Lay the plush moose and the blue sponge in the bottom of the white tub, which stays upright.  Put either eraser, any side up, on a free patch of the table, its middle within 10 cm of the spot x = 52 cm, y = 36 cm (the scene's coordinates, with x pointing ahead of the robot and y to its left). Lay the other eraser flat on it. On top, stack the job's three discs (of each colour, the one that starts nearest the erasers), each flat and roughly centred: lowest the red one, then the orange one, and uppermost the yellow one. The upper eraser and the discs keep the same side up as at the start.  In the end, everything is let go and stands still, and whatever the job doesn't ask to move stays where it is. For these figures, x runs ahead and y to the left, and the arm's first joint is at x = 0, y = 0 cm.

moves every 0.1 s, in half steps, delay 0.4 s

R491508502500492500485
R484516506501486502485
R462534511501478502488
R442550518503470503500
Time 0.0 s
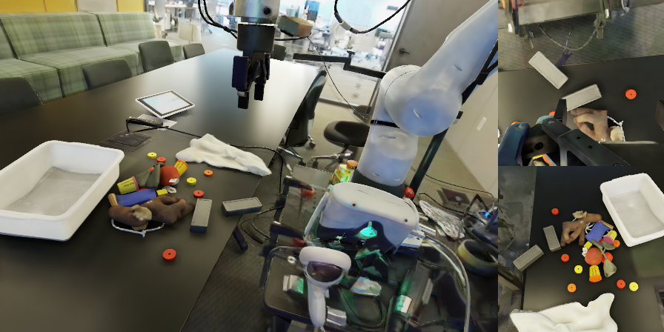C531 R513557404508599492461496408084e622460392

R414576526503464503500
R394592533504462502500
R372608538503458500500
R359620542503456500500
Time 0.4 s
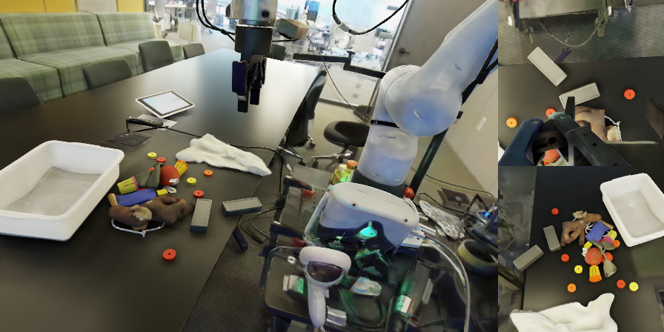C531 R510560405507599493469496405069e617458393

R349626545500454500500
R346630548500454500500
R344632549501452502500
R343630548501452502500
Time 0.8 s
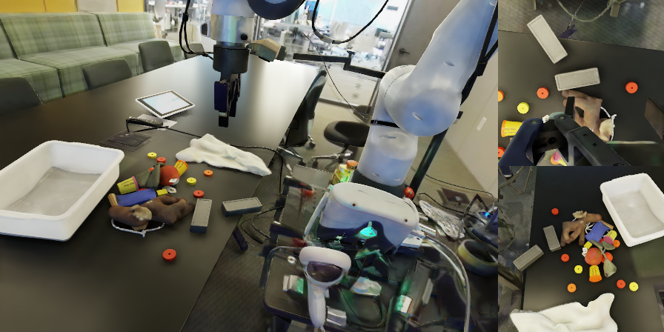C531 R496573409505600497488498401069e599456397

R343630548503452503500
R342628549501452504500
R346626551501454504500
R348624554501456504500
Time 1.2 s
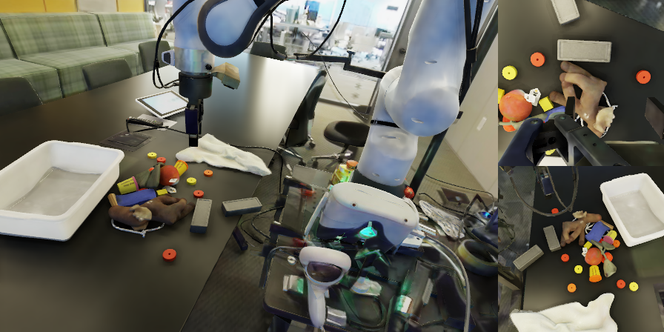C531 R476592415505600498511498401069e571460403

R361616550501458504500
R372610547501460507500
R391600538500464506500
R405592531500468506500
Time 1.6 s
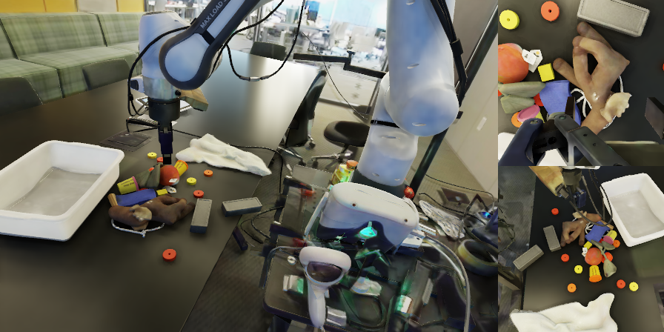C531 R457610421504600500533498406069e548472409

R425578523500476506500
R439568515500484506500
R454550511500490506500
R464536510498494504500
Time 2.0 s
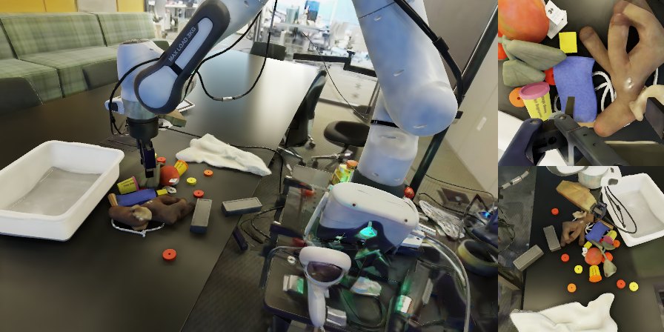C531 R444624426503600500548499412069e535485413

R472518508498496504500
R477504507498496504500
R481498506
R485496505
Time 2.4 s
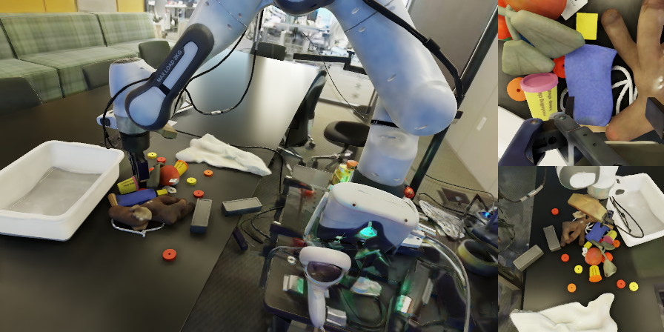C531 R438635427502600501554499416069e528495415

R488496505
R490498506
R491498505
R494500505
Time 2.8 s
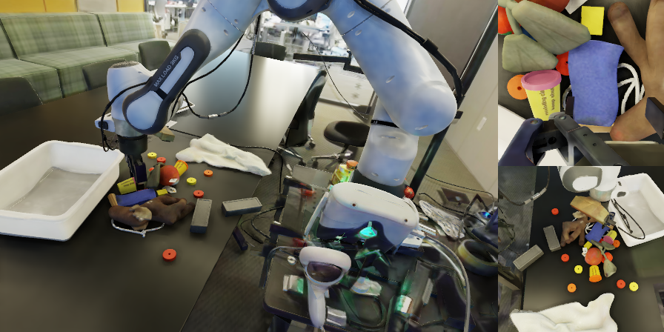C531 R436636428502600500555499416069e527498416

R496500501
hold
hold
hold
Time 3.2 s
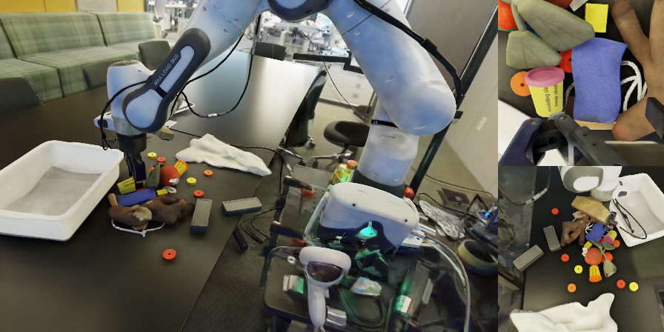C531 R435636429501600500556499417069e527498416

hold
hold
hold
R501508502
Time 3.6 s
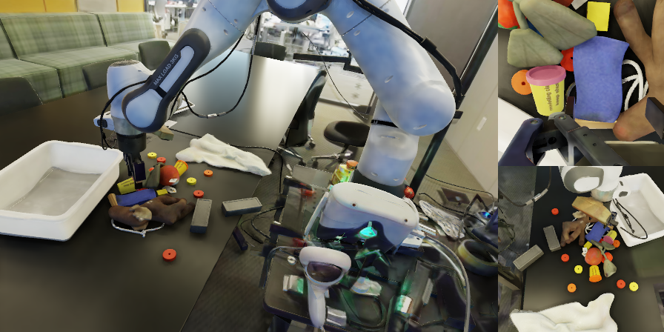C531 R435636428501600500556499417069e527498417

R503516503
R501536504
R499554508501498502500
R499566511
R499570511
R496564511
R495556510
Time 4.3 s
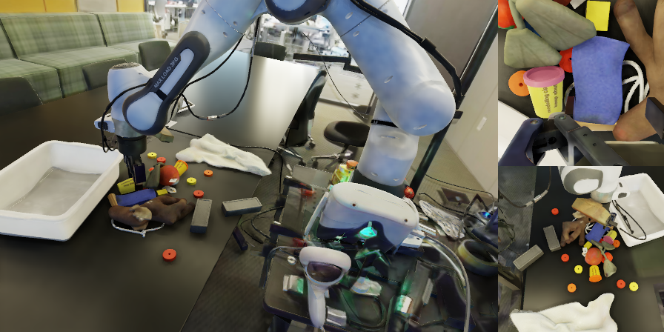C531 R435639428500600499556499417069e526500417

R495544510
R495534510
R495524510
R495516510
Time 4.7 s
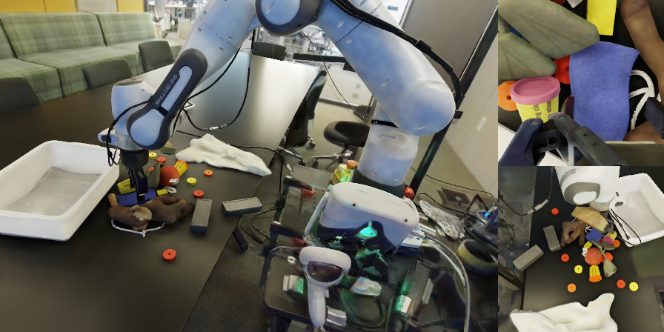C531 R435649428500600499557499418069e523506418

R495510510
R498504510
R499502508
R499500508
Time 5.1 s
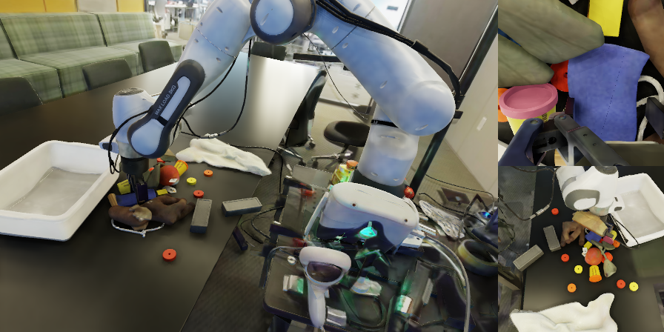C531 R435654428500600499556499417069e522510418

R499500508
R501500507
R501500504502498499460
R500500500502498499460
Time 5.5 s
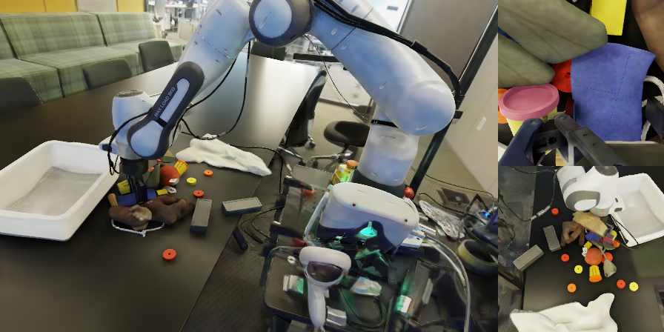C531 R435654429500600499556499417069e522511419

R499500498502500499460
R500500497502500499460
R503490497502500499460
R504480499499502498460
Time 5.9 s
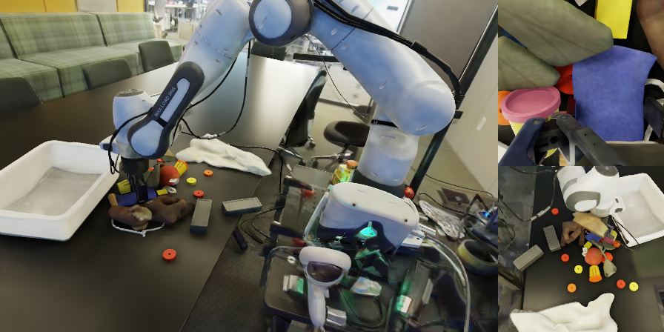C531 R435654430500600500557500418057e521511418

R507454499499502498460
R511430501
R518392500
R529362497
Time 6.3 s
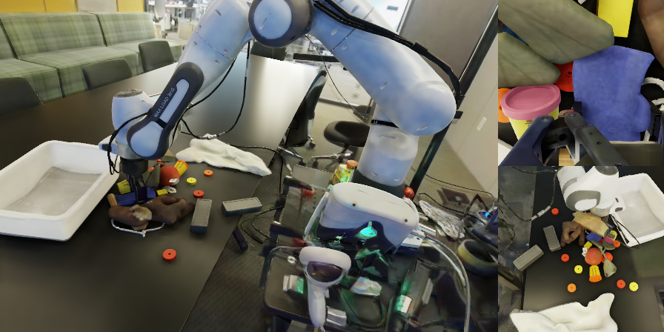C531 R434654429500600500558501418055e521511418

R528332487494506500490
R523312475491510502490
R480342446485516507490
R439380423482520510490
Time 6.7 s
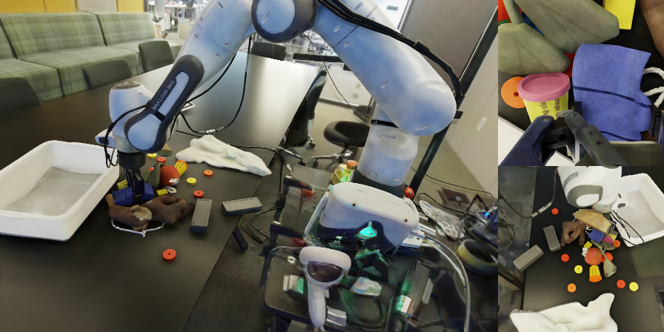C531 R432645431498600502558502418055e524505417

R400434404482524513490
R370476398482526516490
R355500398480528517490
R344514402482530518490
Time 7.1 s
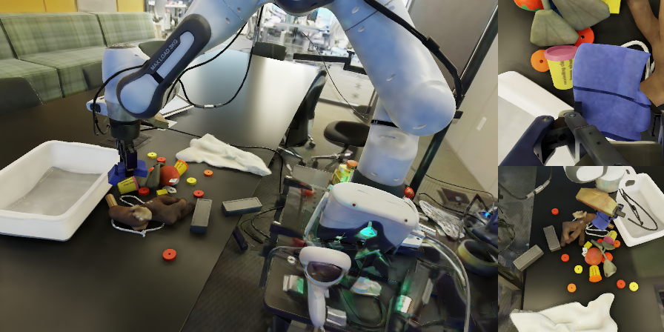C531 R426621426493600499554503416055e528495415

R349532416482528518490
R354546425483528520490
R383576447484526519490
R409598465484526519490
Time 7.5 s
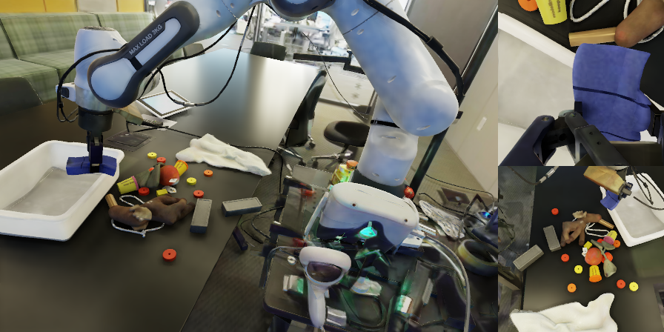C531 R407617411483598494545502411055e525501411

R440608485487520516490
R459606498491516511490
R471588503494512508490
R477572504494510505490
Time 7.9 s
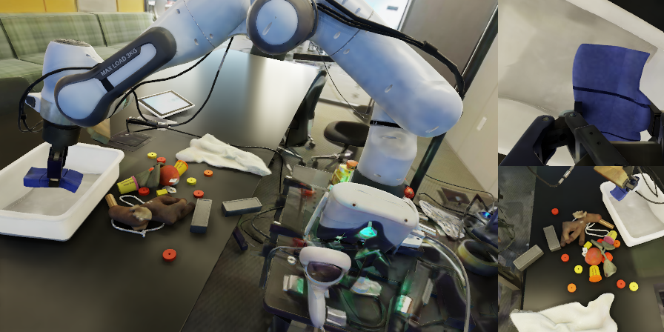C531 R391625401474596490536501407055e518517407

R480552501494510505490
R482542500494508505490
R483528502495508504490
R484520500495508504490
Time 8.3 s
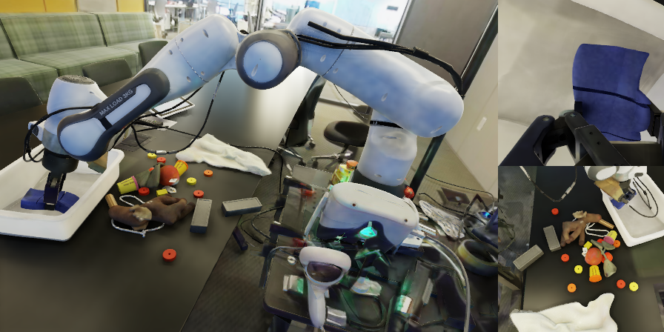C531 R389642400470595490533500406055e515532406

R486508502494508502490
R489502502494508502490
R490498503496508501490
R493496504496506501490
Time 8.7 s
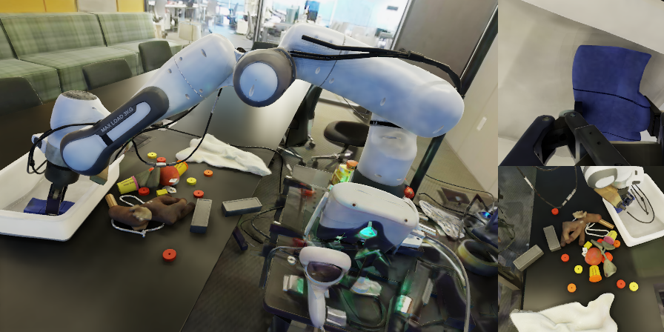C531 R388648400470595490532500405055e515539405

R494494502496506501490
R496496501494506500490
R497496503494506500490
hold
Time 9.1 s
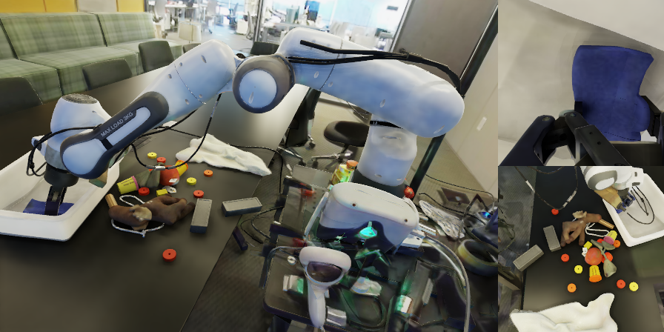C531 R387649400469594490532500405054e515542405

hold
R503502503
R503500503
hold
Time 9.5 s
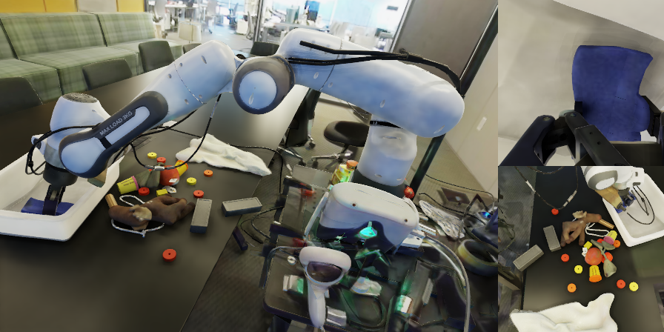C531 R386648400468594489530499405054e515542405

hold
hold
R502500496
R502500496
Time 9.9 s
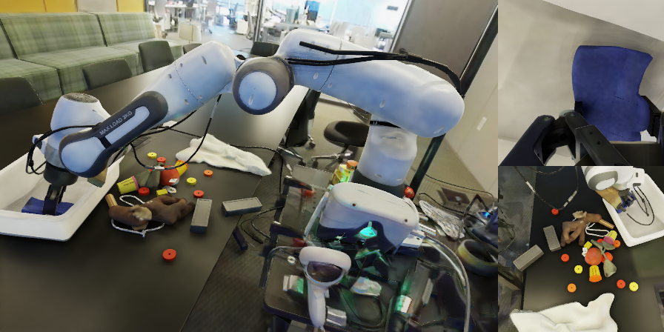C531 R386649401468594489529498404054e515542405

hold
hold
R502500499500500500514
R501500502500500500514
R501500502502500499514
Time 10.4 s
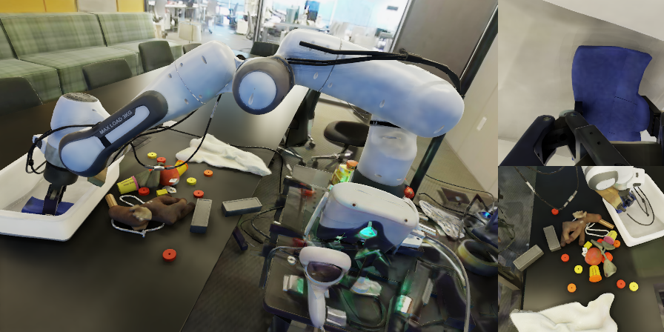C531 R386649400468594488529498404054e515542405

R503500500502500499508
R503488500
R504478502
R507448502
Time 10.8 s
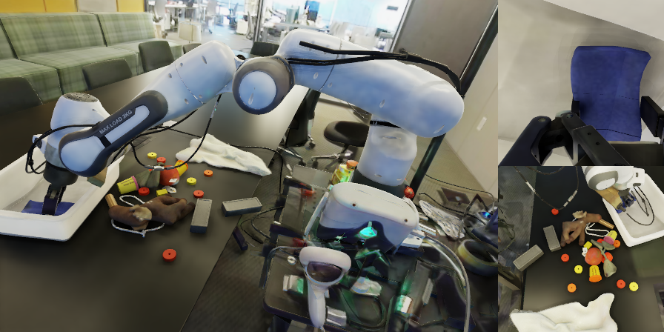C531 R386649400468594488529498404068e515542405

R511420504
R528382508503504497500
R543354510503508495500
R594358517505520485500
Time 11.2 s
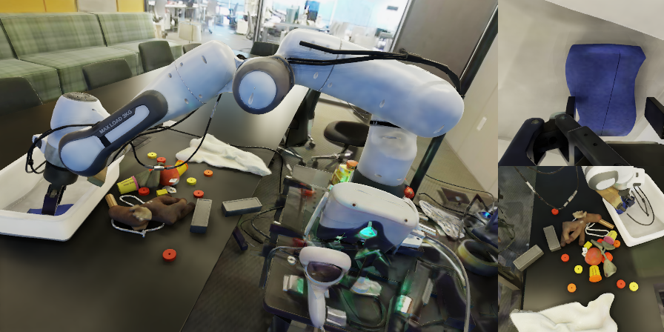C531 R386648400468594488529498404068e515541406

R641372526507530478500
R686424536508540467500
R715466539509546461500
R717504538507552459500
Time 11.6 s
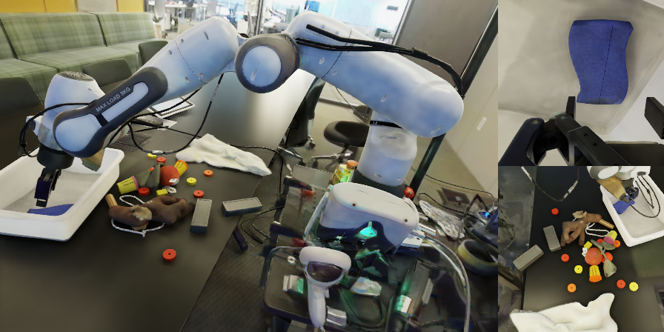C531 R385633400467594489527498404068e516529406

R702518532507554462500
R668526527505550466500
R637530522502546469500
R597534517502534480500
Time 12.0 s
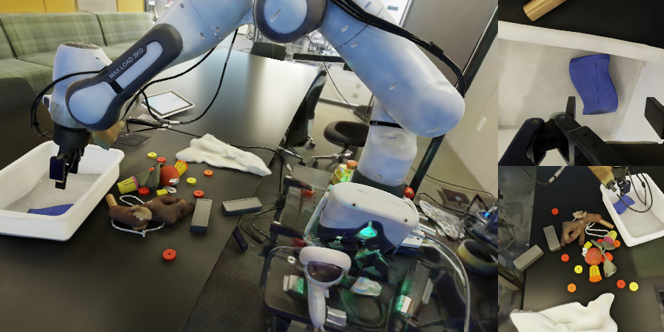C531 R408623404482598496506497400068e522504404

R566536515502524487500
R542528512503514495500
R525522508503508497500
R510512505503506500500
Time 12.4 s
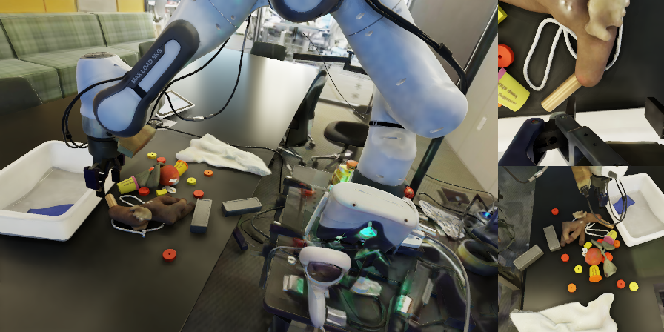C531 R427629407496600499486499401068e526496402

R502506506503504503500
R498502507503504503500
R497500505504504505500
R495500507504504505500
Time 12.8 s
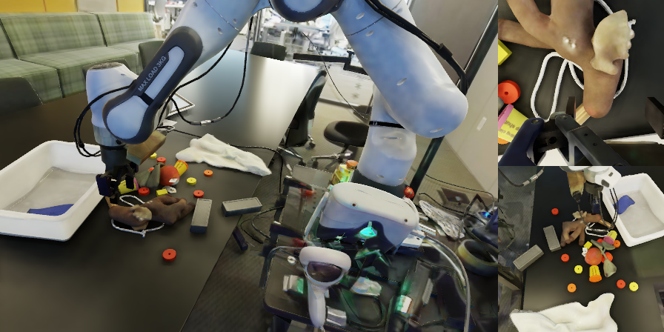C531 R434634407502600499480499402068e526496402

R495500507504504505500
R498500504
hold
hold
hold
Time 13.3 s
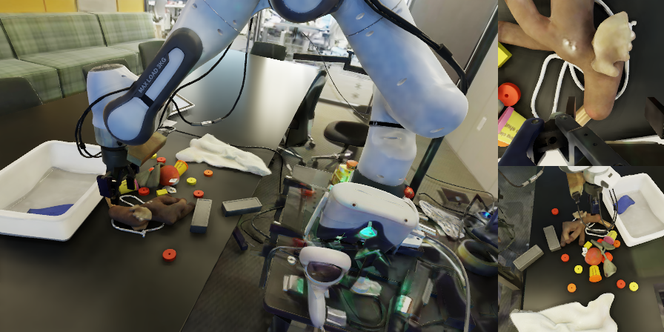C531 R434634408502600499479500402068e526496402

hold
hold
hold
R500504500
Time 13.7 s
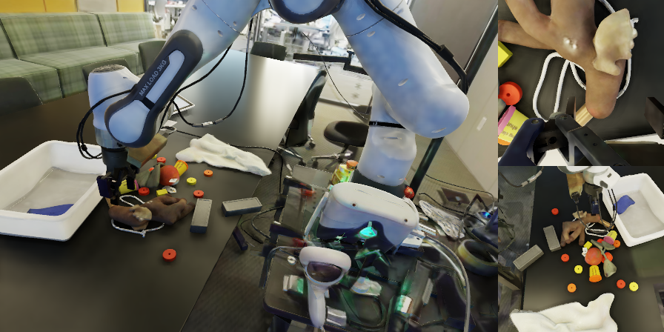C531 R434635408500600501478501402068e526497401

R500512500
R497532500499502498500
R496552498
R492568499
R489578499498502501500
R483574499
R480566498
R480554498
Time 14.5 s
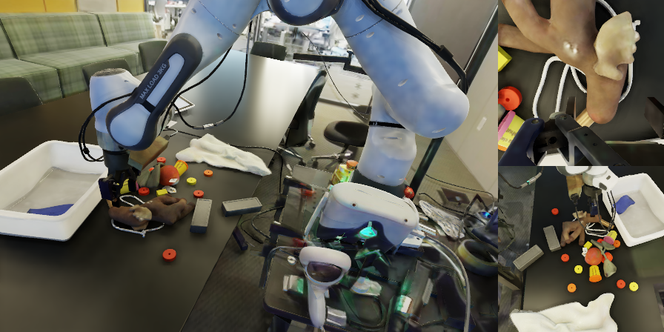C531 R435639408501600500477501403068e524499401

R479544497
R482534497
R482528497
R482520497
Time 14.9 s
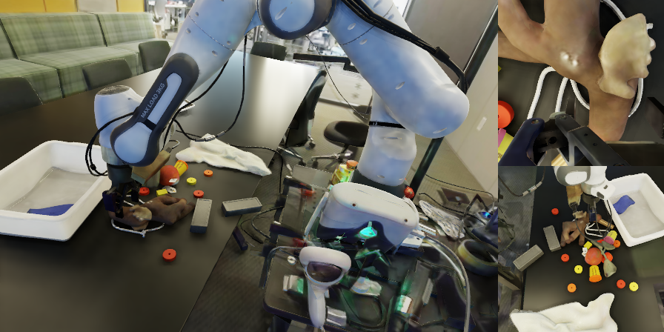C531 R436647408501600501477501403068e522503401

R483514496
R483512496
R485510497
R486512496
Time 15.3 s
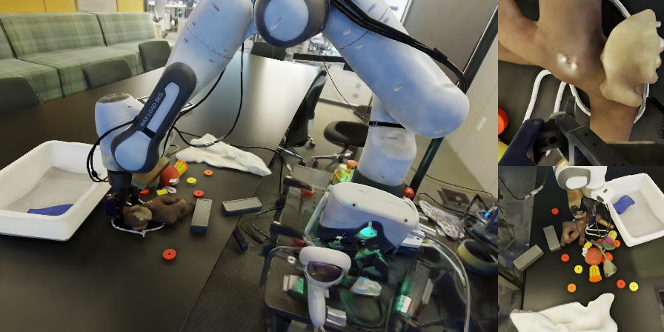C531 R435651408501600501477501403068e521507401

R489512496
R492510497499500498460
R496504498499500498460
R500500500499500498460
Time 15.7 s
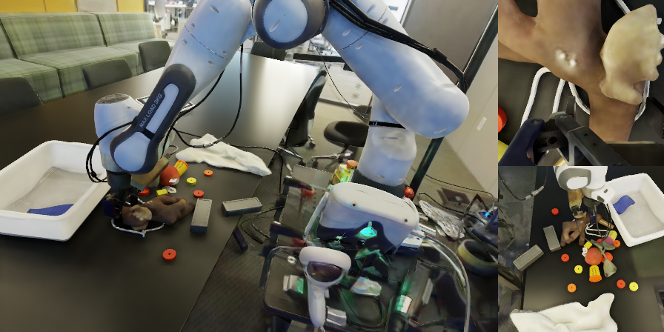C531 R434651408500600501477501403068e520508401

R503496500499500498460
R506486500499500498460
R506478500500500497460
R508454501502500499460
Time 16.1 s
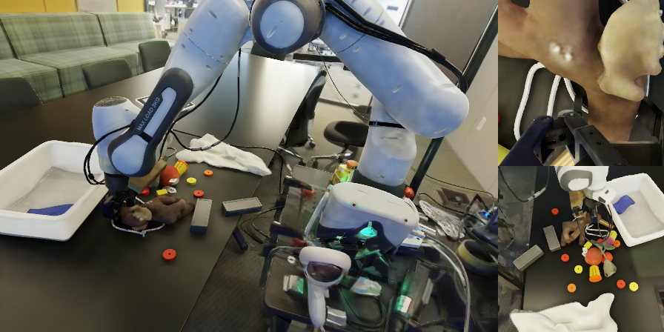C531 R432653408500600500477500403047e520509401

R510430499502500499460
R513396500
R520368499
R530338501504496502490
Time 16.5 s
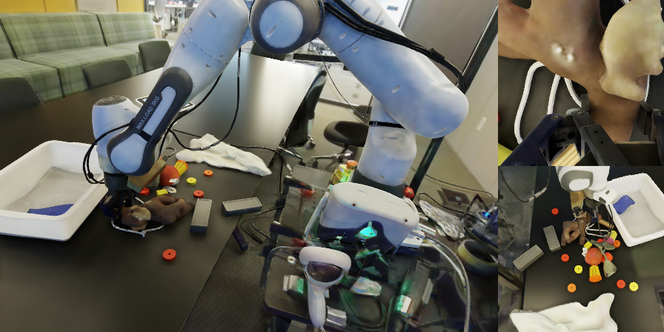C531 R432652408500600500476500403043e520508401

R537318503508492506490
R532308504515486511490
R528304505517482514490
R482340510521480519490
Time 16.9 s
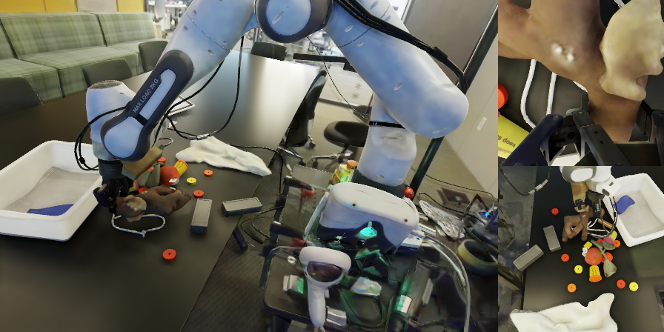C531 R429641408499600499476499403043e523503401

R438378517521478521490
R393432523524478525490
R357474530523476527490
R329498531523472530490
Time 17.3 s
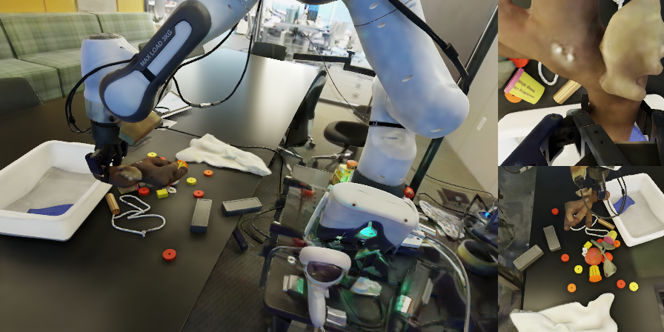C531 R426611408489599504483502402043e531488400

R310514531523470533490
R308526528523470533490
R308532528521472534490
R339560525520472533490
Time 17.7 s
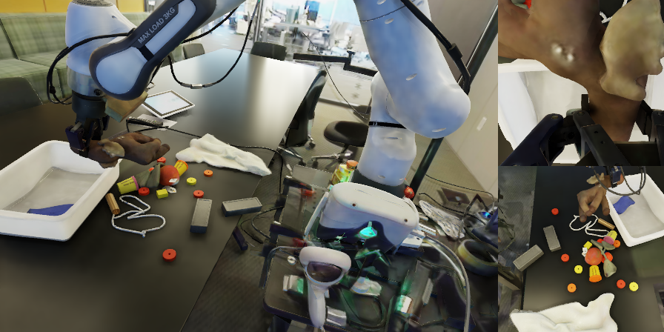C531 R409601411476596511491509401043e531489399

R365586521519474531490
R407606511516476528490
R436612505515478524490
R459602498513482518490
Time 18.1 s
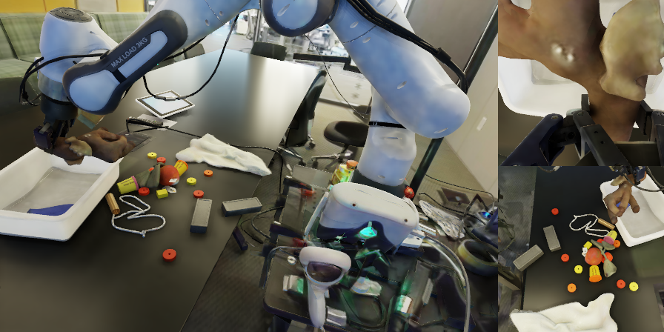C531 R385605415461591514499515401043e521506400

R470588496510486512490
R476570497511490509490
R477558498509490508490
R479544497509492508490
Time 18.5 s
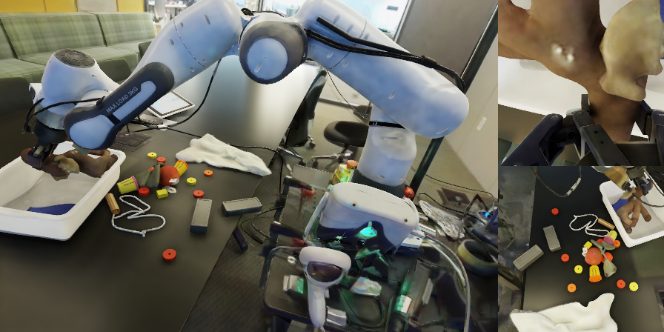C531 R376623417451586514505519402043e516525402

R480536496509492508490
R483526496508492506490
R483516496508492506490
R485506495508492506490
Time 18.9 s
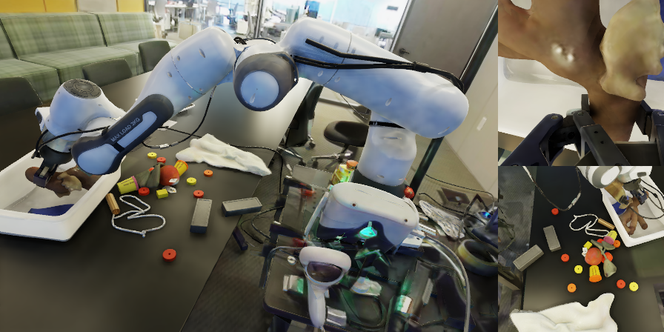C531 R376635417450585514505520402043e515537403

R488500495507492505490
R490500495508494503490
R492498494508494503490
R493500492507494502490
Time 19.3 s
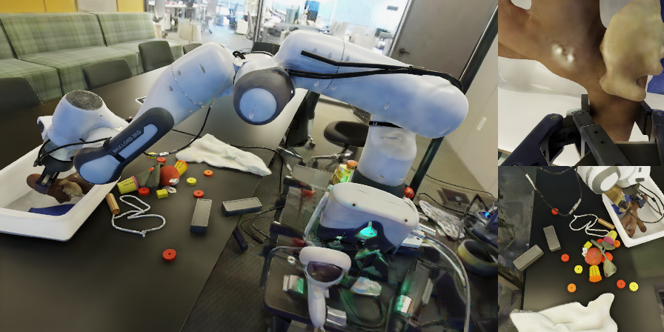C531 R375639417448584515506520402043e515543403

R493500492507494502490
R495500494507494502490
R496500493507494502490
R498498494504496502490
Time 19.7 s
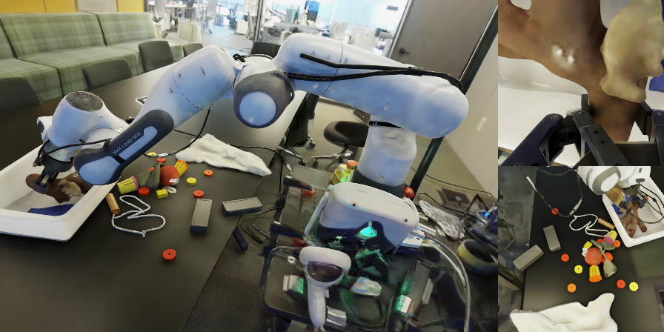C531 R374639417448584515505521402043e515544403

R497496497
hold
R500496503
hold
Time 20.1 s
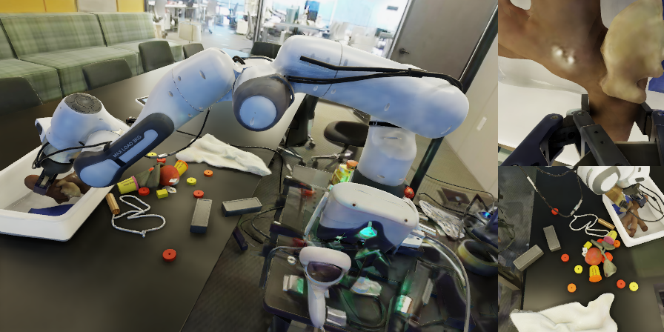C531 R374639416447583516508523403043e515545402

hold
hold
hold
R501500502499500498517
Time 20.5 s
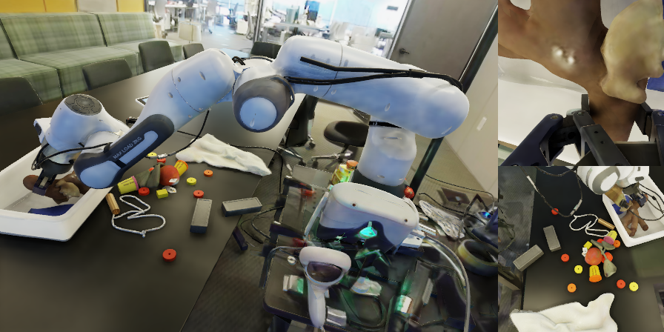C531 R373639416446583516508524403043e515545402

R501500502499500498517
R501500502499500498517
R501500502499500498511
R504486499
R507474496
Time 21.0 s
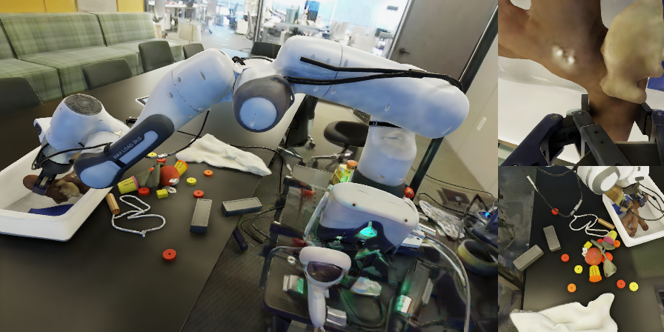C531 R373639416446583516508524403048e515545402

R516442494
R526416491
R570398493498500494500
R611388492499498490500
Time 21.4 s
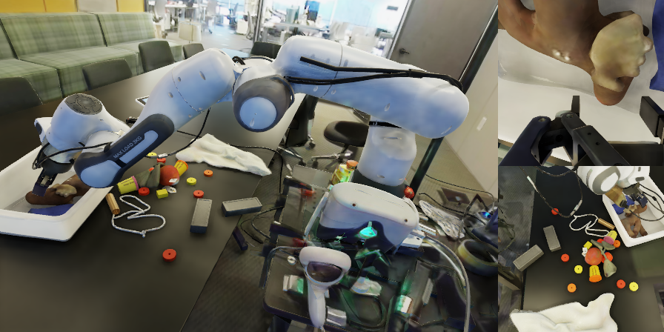C531 R373638417446583516508524403060e515543402

R667416499497496484512
R728466508497496471512
R794550520495496457509
R840612522493494448500
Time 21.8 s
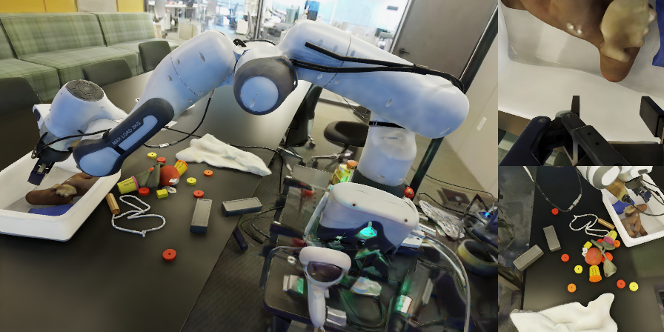C531 R372623417441580515508524403060e516530402

R863638521491492447500
R872634513490492445500
R871618506490490445500
R858594496488490447500
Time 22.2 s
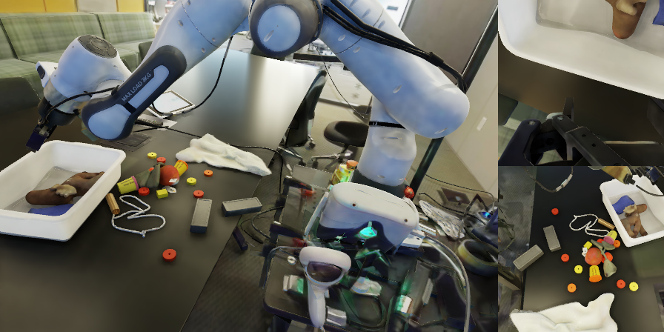C531 R383604420440579514510525404072e522505403

R825558492489488454500
R777514497491488465500
R741486507493488474500
R725478513495488475500
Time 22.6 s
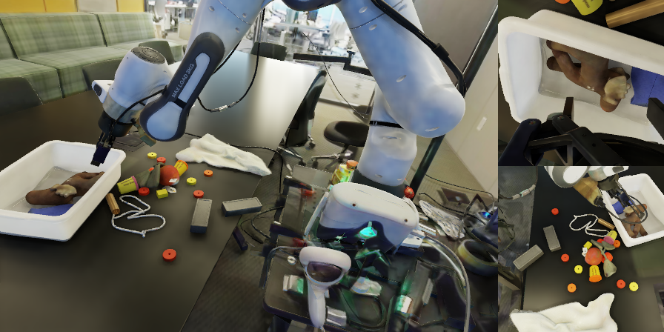C531 R424620426459591510518519404071e532488409

R719480515495488475500
R717484517496488474500
R714488519499490474500
R710490520500490476500
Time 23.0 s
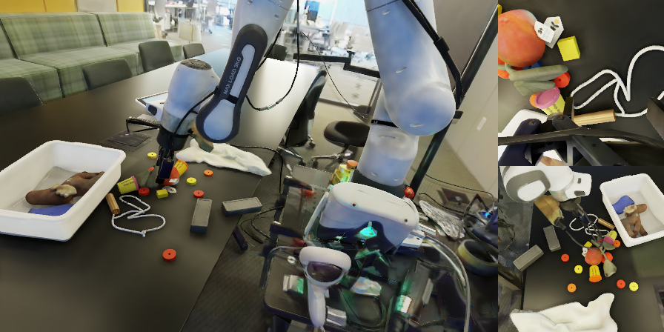C531 R461625427474596504527511404071e545476415

R692502518500492476500
R675514516500492479500
R637536512502492480500
R607554511501494483500
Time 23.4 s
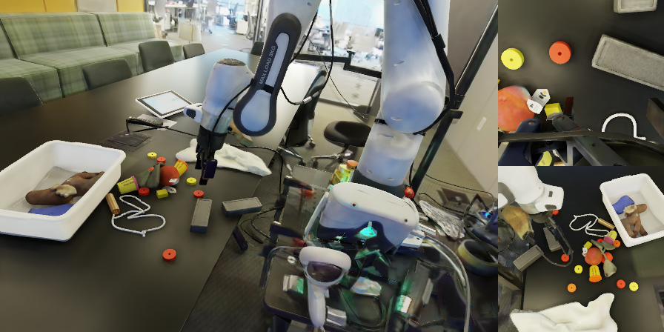C531 R490626430486599500533505406071e556469420

R566562506501496489500
R537568500499498493500
R516562497
R507554499
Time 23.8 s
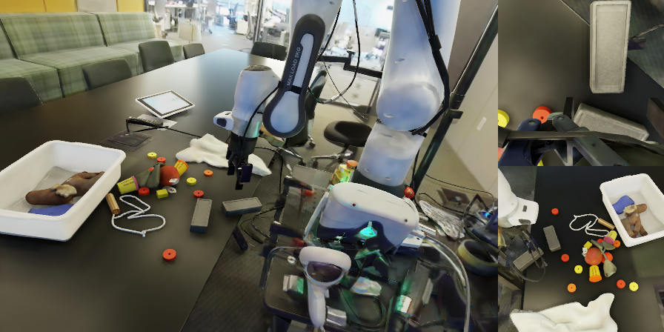C531 R514630433497600500538501408071e561467421

R498538504
R495524507
R492514507
R492508507
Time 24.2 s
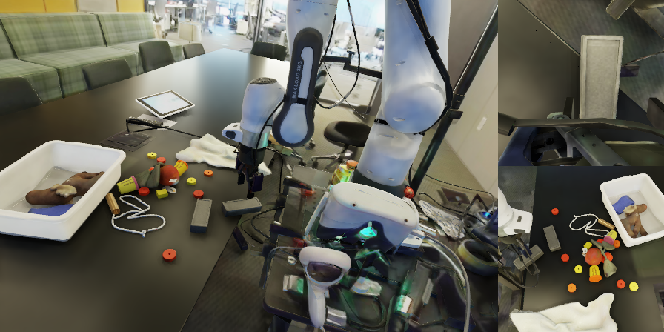C531 R519638432500600499541499409071e555470422

R494504505
R495504504
R497504500
hold
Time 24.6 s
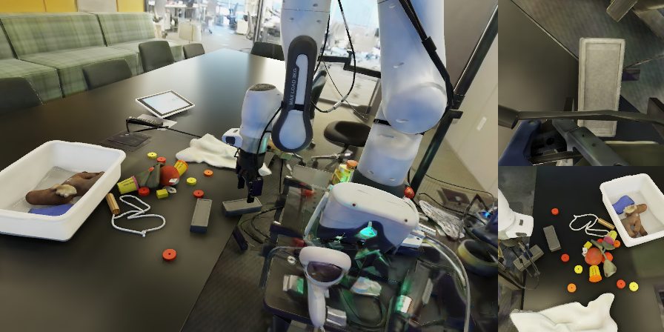C531 R519640432500600499541499409071e552473423

hold
hold
hold
hold
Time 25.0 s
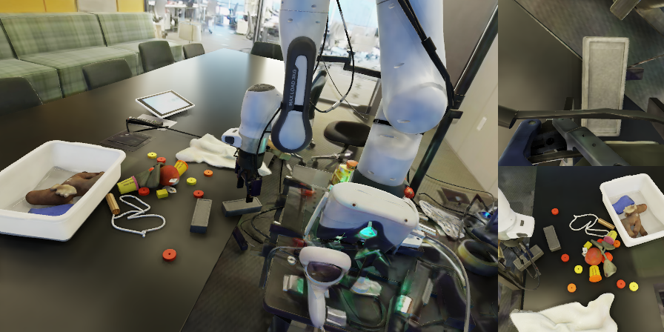C531 R519641433500600500540500408071e551473423

hold
R500506503
R498512504
R500528506
R501542507
R503550503
R506552500
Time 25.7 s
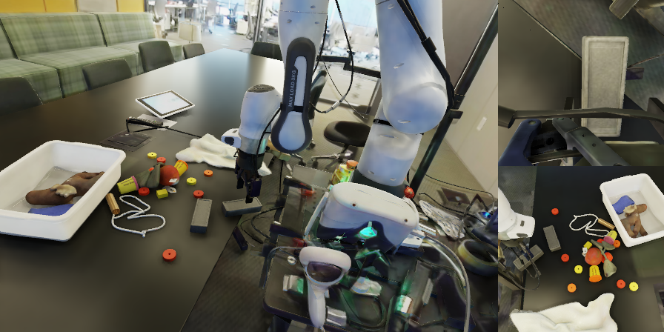C531 R519641433500600500539500408071e550474423

R503546500
R500540500
R498528501
R498520501
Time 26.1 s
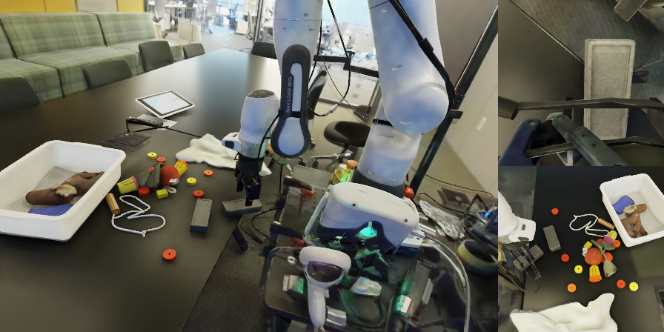C531 R519646434500600500539500408071e545478424

R498512501
R498506501
hold
hold
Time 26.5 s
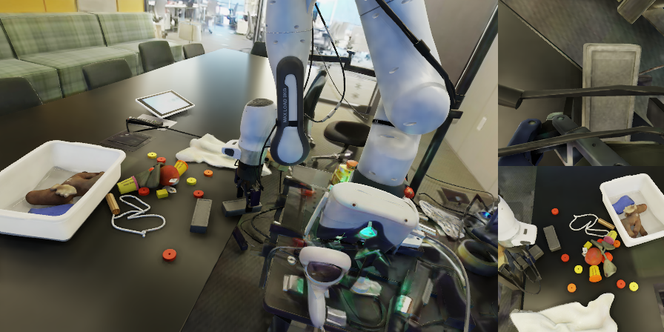C531 R520651433500600499540499408071e541483424

hold
hold
hold
hold
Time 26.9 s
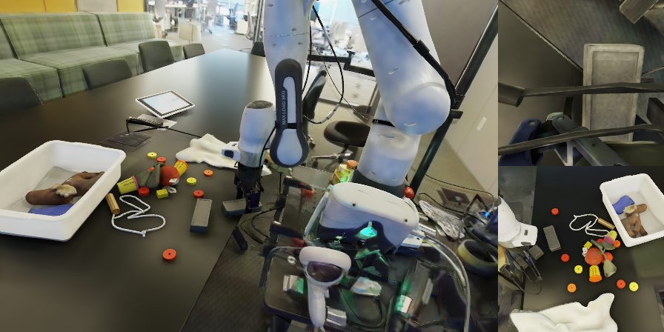C531 R519652433500600499540499408071e540484424

R500500500500500500460
R500500500500498500460
R502490499500498500460
R502480499500498500460
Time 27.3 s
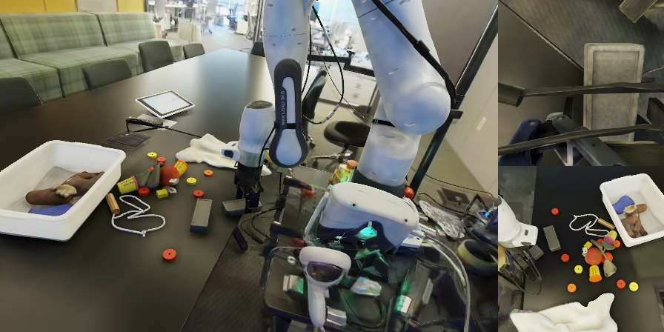C531 R519652434500600500539500408071e540484424

R503456500500498500460
R504432499500498500460
R506396495502494499460
R511366491500490497460
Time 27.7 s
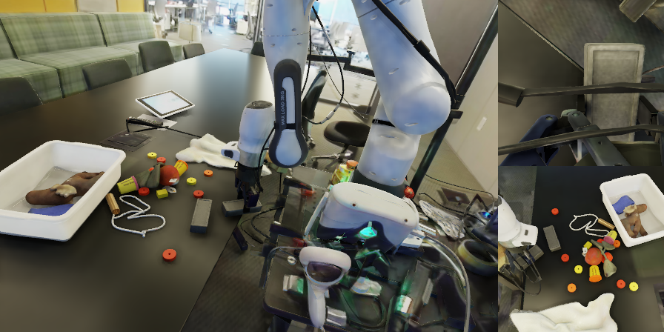C531 R519652434500600500539500408049e540483424

R491348465499486498490
R477340446500482500490
R454374421503478497490
R437414402506476498490
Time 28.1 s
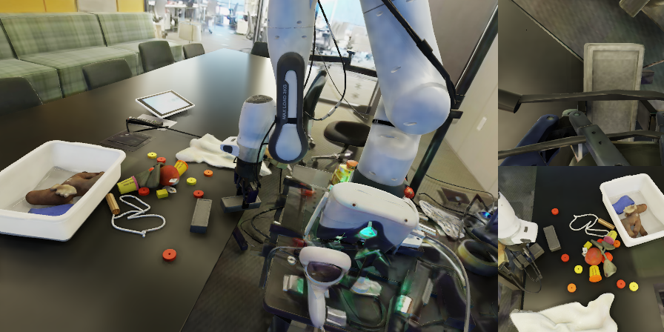C531 R517645433500600500539500408049e547477422

R421454383505474496490
R406480372503476495490
R394492370503478495490
R385498369502478496490
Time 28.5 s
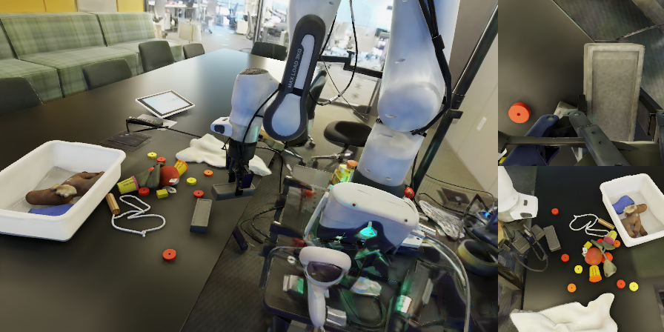C531 R509628423498600498546499411049e561466418

R381504370502478496490
R379508374502476496490
R376510377503476495490
R373510377503476495490
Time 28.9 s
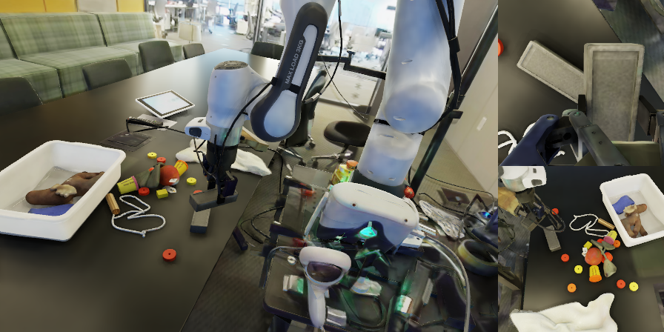C531 R493623400498600499559501419049e558466409

R374510381503476495490
R377508384505478496490
R386522398503478497490
R392534408503480497490e418586481
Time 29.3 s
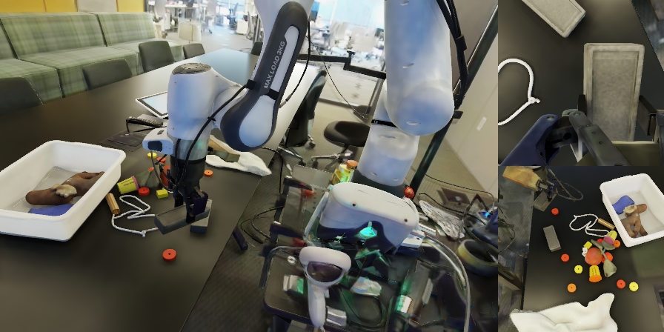C531 R478623382498600499568500426049e550470405

R413562432503482497490
R430584455506482498490
R451596479506484498490
R465598499506486498490
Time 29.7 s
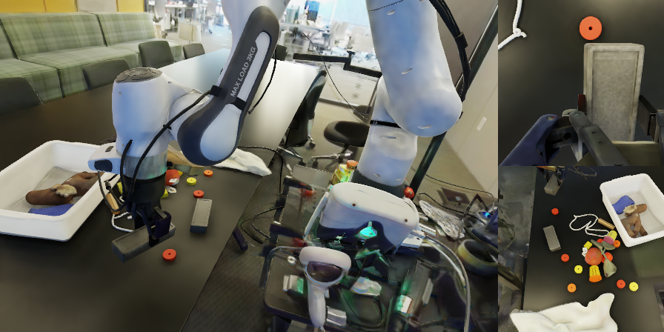C531 R461625360499600498577500436049e538481400

R471586509506490500490
R474572512504494502490
R474556512504496505490
R476544512504496505490
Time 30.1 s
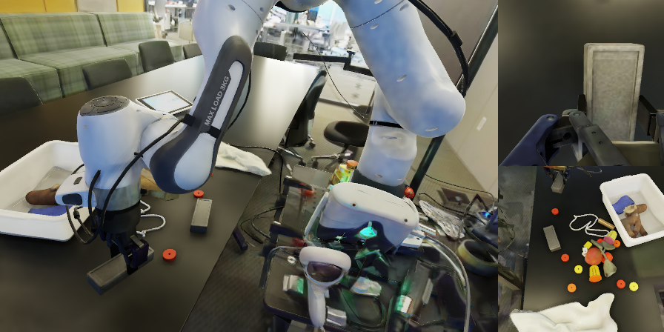C531 R455638353501600498582498443049e528492397

R476528512504496505490
R478518511504498505490
R478506511
R479500513504498505490
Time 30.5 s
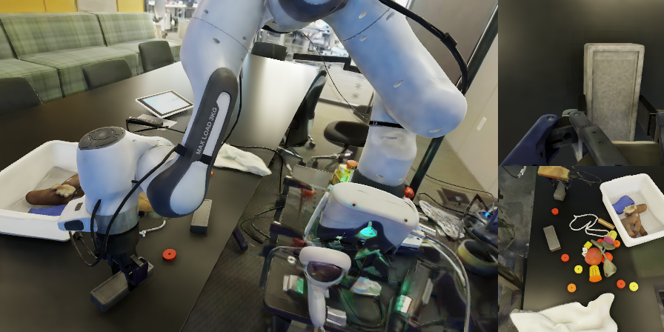C531 R454649353502600499583498444049e523501396

R482500513
R483500514
R483500514
R485500513
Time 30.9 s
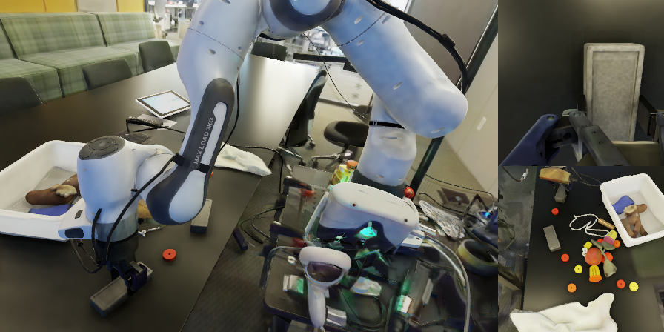C531 R454651352502600499583498444049e522503396

R486500512
R492498509
R497498505
hold
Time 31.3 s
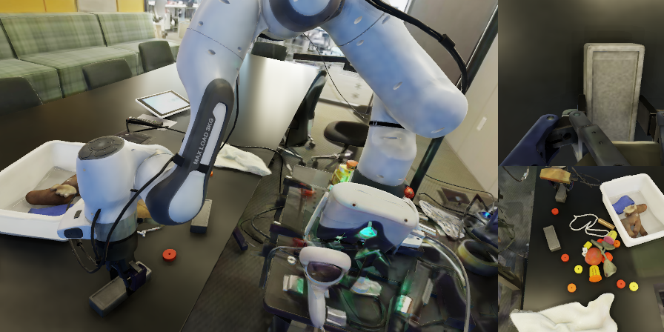C531 R453652353501600499584499445049e522504396

hold
hold
R503498500500500500523
R503498500500500500523
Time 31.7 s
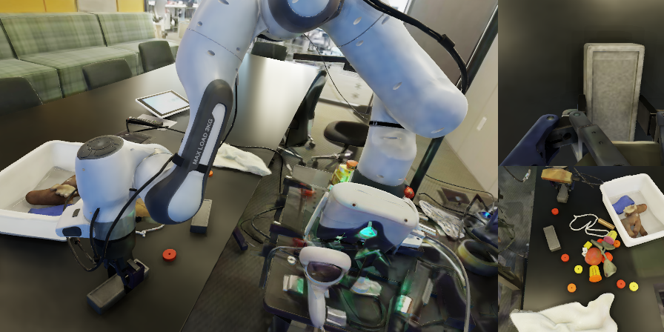C531 R451652354500600500584500445049e522504396

R503486500500500500523
R503474500500500500517
R504446505500498500508
R508416509
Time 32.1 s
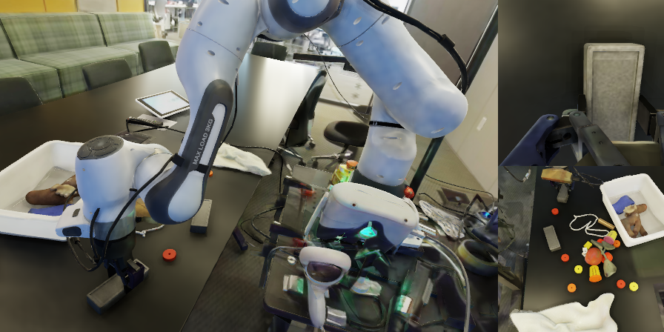C531 R451652354500600500584500445055e522504396

R531398545500488497500
R560390583500480497500
R592410626500470494500
R613432656500464494500
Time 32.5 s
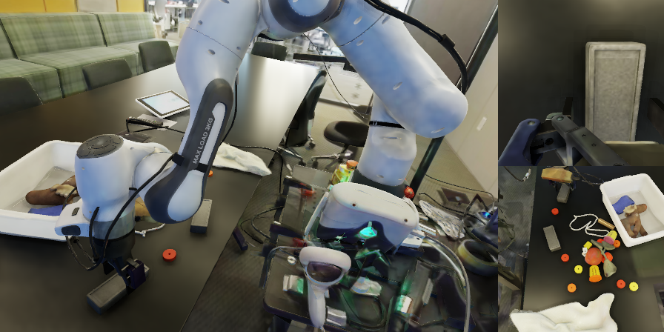C531 R450649354498600500584501445072e523501397

R623452665499458496500
R627464663497454500500
R624468654497452500500
R619468645497452500500
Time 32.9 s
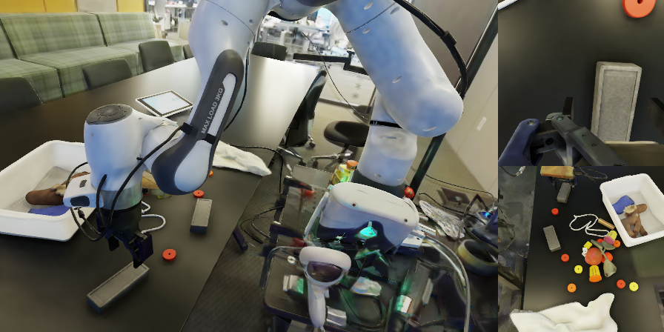C531 R455638369500600501588501453072e529492405

R608468629497452500500
R597472617498454501500
R583484597498458501500
R573494582497462503500
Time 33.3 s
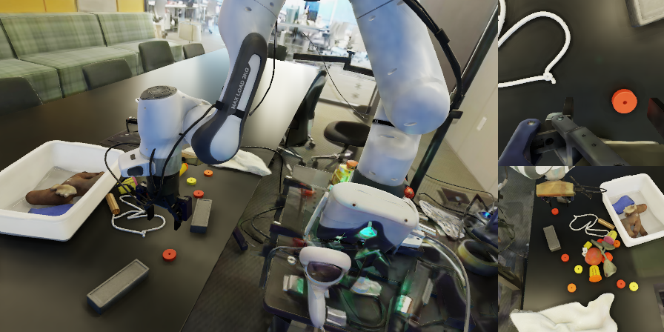C531 R468637392501600501595500470072e537484416

R555510558497470503500
R541522541498478504500
R528522523500486503500
R518524508498490501500
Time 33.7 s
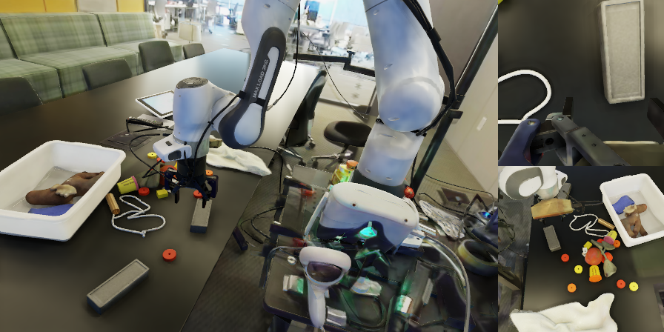C531 R482636413501600501600499491072e545479426

R509516498498492501500
R502508493498494501500
R499502493498494501500
R496498495
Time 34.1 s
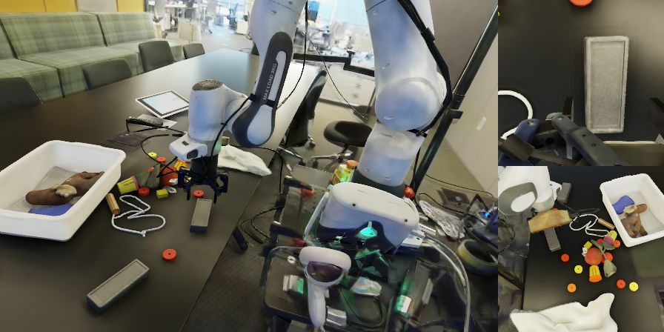C531 R487640419501600501600499498072e547479429

R497498497
R496498498
R496498498
hold
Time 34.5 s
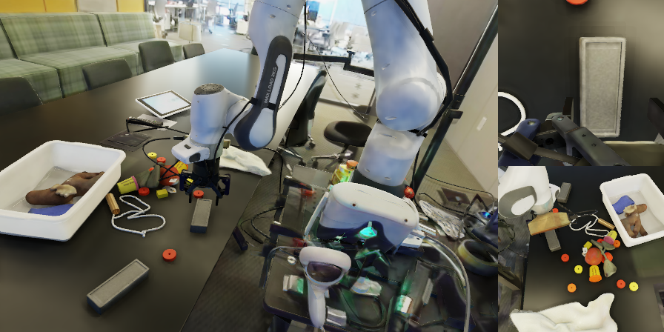C531 R488641419501600501600499499072e546480429

hold
hold
hold
hold
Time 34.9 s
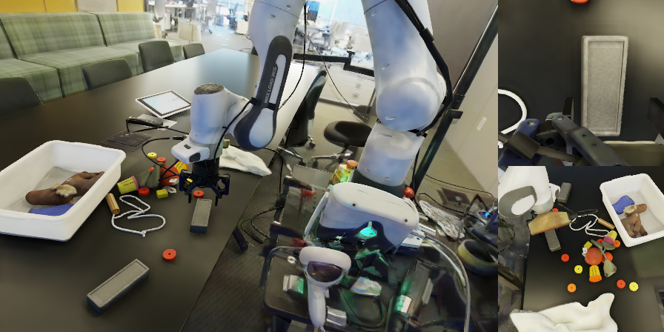C531 R487641419500600500600500500072e546480429

hold
R501506502
R500512503
R498528504
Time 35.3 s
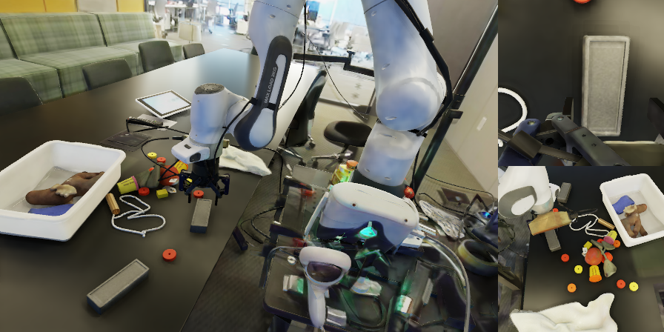C531 R487641419500600500600500501072e546480429

R497542505
R497550503
R496554501
R496548498
R495540497
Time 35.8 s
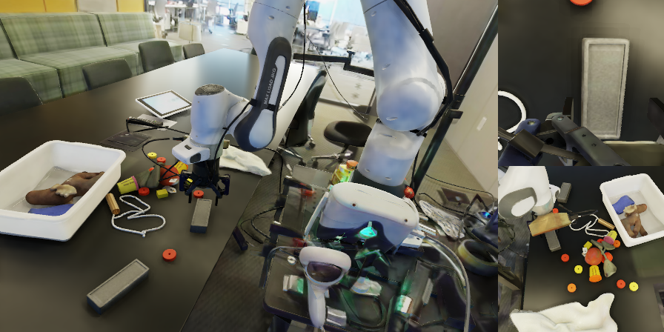C531 R487642419500600501600500501072e545481429

R495530497
R495522497
R496514498
R496508498
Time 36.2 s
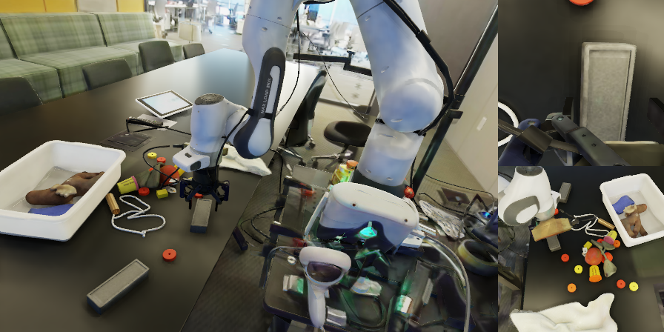C531 R488649420501600500600499502072e540486429

R497506500
R499504498
R499504498
hold
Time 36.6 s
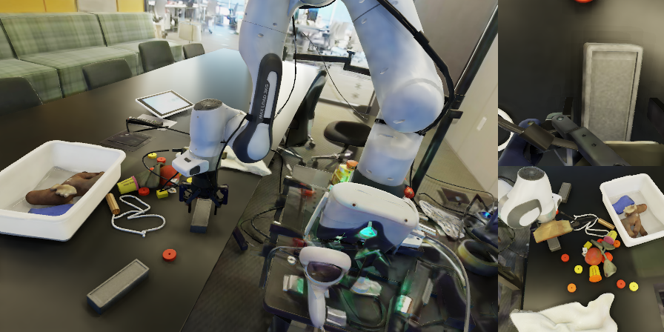C531 R487651420501600500600499503072e538488429

R500502500498504501460
R500500500498502501460
R501490502500502500460
R503480500500500500460
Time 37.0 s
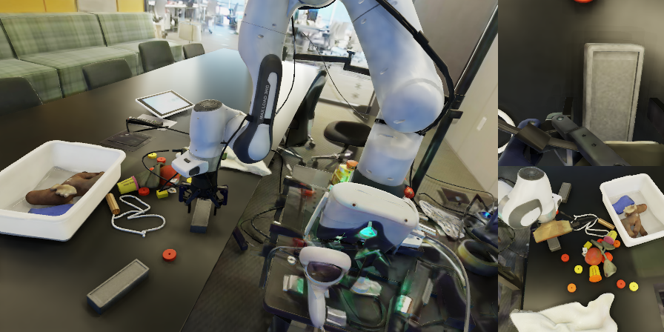C531 R487652420500600500600500501072e538489429

R504456499500500500460
R506432498500500500460
R499406477500506500460
R496388459502512496460
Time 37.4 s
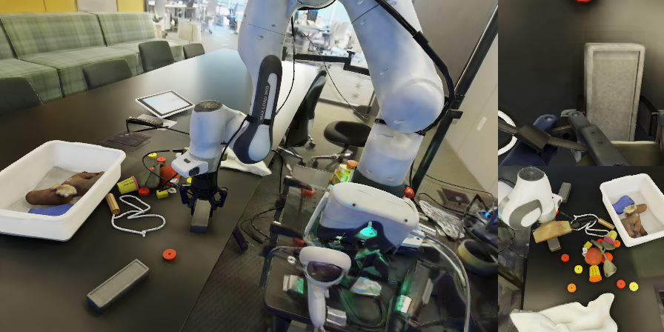C531 R487652420500600500600500500049e538488430

R481400419503518495490
R466420387503524495490
R452448362503530495490
R441468348502534493490
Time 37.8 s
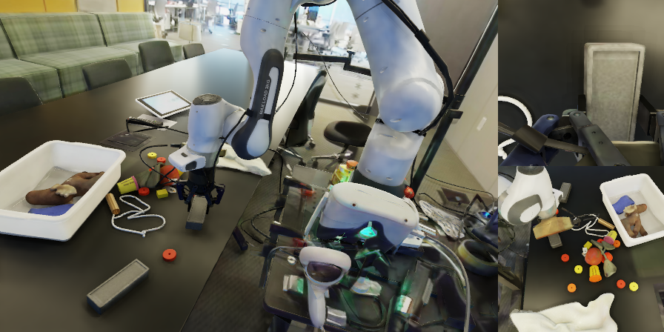C531 R483645416497600498600502496049e541485428

R431480349502538493490
R425488354502540493490
R427496365500540494490
R430500376500540494490
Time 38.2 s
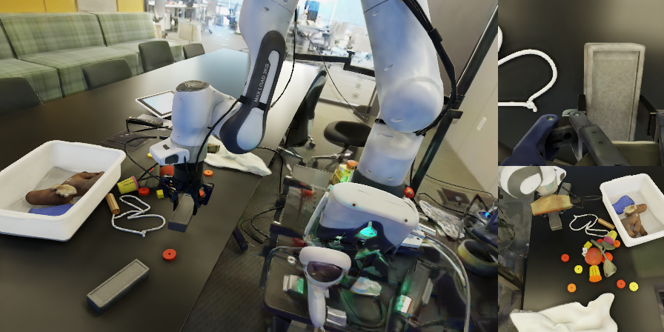C531 R475635397497600499599503483049e542480420

R436504389499538493490
R440506399499538493490
R446516412500532494490
R452524420500528494490
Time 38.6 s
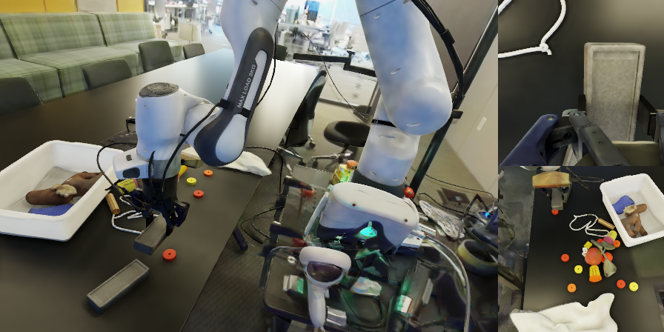C531 R463633375497600500593503464049e536483409

R466538439502518493490
R475550456502510493490
R485552476502506493490
R492550491500504494490
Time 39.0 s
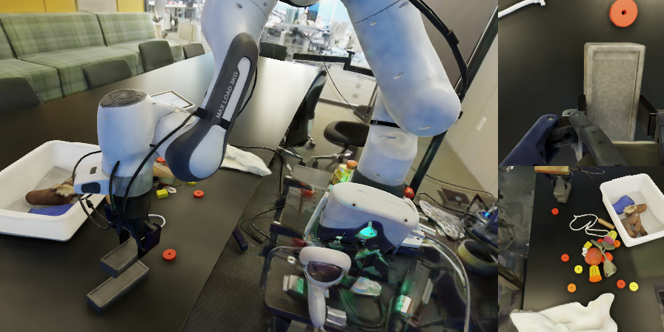C531 R455634360497600500586502449049e531489402

R496538498500502494490
R497526500
R499512498
hold
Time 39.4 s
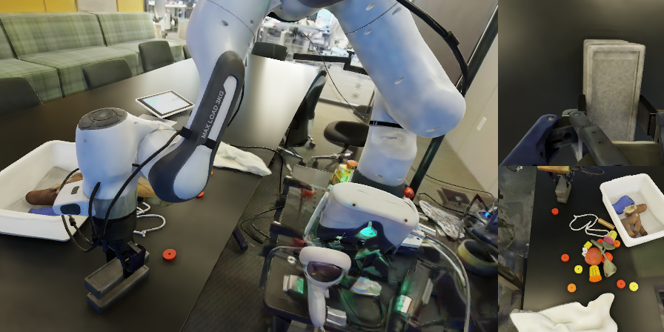C531 R452641354498600500584501446049e526496398

hold
hold
hold
hold
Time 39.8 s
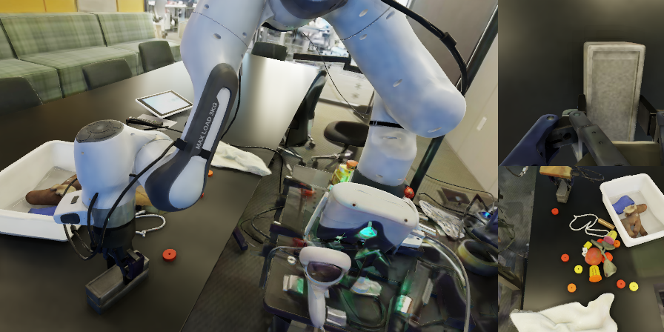C531 R451645354499600500583500445049e524499398

hold
hold
hold
hold
hold
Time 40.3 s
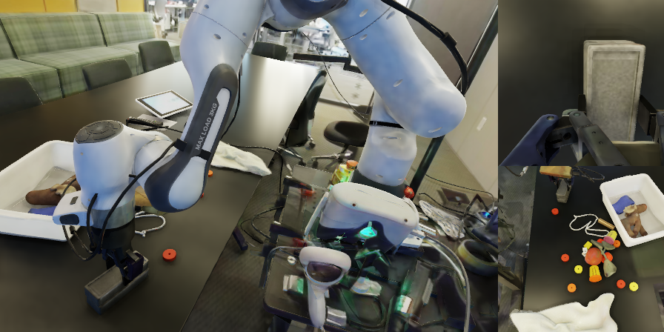C531 R451645354499600500584501445049e524499397

hold
hold
R500498500500500500523
R500498500500500500523
R500484500500500500523
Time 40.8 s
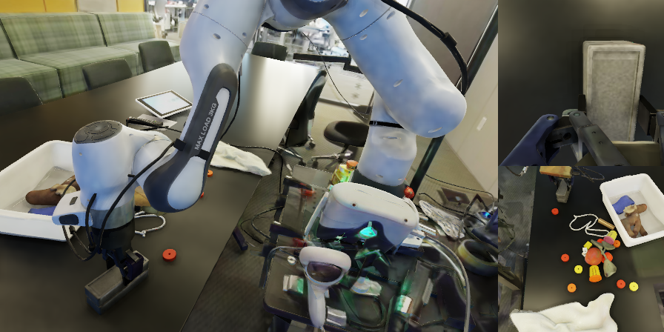C531 R451645354500600500583500445049e524499397

R500472500500500500517
R506448519500500500508
R514426535
R532430583500500500484
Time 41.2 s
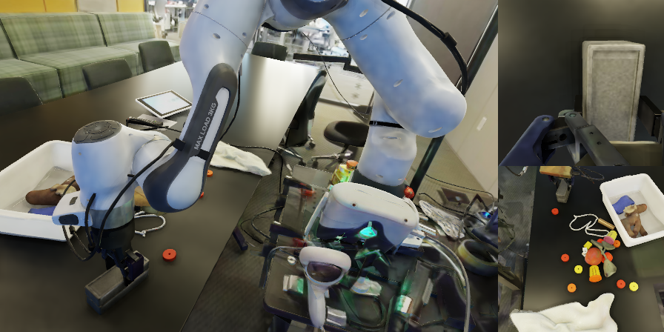C531 R452645354500600500583500445063e524498397

R553442626500500500484
R573466664499500498487
R581482678
R584492681
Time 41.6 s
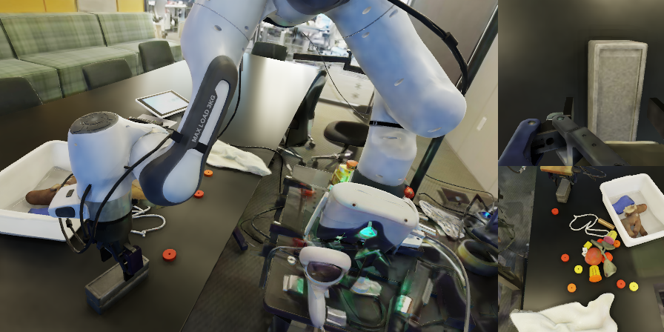C531 R450639357500600501583501445069e527495399

R583494677
R580494674497498505500
R576494672498496507500
R574492669500496506500
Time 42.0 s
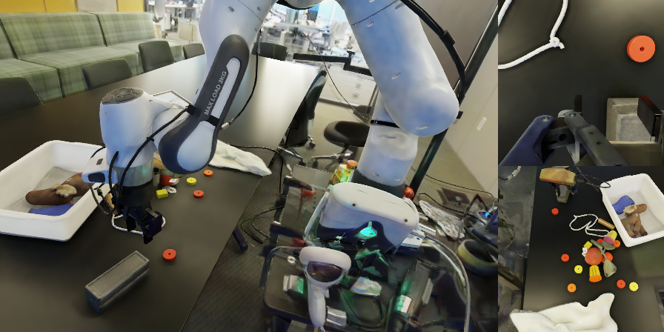C531 R458636384502600501583499444055e532488410

R571492666500496506500
R564496651500496506500
R558500638500496506500
R549510613500496506500
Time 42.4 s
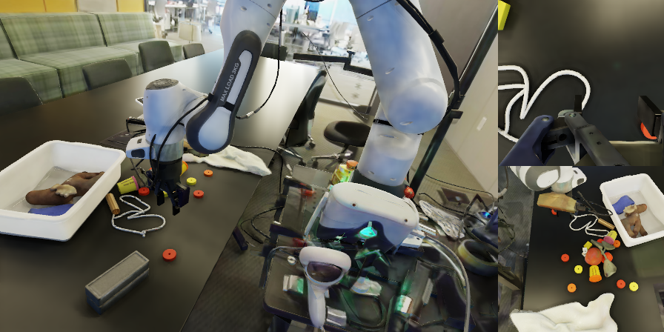C531 R468638412503600500583498444055e539484422

R541520594500498506500
R528532563498498507500
R518546540498496507500
R510548518497496505500
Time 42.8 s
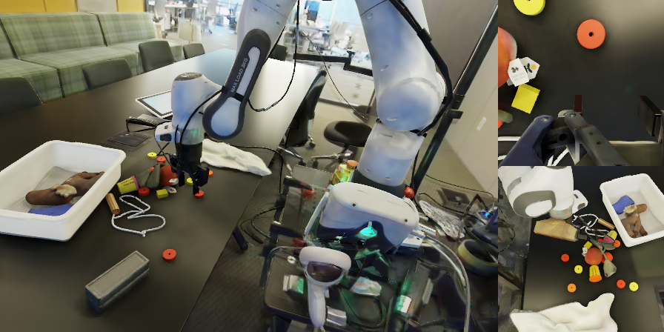C531 R476639437503600501583498444055e544483432

R501544507497496505500
R493530501498498507500
R490518501498498507500
R489510499498498507500
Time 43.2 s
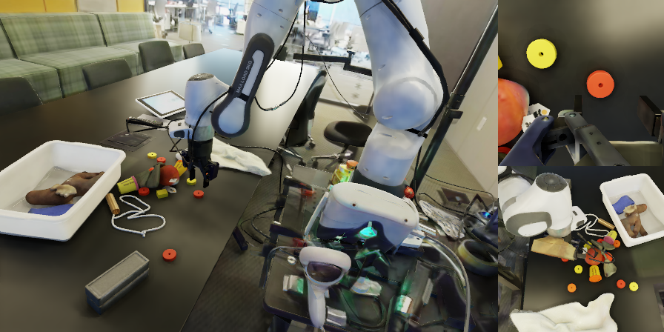C531 R482644446503600501583498444055e545485436

R490506498500498506500
R490504498500498506500
R492504497500498506500
R495504497
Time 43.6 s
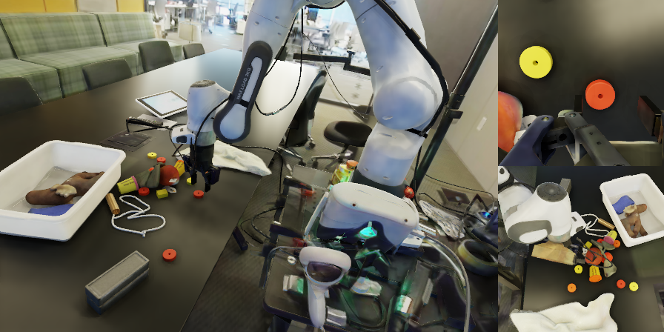C531 R482647447503600500583498444055e544488438

R499504498
hold
hold
hold
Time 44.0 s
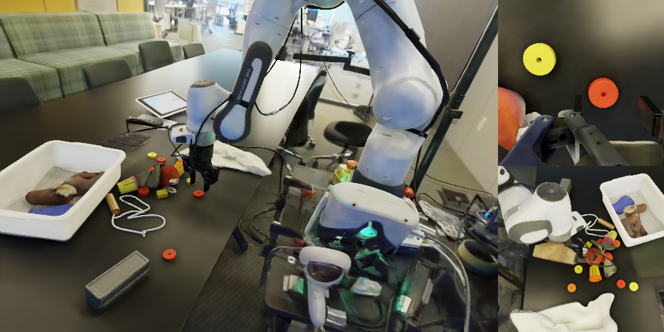C531 R481647447501600501584499446055e544488438

R500498497
R499498496
R499498496
R499498496
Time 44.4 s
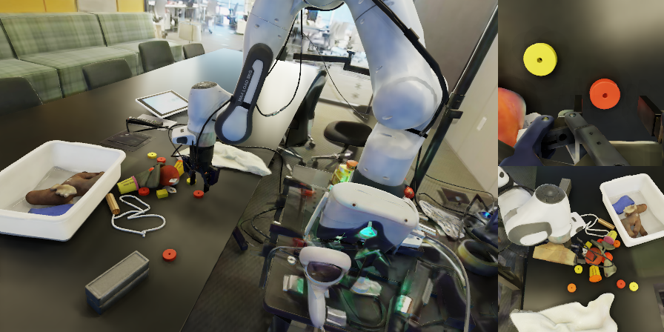C531 R481648447500600500584500445055e544489439

hold
hold
hold
hold
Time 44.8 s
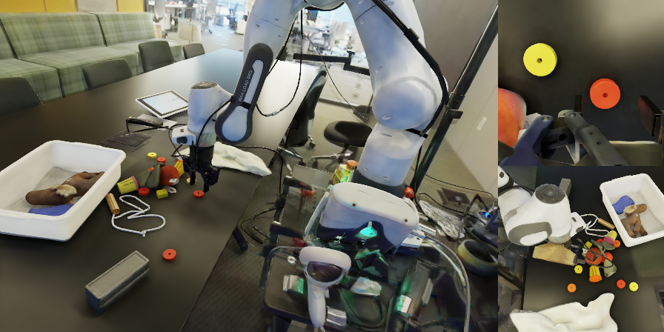C531 R481648447500600500583500445055e544489439

hold
R503504503
R502510506
R502520509
R503532510
R502536509
R499538508
R497532508
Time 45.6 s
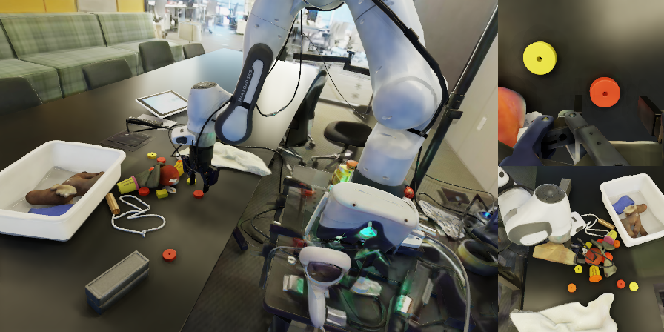C531 R481648447500600500583500445055e543489439

R494524508
R492516509
R492510509
R492508509
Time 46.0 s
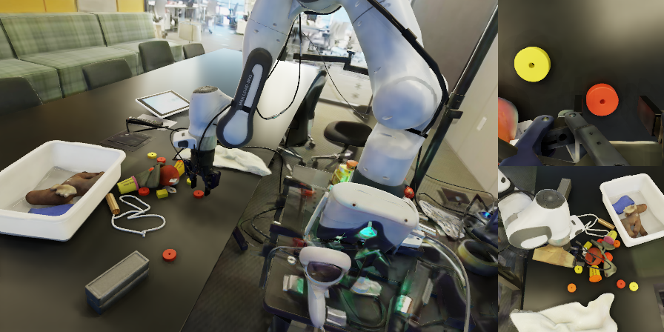C531 R482652447501600499583499445055e543491440

R494506508
R495508507
R495506504
R496506501
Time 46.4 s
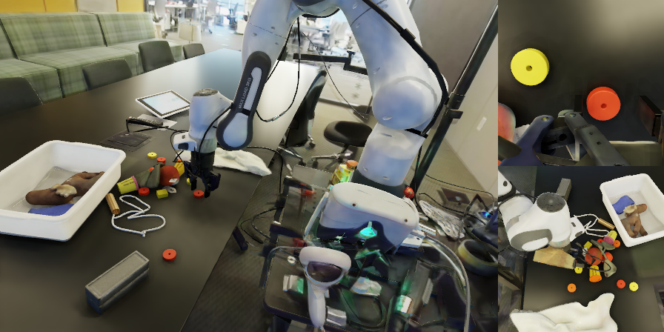C531 R482653447501600499583499445055e542493441

R497504500
R498500501500500500460
R500498503500500500460
R501488502500500500460
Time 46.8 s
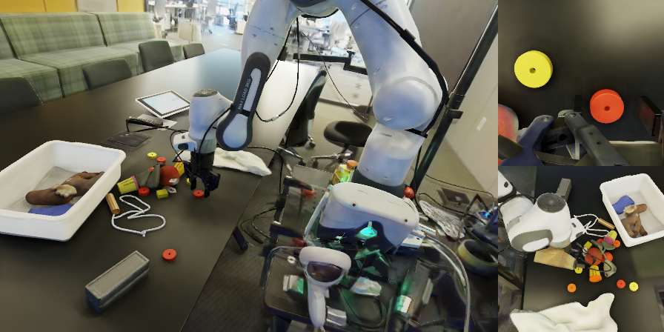C531 R481654448500600500583500445055e541493441

R503478500500500500460
R505450496500500500465
R508424493500500500467
R502400462499500498467
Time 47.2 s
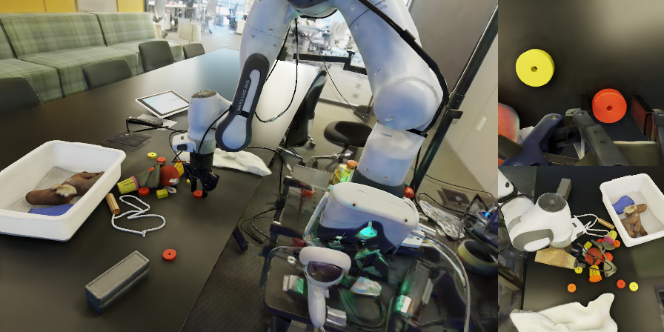C531 R481654448500600500583500445039e541493440

R504386431497500497467
R495398383
R488418347
R481440324500502494490
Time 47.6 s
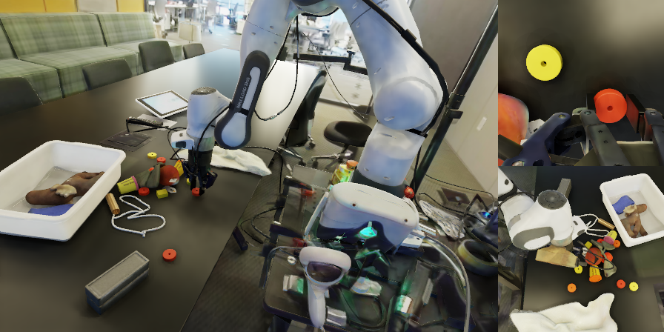C531 R478649447498600501584502445033e542490438

R476456312502502493490
R472462313502502493490
R467464320502502493490
R460464331502502493490
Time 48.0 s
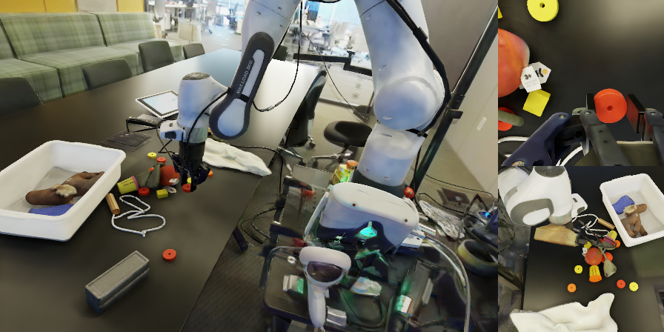C531 R472638428497600500584502446033e544483430

R457466339500502494490
R456470348500502494490
R457478355500504494490
R460486368499504493490
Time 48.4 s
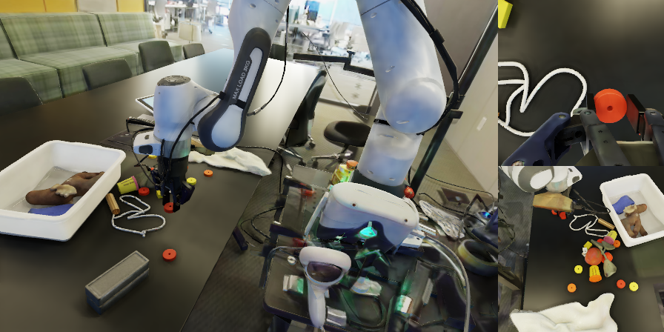C531 R465634398498600500584502446033e539482418

R461490375499504493490
R466500390499502493490
R468508398499502493490
R478526419499502493490
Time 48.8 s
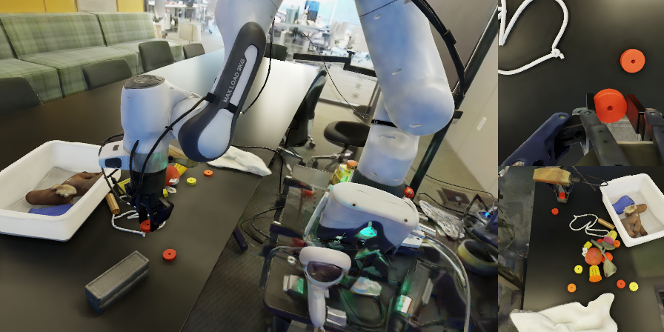C531 R458630375497600501584503446033e536483408

R482542436499502493490
R492550462499502493490
R495554485500502494490
R497542500
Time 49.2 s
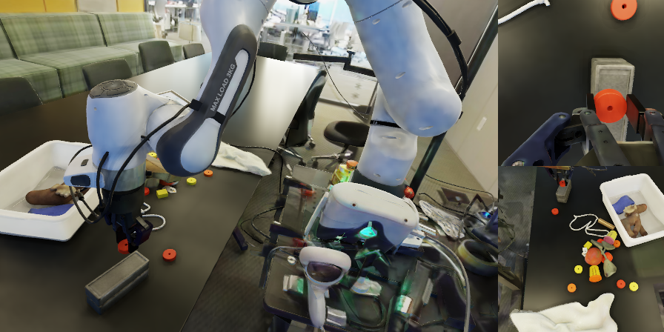C531 R453630359497600501584503446033e532488401

R495530504
R496516501
R496504498
R497498497
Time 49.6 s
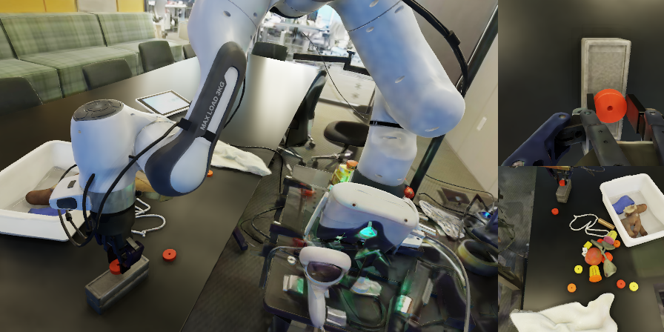C531 R452637354500600500584500445033e528493398

hold
hold
hold
hold
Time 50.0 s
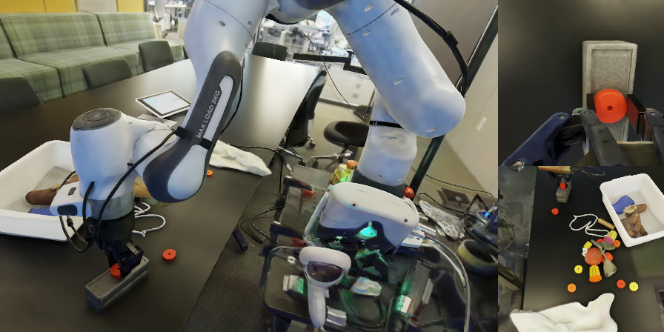C531 R452639354500600500584500445033e526495398

R500500500500500500521
R501500502500500500521
R501486502500500500521
R501474502500500500515
R505446515500500500506
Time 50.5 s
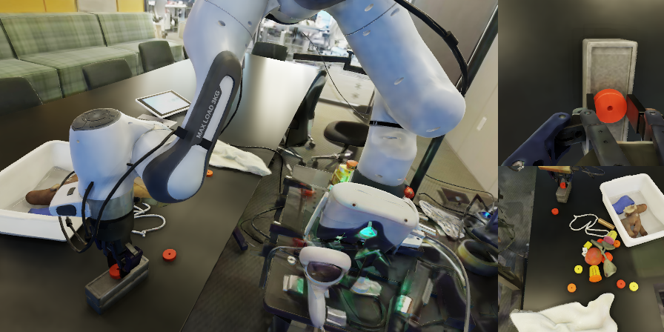C531 R451639354500600500584500445033e526495398

R512420529
R528416579
R551422625
R571444666499498493500
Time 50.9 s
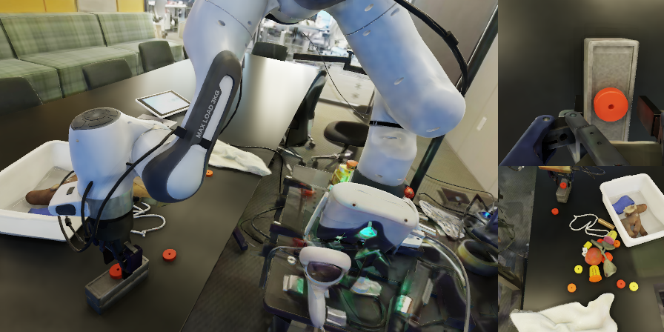C531 R450638354499600500584501445054e527494399

R582464685498498494500
R585476688496496495500
R586482680495496497500
R583482674495496497500
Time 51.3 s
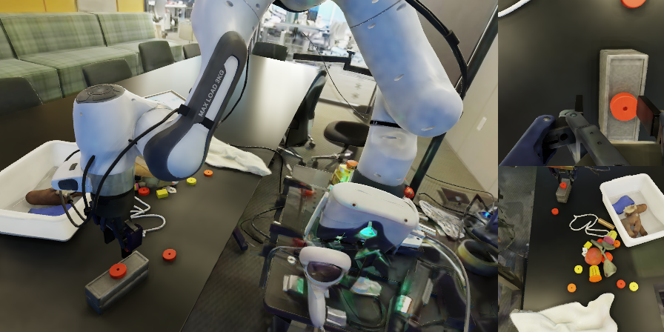C531 R451629368498600502583503444053e532488404

R578480670494496500500
R575480670494494500500
R573480672496494501500
R571482671496494501500
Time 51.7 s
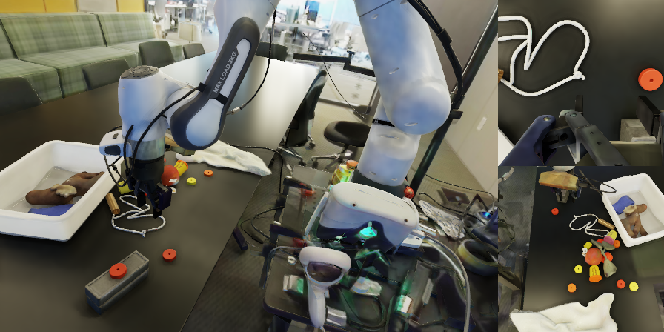C531 R459629398500600502582501443053e539482416

R569482670496496501500
R568484668
R565484668497496503500
R563490665497494503500
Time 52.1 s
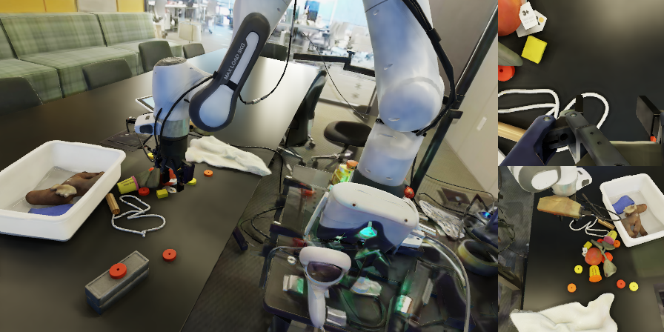C531 R467628427501600502583500443053e546479427

R556492663497494503500
R546516645496494501500
R536540628496496501500
R525572587493496501500
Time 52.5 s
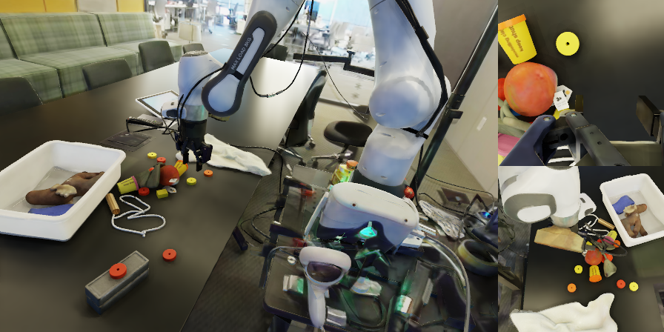C531 R475628452501600502582500443053e552478435

R513594558493496501500
R500596531494494502500e465570546
R494590518495494504500e465566536
R491568511497494503500
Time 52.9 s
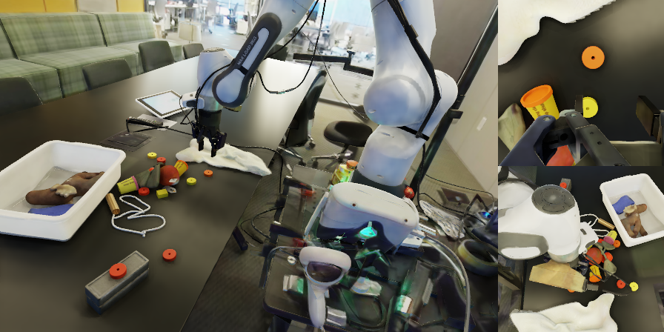C531 R484629476501600503582501443053e557481443

R490548506498494501500
R490526503498494501500
R493510504500494503500
R494502502500494503500
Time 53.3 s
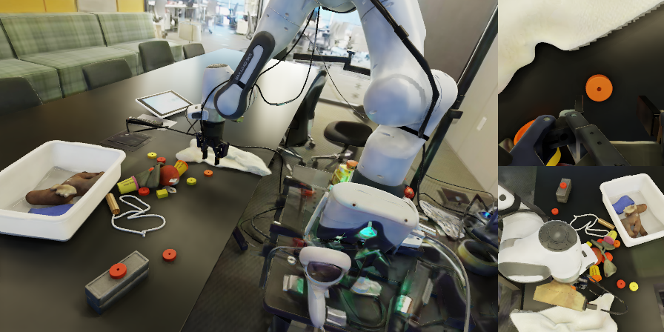C531 R486643481501600501582500443053e553489450

R497500503500494503500
R498500501500494503500
hold
hold
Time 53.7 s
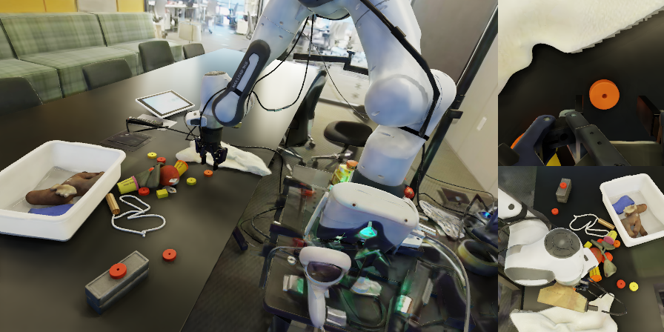C531 R485647482501600500582499443053e551493451

hold
hold
hold
hold
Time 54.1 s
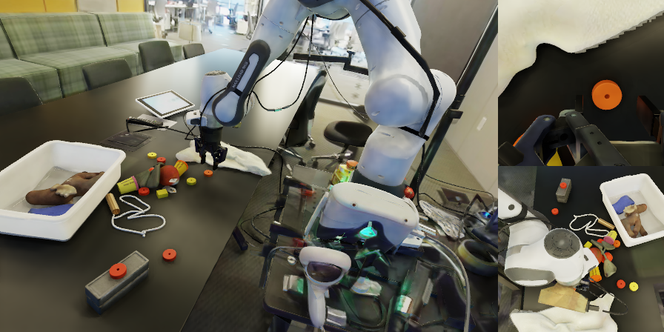C531 R484647482500600501583500445053e551493451

R503506497
R504512499
R504522499
R503530500
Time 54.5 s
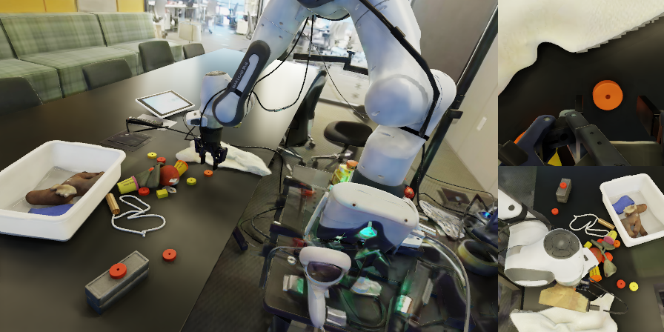C531 R484647482500600501584500446053e551494451

R500532500
R498530501
R494522502
R491516505
R491508508
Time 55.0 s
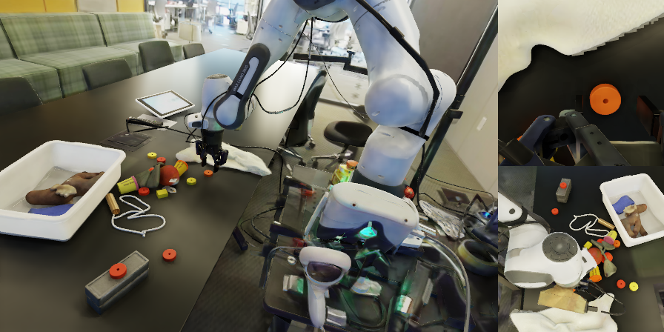C531 R486650482500600500584500445053e550495452

R491504508
R492502507
R492502507
R494502505
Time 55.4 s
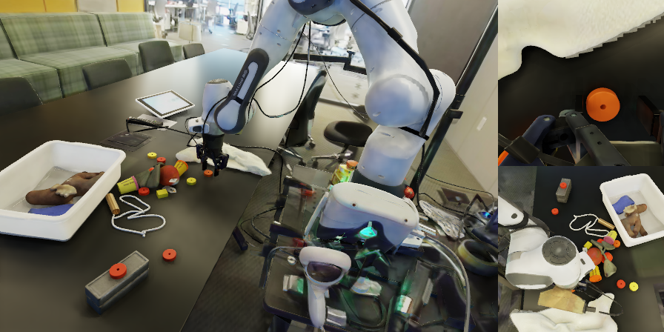C531 R486653481500600500584500445053e549497453

R494502505
R497502503500500500460
R500502503499500498460
R501490502499500498460
R503478500499500498460
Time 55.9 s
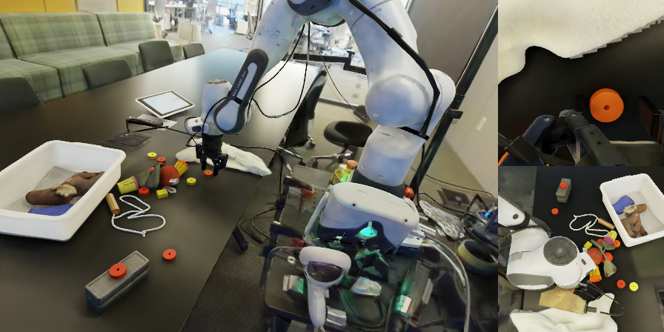C531 R485654482499600500584500445053e549498453

R506450498499500498466
R509424495499500498467
R511386485499500498467
R516356476
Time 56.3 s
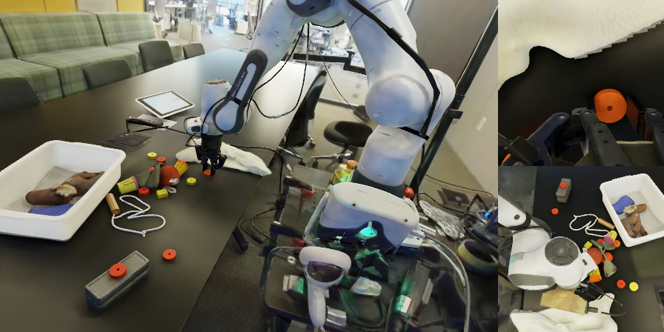C531 R484654483499600500584501445033e549497453

R513350429
R509356384
R500396337496500495490
R495434310498502494490
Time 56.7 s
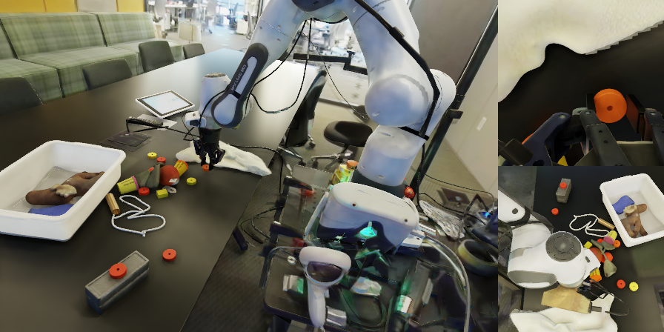C531 R482644484498600501584502445033e551492450

R490464298499504493490
R486478299500506494490
R481482306500506497490
R477482314500506497490
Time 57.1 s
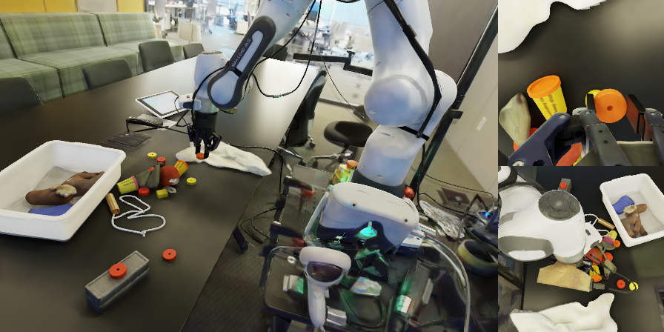C531 R477629466498600500585502447033e554481441

R474480319502506499490
R472480323503506500490
R471480325503506500490
R467482326503506500490
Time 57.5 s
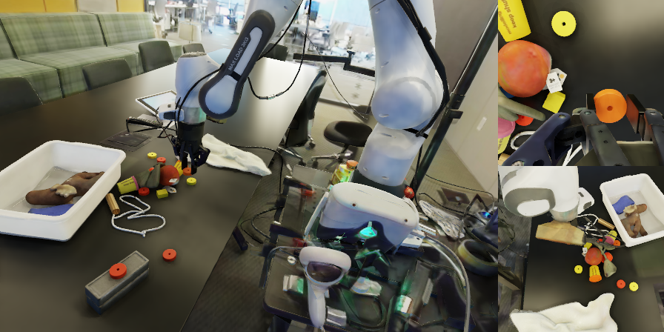C531 R471628435500600499585500447033e549478429

R463482331
R462486335503504497490
R462492345503504497490
R462498354502504496490
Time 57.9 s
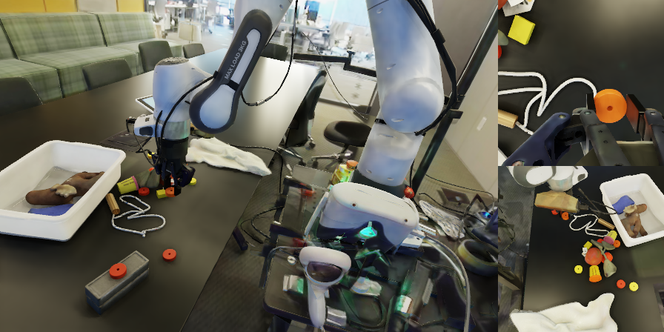C531 R465627406499600499585500447033e544478419

R463504368502506496490
R464506378502506496490
R467512394502506496490
R470518404
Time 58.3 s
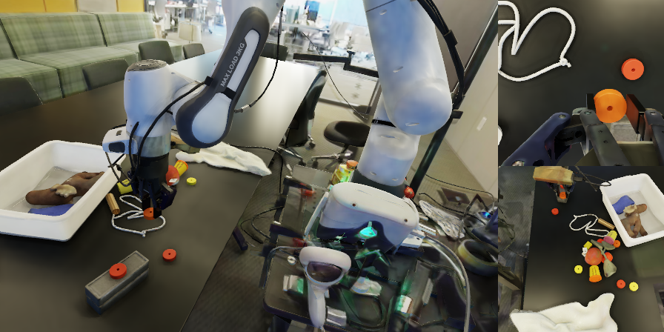C531 R459624380498600499585501447033e539479408

R476534426
R482546445
R487552472
R491554492
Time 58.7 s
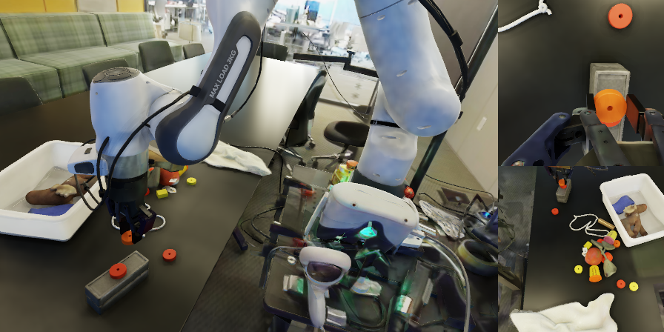C531 R454625363499600499585500447033e535483402

R493542501
R493532504e487520488
R493516501
R494504500
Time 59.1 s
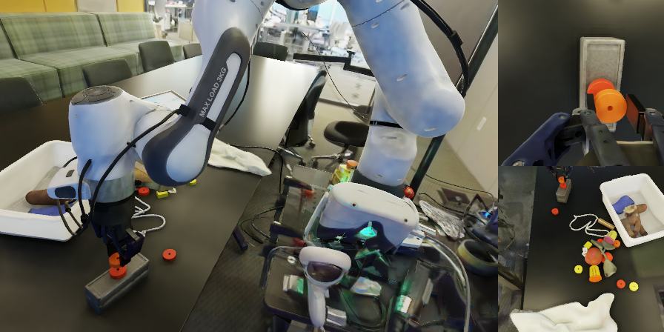C531 R452632354500600499584499446033e530490398

hold
hold
hold
hold
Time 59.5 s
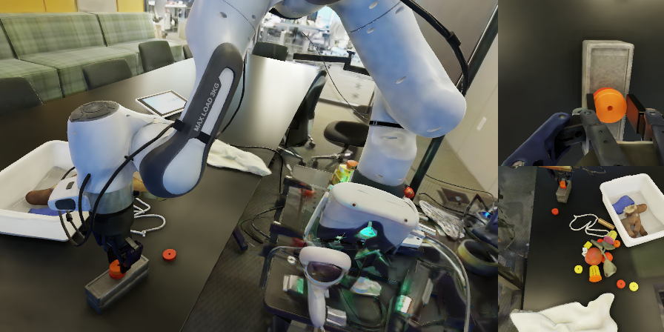C531 R452636354501600500584499446033e528493397

hold
hold
hold
hold
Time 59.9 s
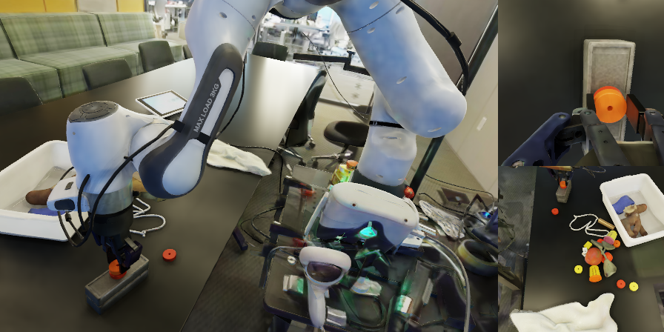C531 R451636355500600500584500446033e528493396

hold
hold
hold
R501498502501498502521
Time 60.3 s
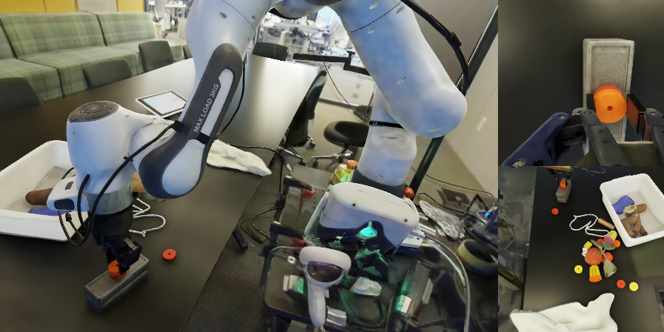C531 R451636354500600500583500445033e528493396

R501498502501498502521
R501486502500498500521
R501474502500500500515
R506450519500502500506
R510428533500504500500
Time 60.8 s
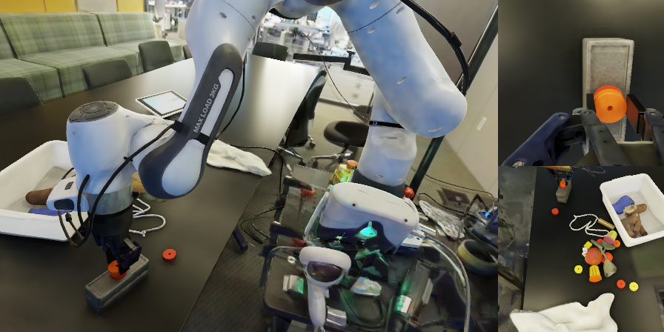C531 R451636354500600500583500445039e528493396

R523430583502512499500
R540440626502518496500
R553460666500526494500
R560478686500532494500
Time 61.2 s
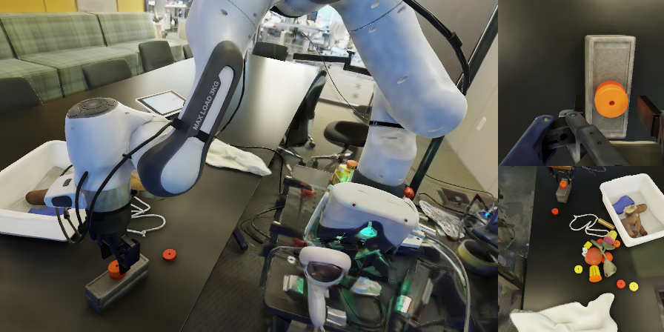C531 R450634354499600500583501444054e529492397

R561488690500536497500
R560492686499536498500
R559492679497540500500
R555492674497542500500
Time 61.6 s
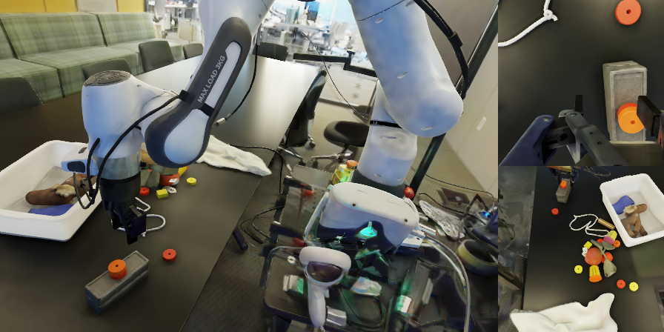C531 R451627371499600501575501434054e534485402

R552492674497542500500
R551492673498544501500
R549492671498544501500
R548494670497544500500
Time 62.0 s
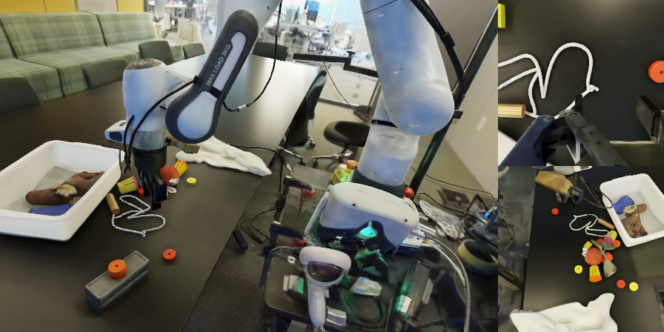C531 R458627405500600501555501417054e540480413

R544500665497542500500
R540506661497542500500
R532528641498538501500
R522552621497536500500
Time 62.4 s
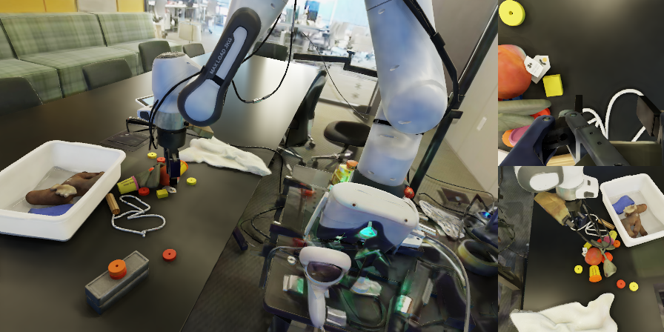C531 R464627433500600501532501405054e544478421

R512582582497532500500
R500604552496530501500
R494604526496522501500
R490598513496516501500
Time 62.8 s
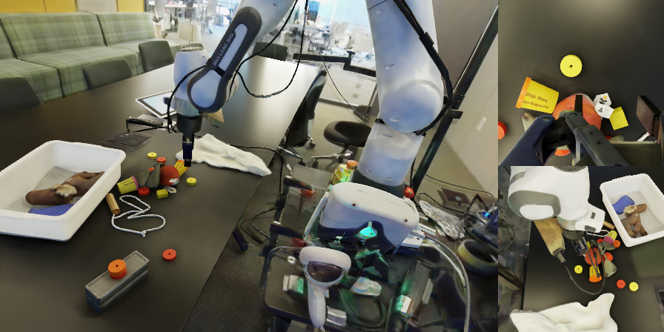C531 R471628458500600502510502400054e546480428

R489576509497510500500
R490556506
R490534503
R490520501
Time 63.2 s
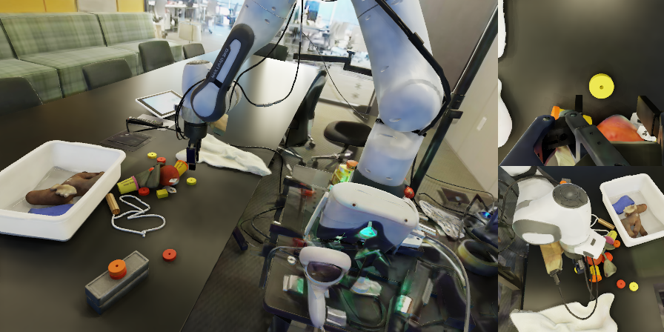C531 R473640465500600501496501400054e542487433

R492514499
R493510498
R496510495
R499510496
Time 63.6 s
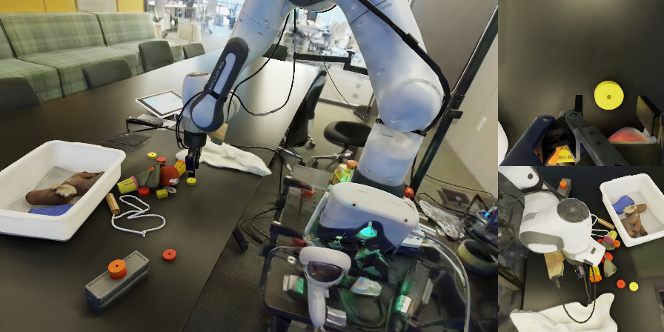C531 R473646466500600501494501400054e539492436

R500506497
hold
hold
hold
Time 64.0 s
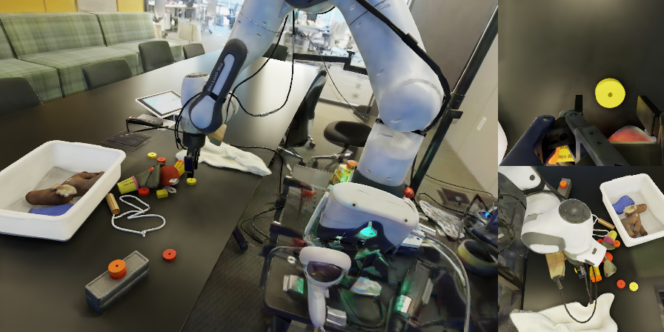C531 R472647466500600500494500400054e538493436

hold
hold
R500504497
R500510494
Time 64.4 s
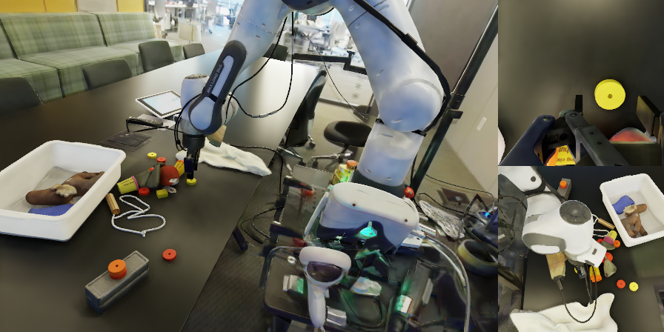C531 R472648465500600500494500400054e538494436

R502522493
R502532493
R500534494
R497534497
R494526500
R494518502
R495510504
R495506504
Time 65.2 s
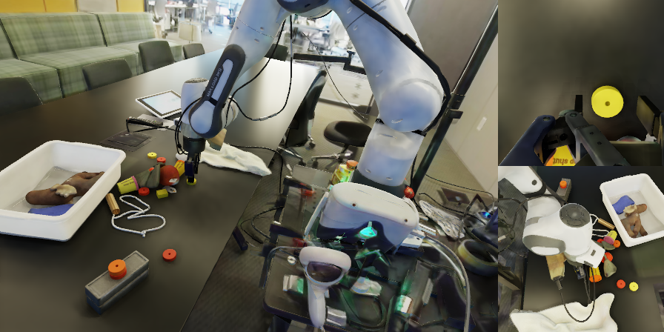C531 R473652464501600499494499400054e537496437

R495504504
R497502503
R498502504
R500504503
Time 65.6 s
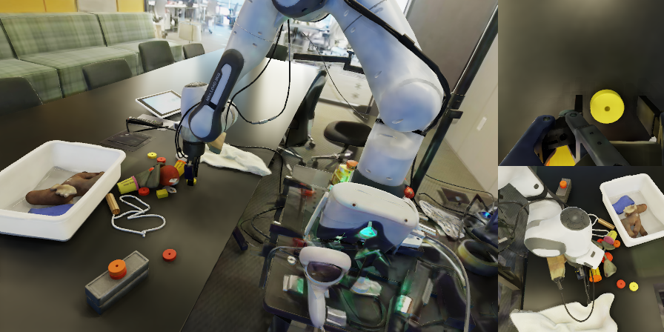C531 R472654464501600499494499400054e536497437

R501504504
R501502504
R501500504502498499460
R500498503500498500460
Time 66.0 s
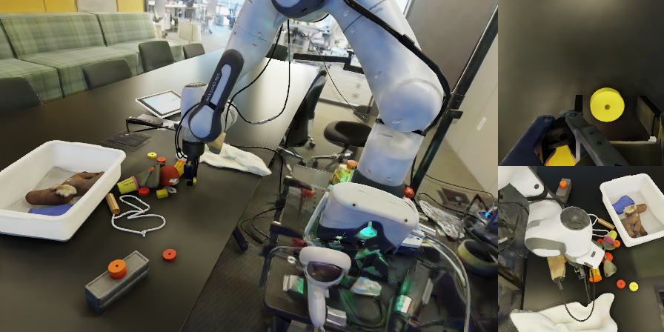C531 R472654464500600499494499400054e536498437

R501488502500500500460
R503478500500500500460
R504452499500500500466
R506428498500500500467
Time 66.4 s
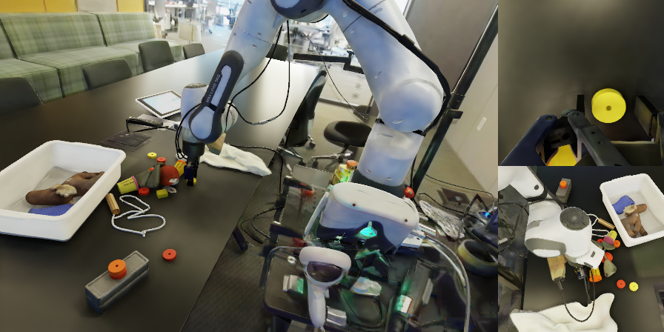C531 R472654464500600500494500400046e535498437

R511390491499492498467
R520362480497484497490
R519352436496474495490
R516352396496466495490
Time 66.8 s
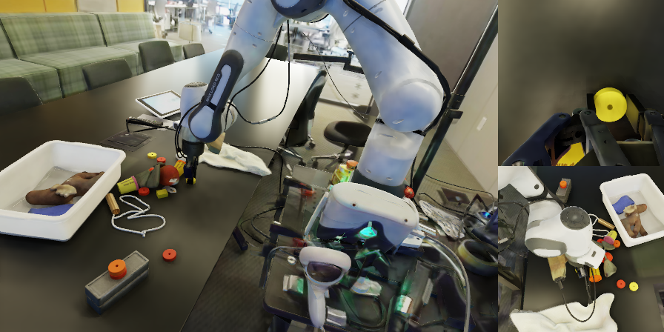C531 R471653465499600501494501400033e536496437

R511388351496460495490
R508426322496454495490
R506458308498452494490
R503476307499450496490
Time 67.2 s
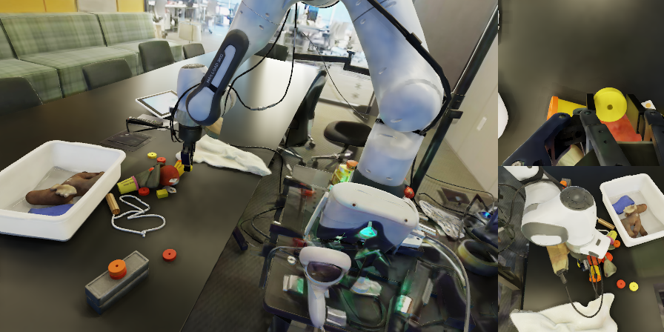C531 R467635461498600501502501400033e541486431

R499480314499448496490
R494478321500450497490
R489476325500450497490
R488476326502450496490
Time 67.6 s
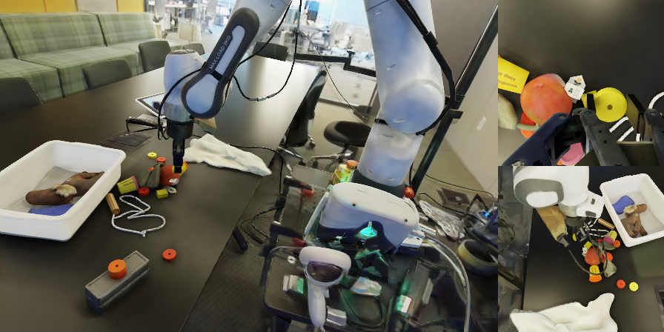C531 R464627433499600500524500403033e544479422

R487476332502450496490
R481478337502450496490
R479482349502452496490
R477488359502454496490
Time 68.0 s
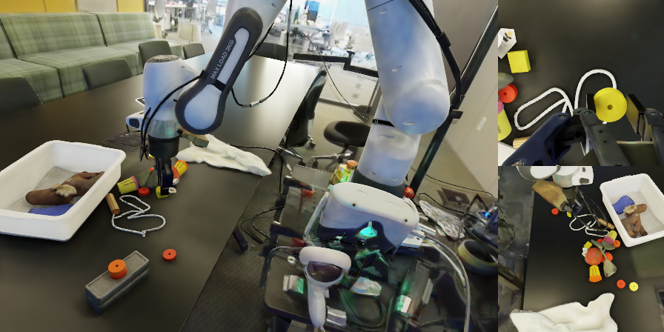C531 R460626404498600499548500412033e542478413

R476494373502456496490
R476500383500458494490
R478508398500462494490
R479516408499464496490
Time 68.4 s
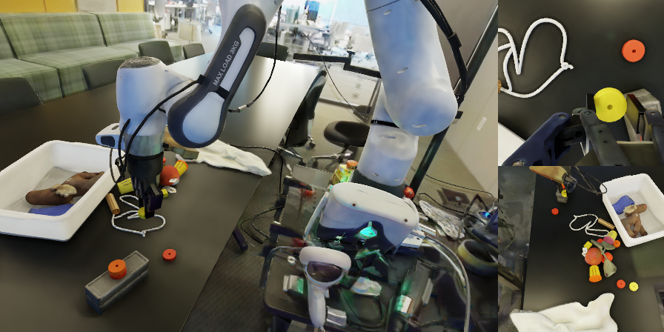C531 R457623379498600500567502426033e539479405

R481532429499474496490
R486544446499482496490
R490548469500488494490
R492548488500492494490
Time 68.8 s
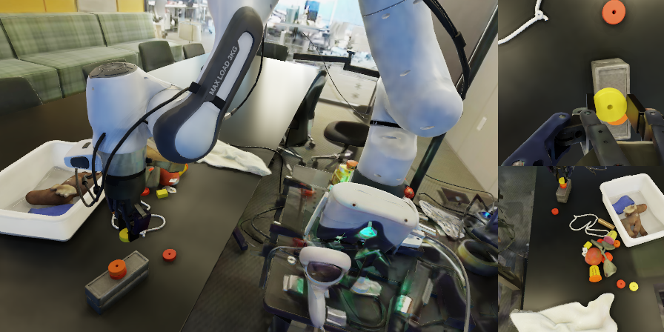C531 R453623361498600501579502439033e536483399

R492538499
R493528504
R494514502
R496504501
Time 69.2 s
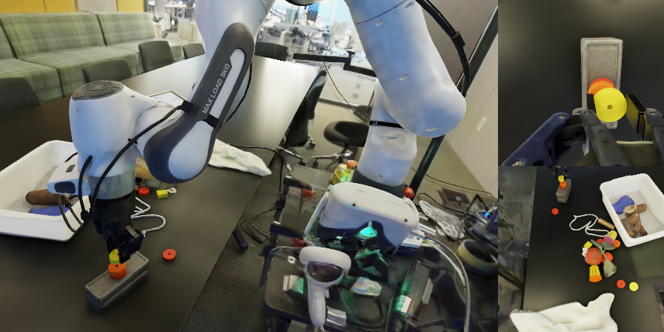C531 R452629354499600500583501444033e532487397

R497498500
hold
hold
R498498501500498500521
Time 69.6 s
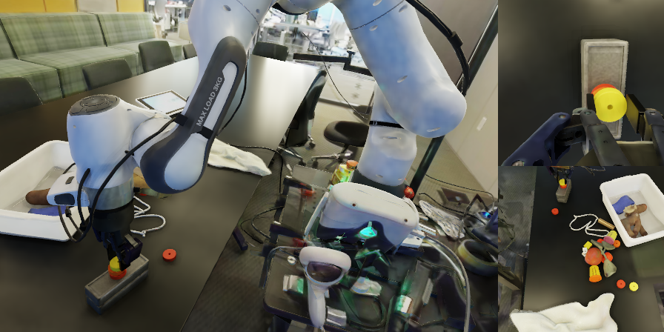C531 R452633354500600500583500444033e529491397

R498498501500498500521
R498488501500498500521
R500476500500498500515
R503446500500498500506
R507418502
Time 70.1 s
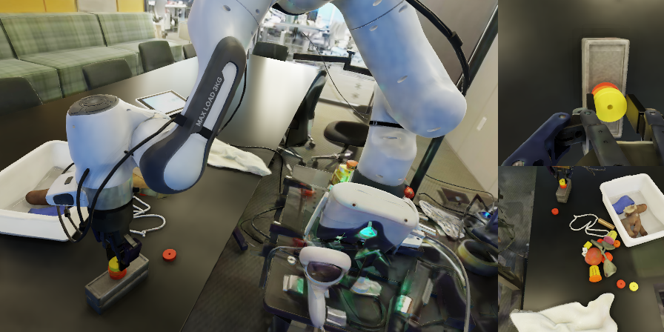C531 R452633354500600500583500444039e529491396

R524390506500500497530
R540372510499502496531
R557380517499502496528
R569398522499502496519
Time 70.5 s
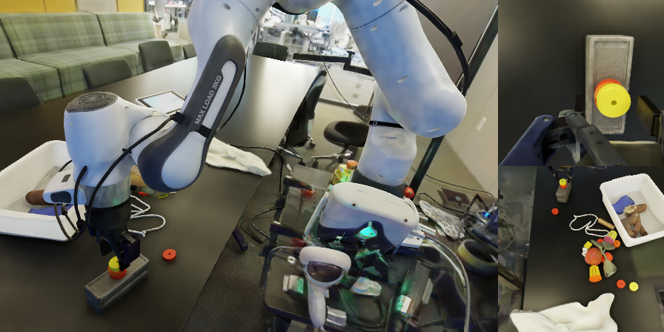C531 R450630354499600500584501446053e531489397

R568426524499502496511
R562448520
R551468517
R542480512
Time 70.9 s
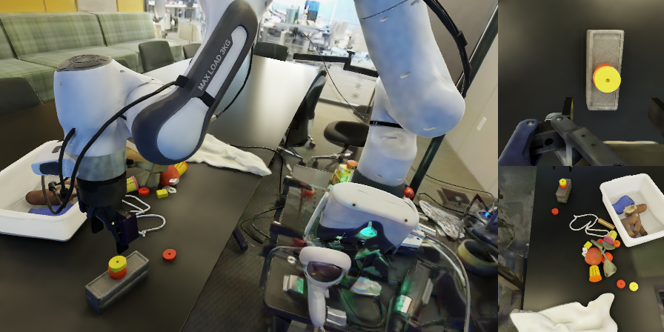C531 R451615354498600500584502445081e537481397

R535488507
R529490506
R528488505
R521488506
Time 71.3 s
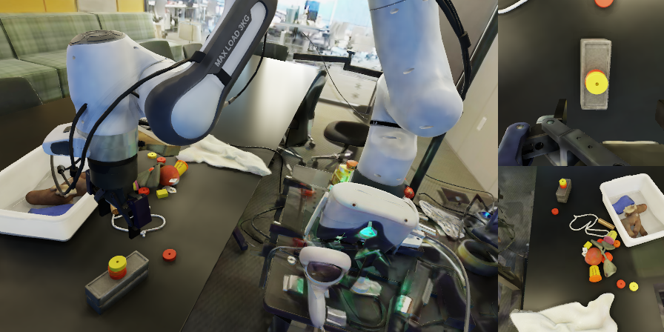C531 R455610356498600501584502445084e542476398

R515488505
R508492503
R503496500
hold
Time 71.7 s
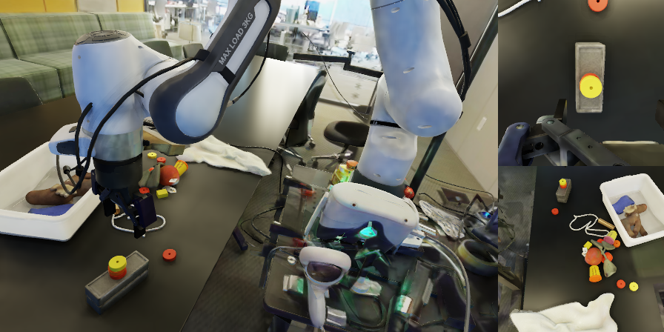C531 R458609356500600500583500445084e543475399

R499504498
R496504498
R496504498
R496504498
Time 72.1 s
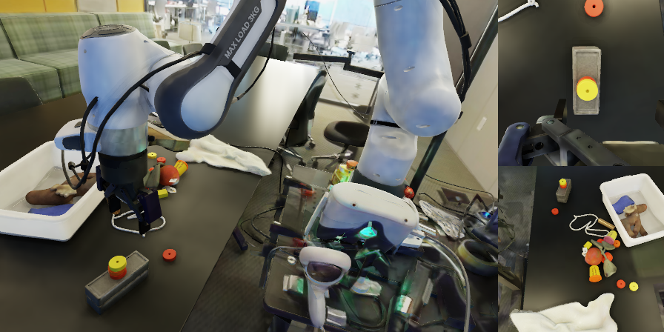C531 R459608357500600500583500445084e545474399

R496504498
R496504498
R496504498
R496504498
R496504498
R496504498
R496504498
R496502498
R494500500
R494500500
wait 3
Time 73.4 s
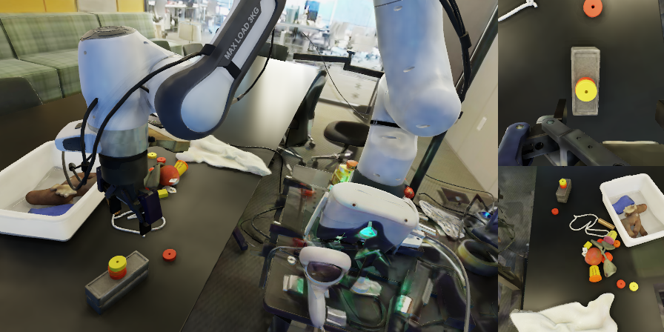C531 R459608356500600500583500445084e545474399

hold
hold
hold
hold
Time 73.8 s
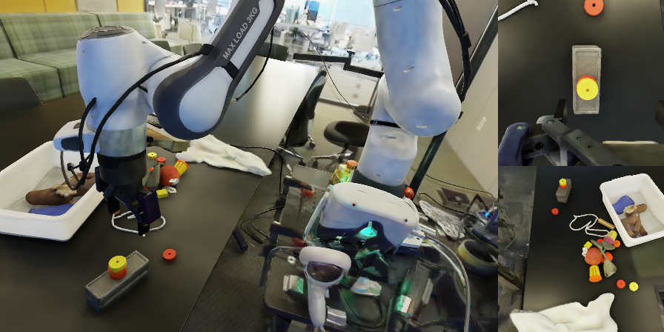C531 R459608356500600499583500445084e545474399

hold
hold
hold
hold
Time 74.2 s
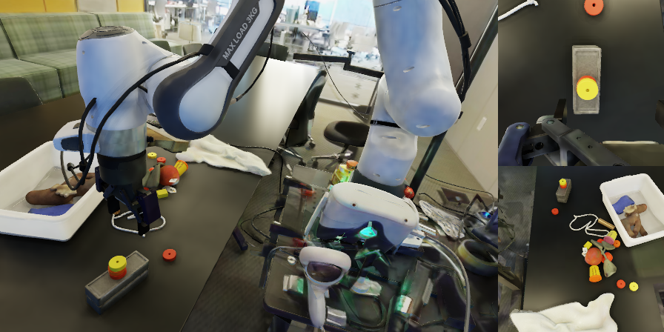C531 R459608356500600499583500445084e544474399

hold
hold
hold
hold
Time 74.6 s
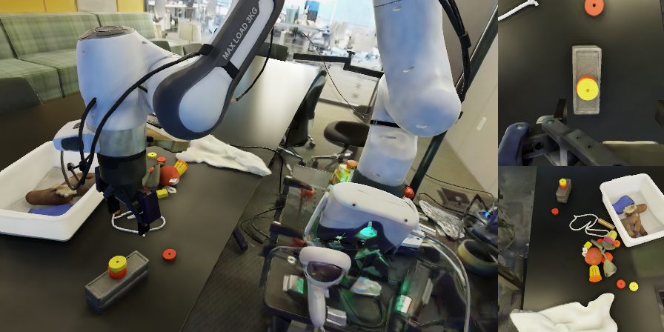C531 R459608356500600500583500445084e544474399

done
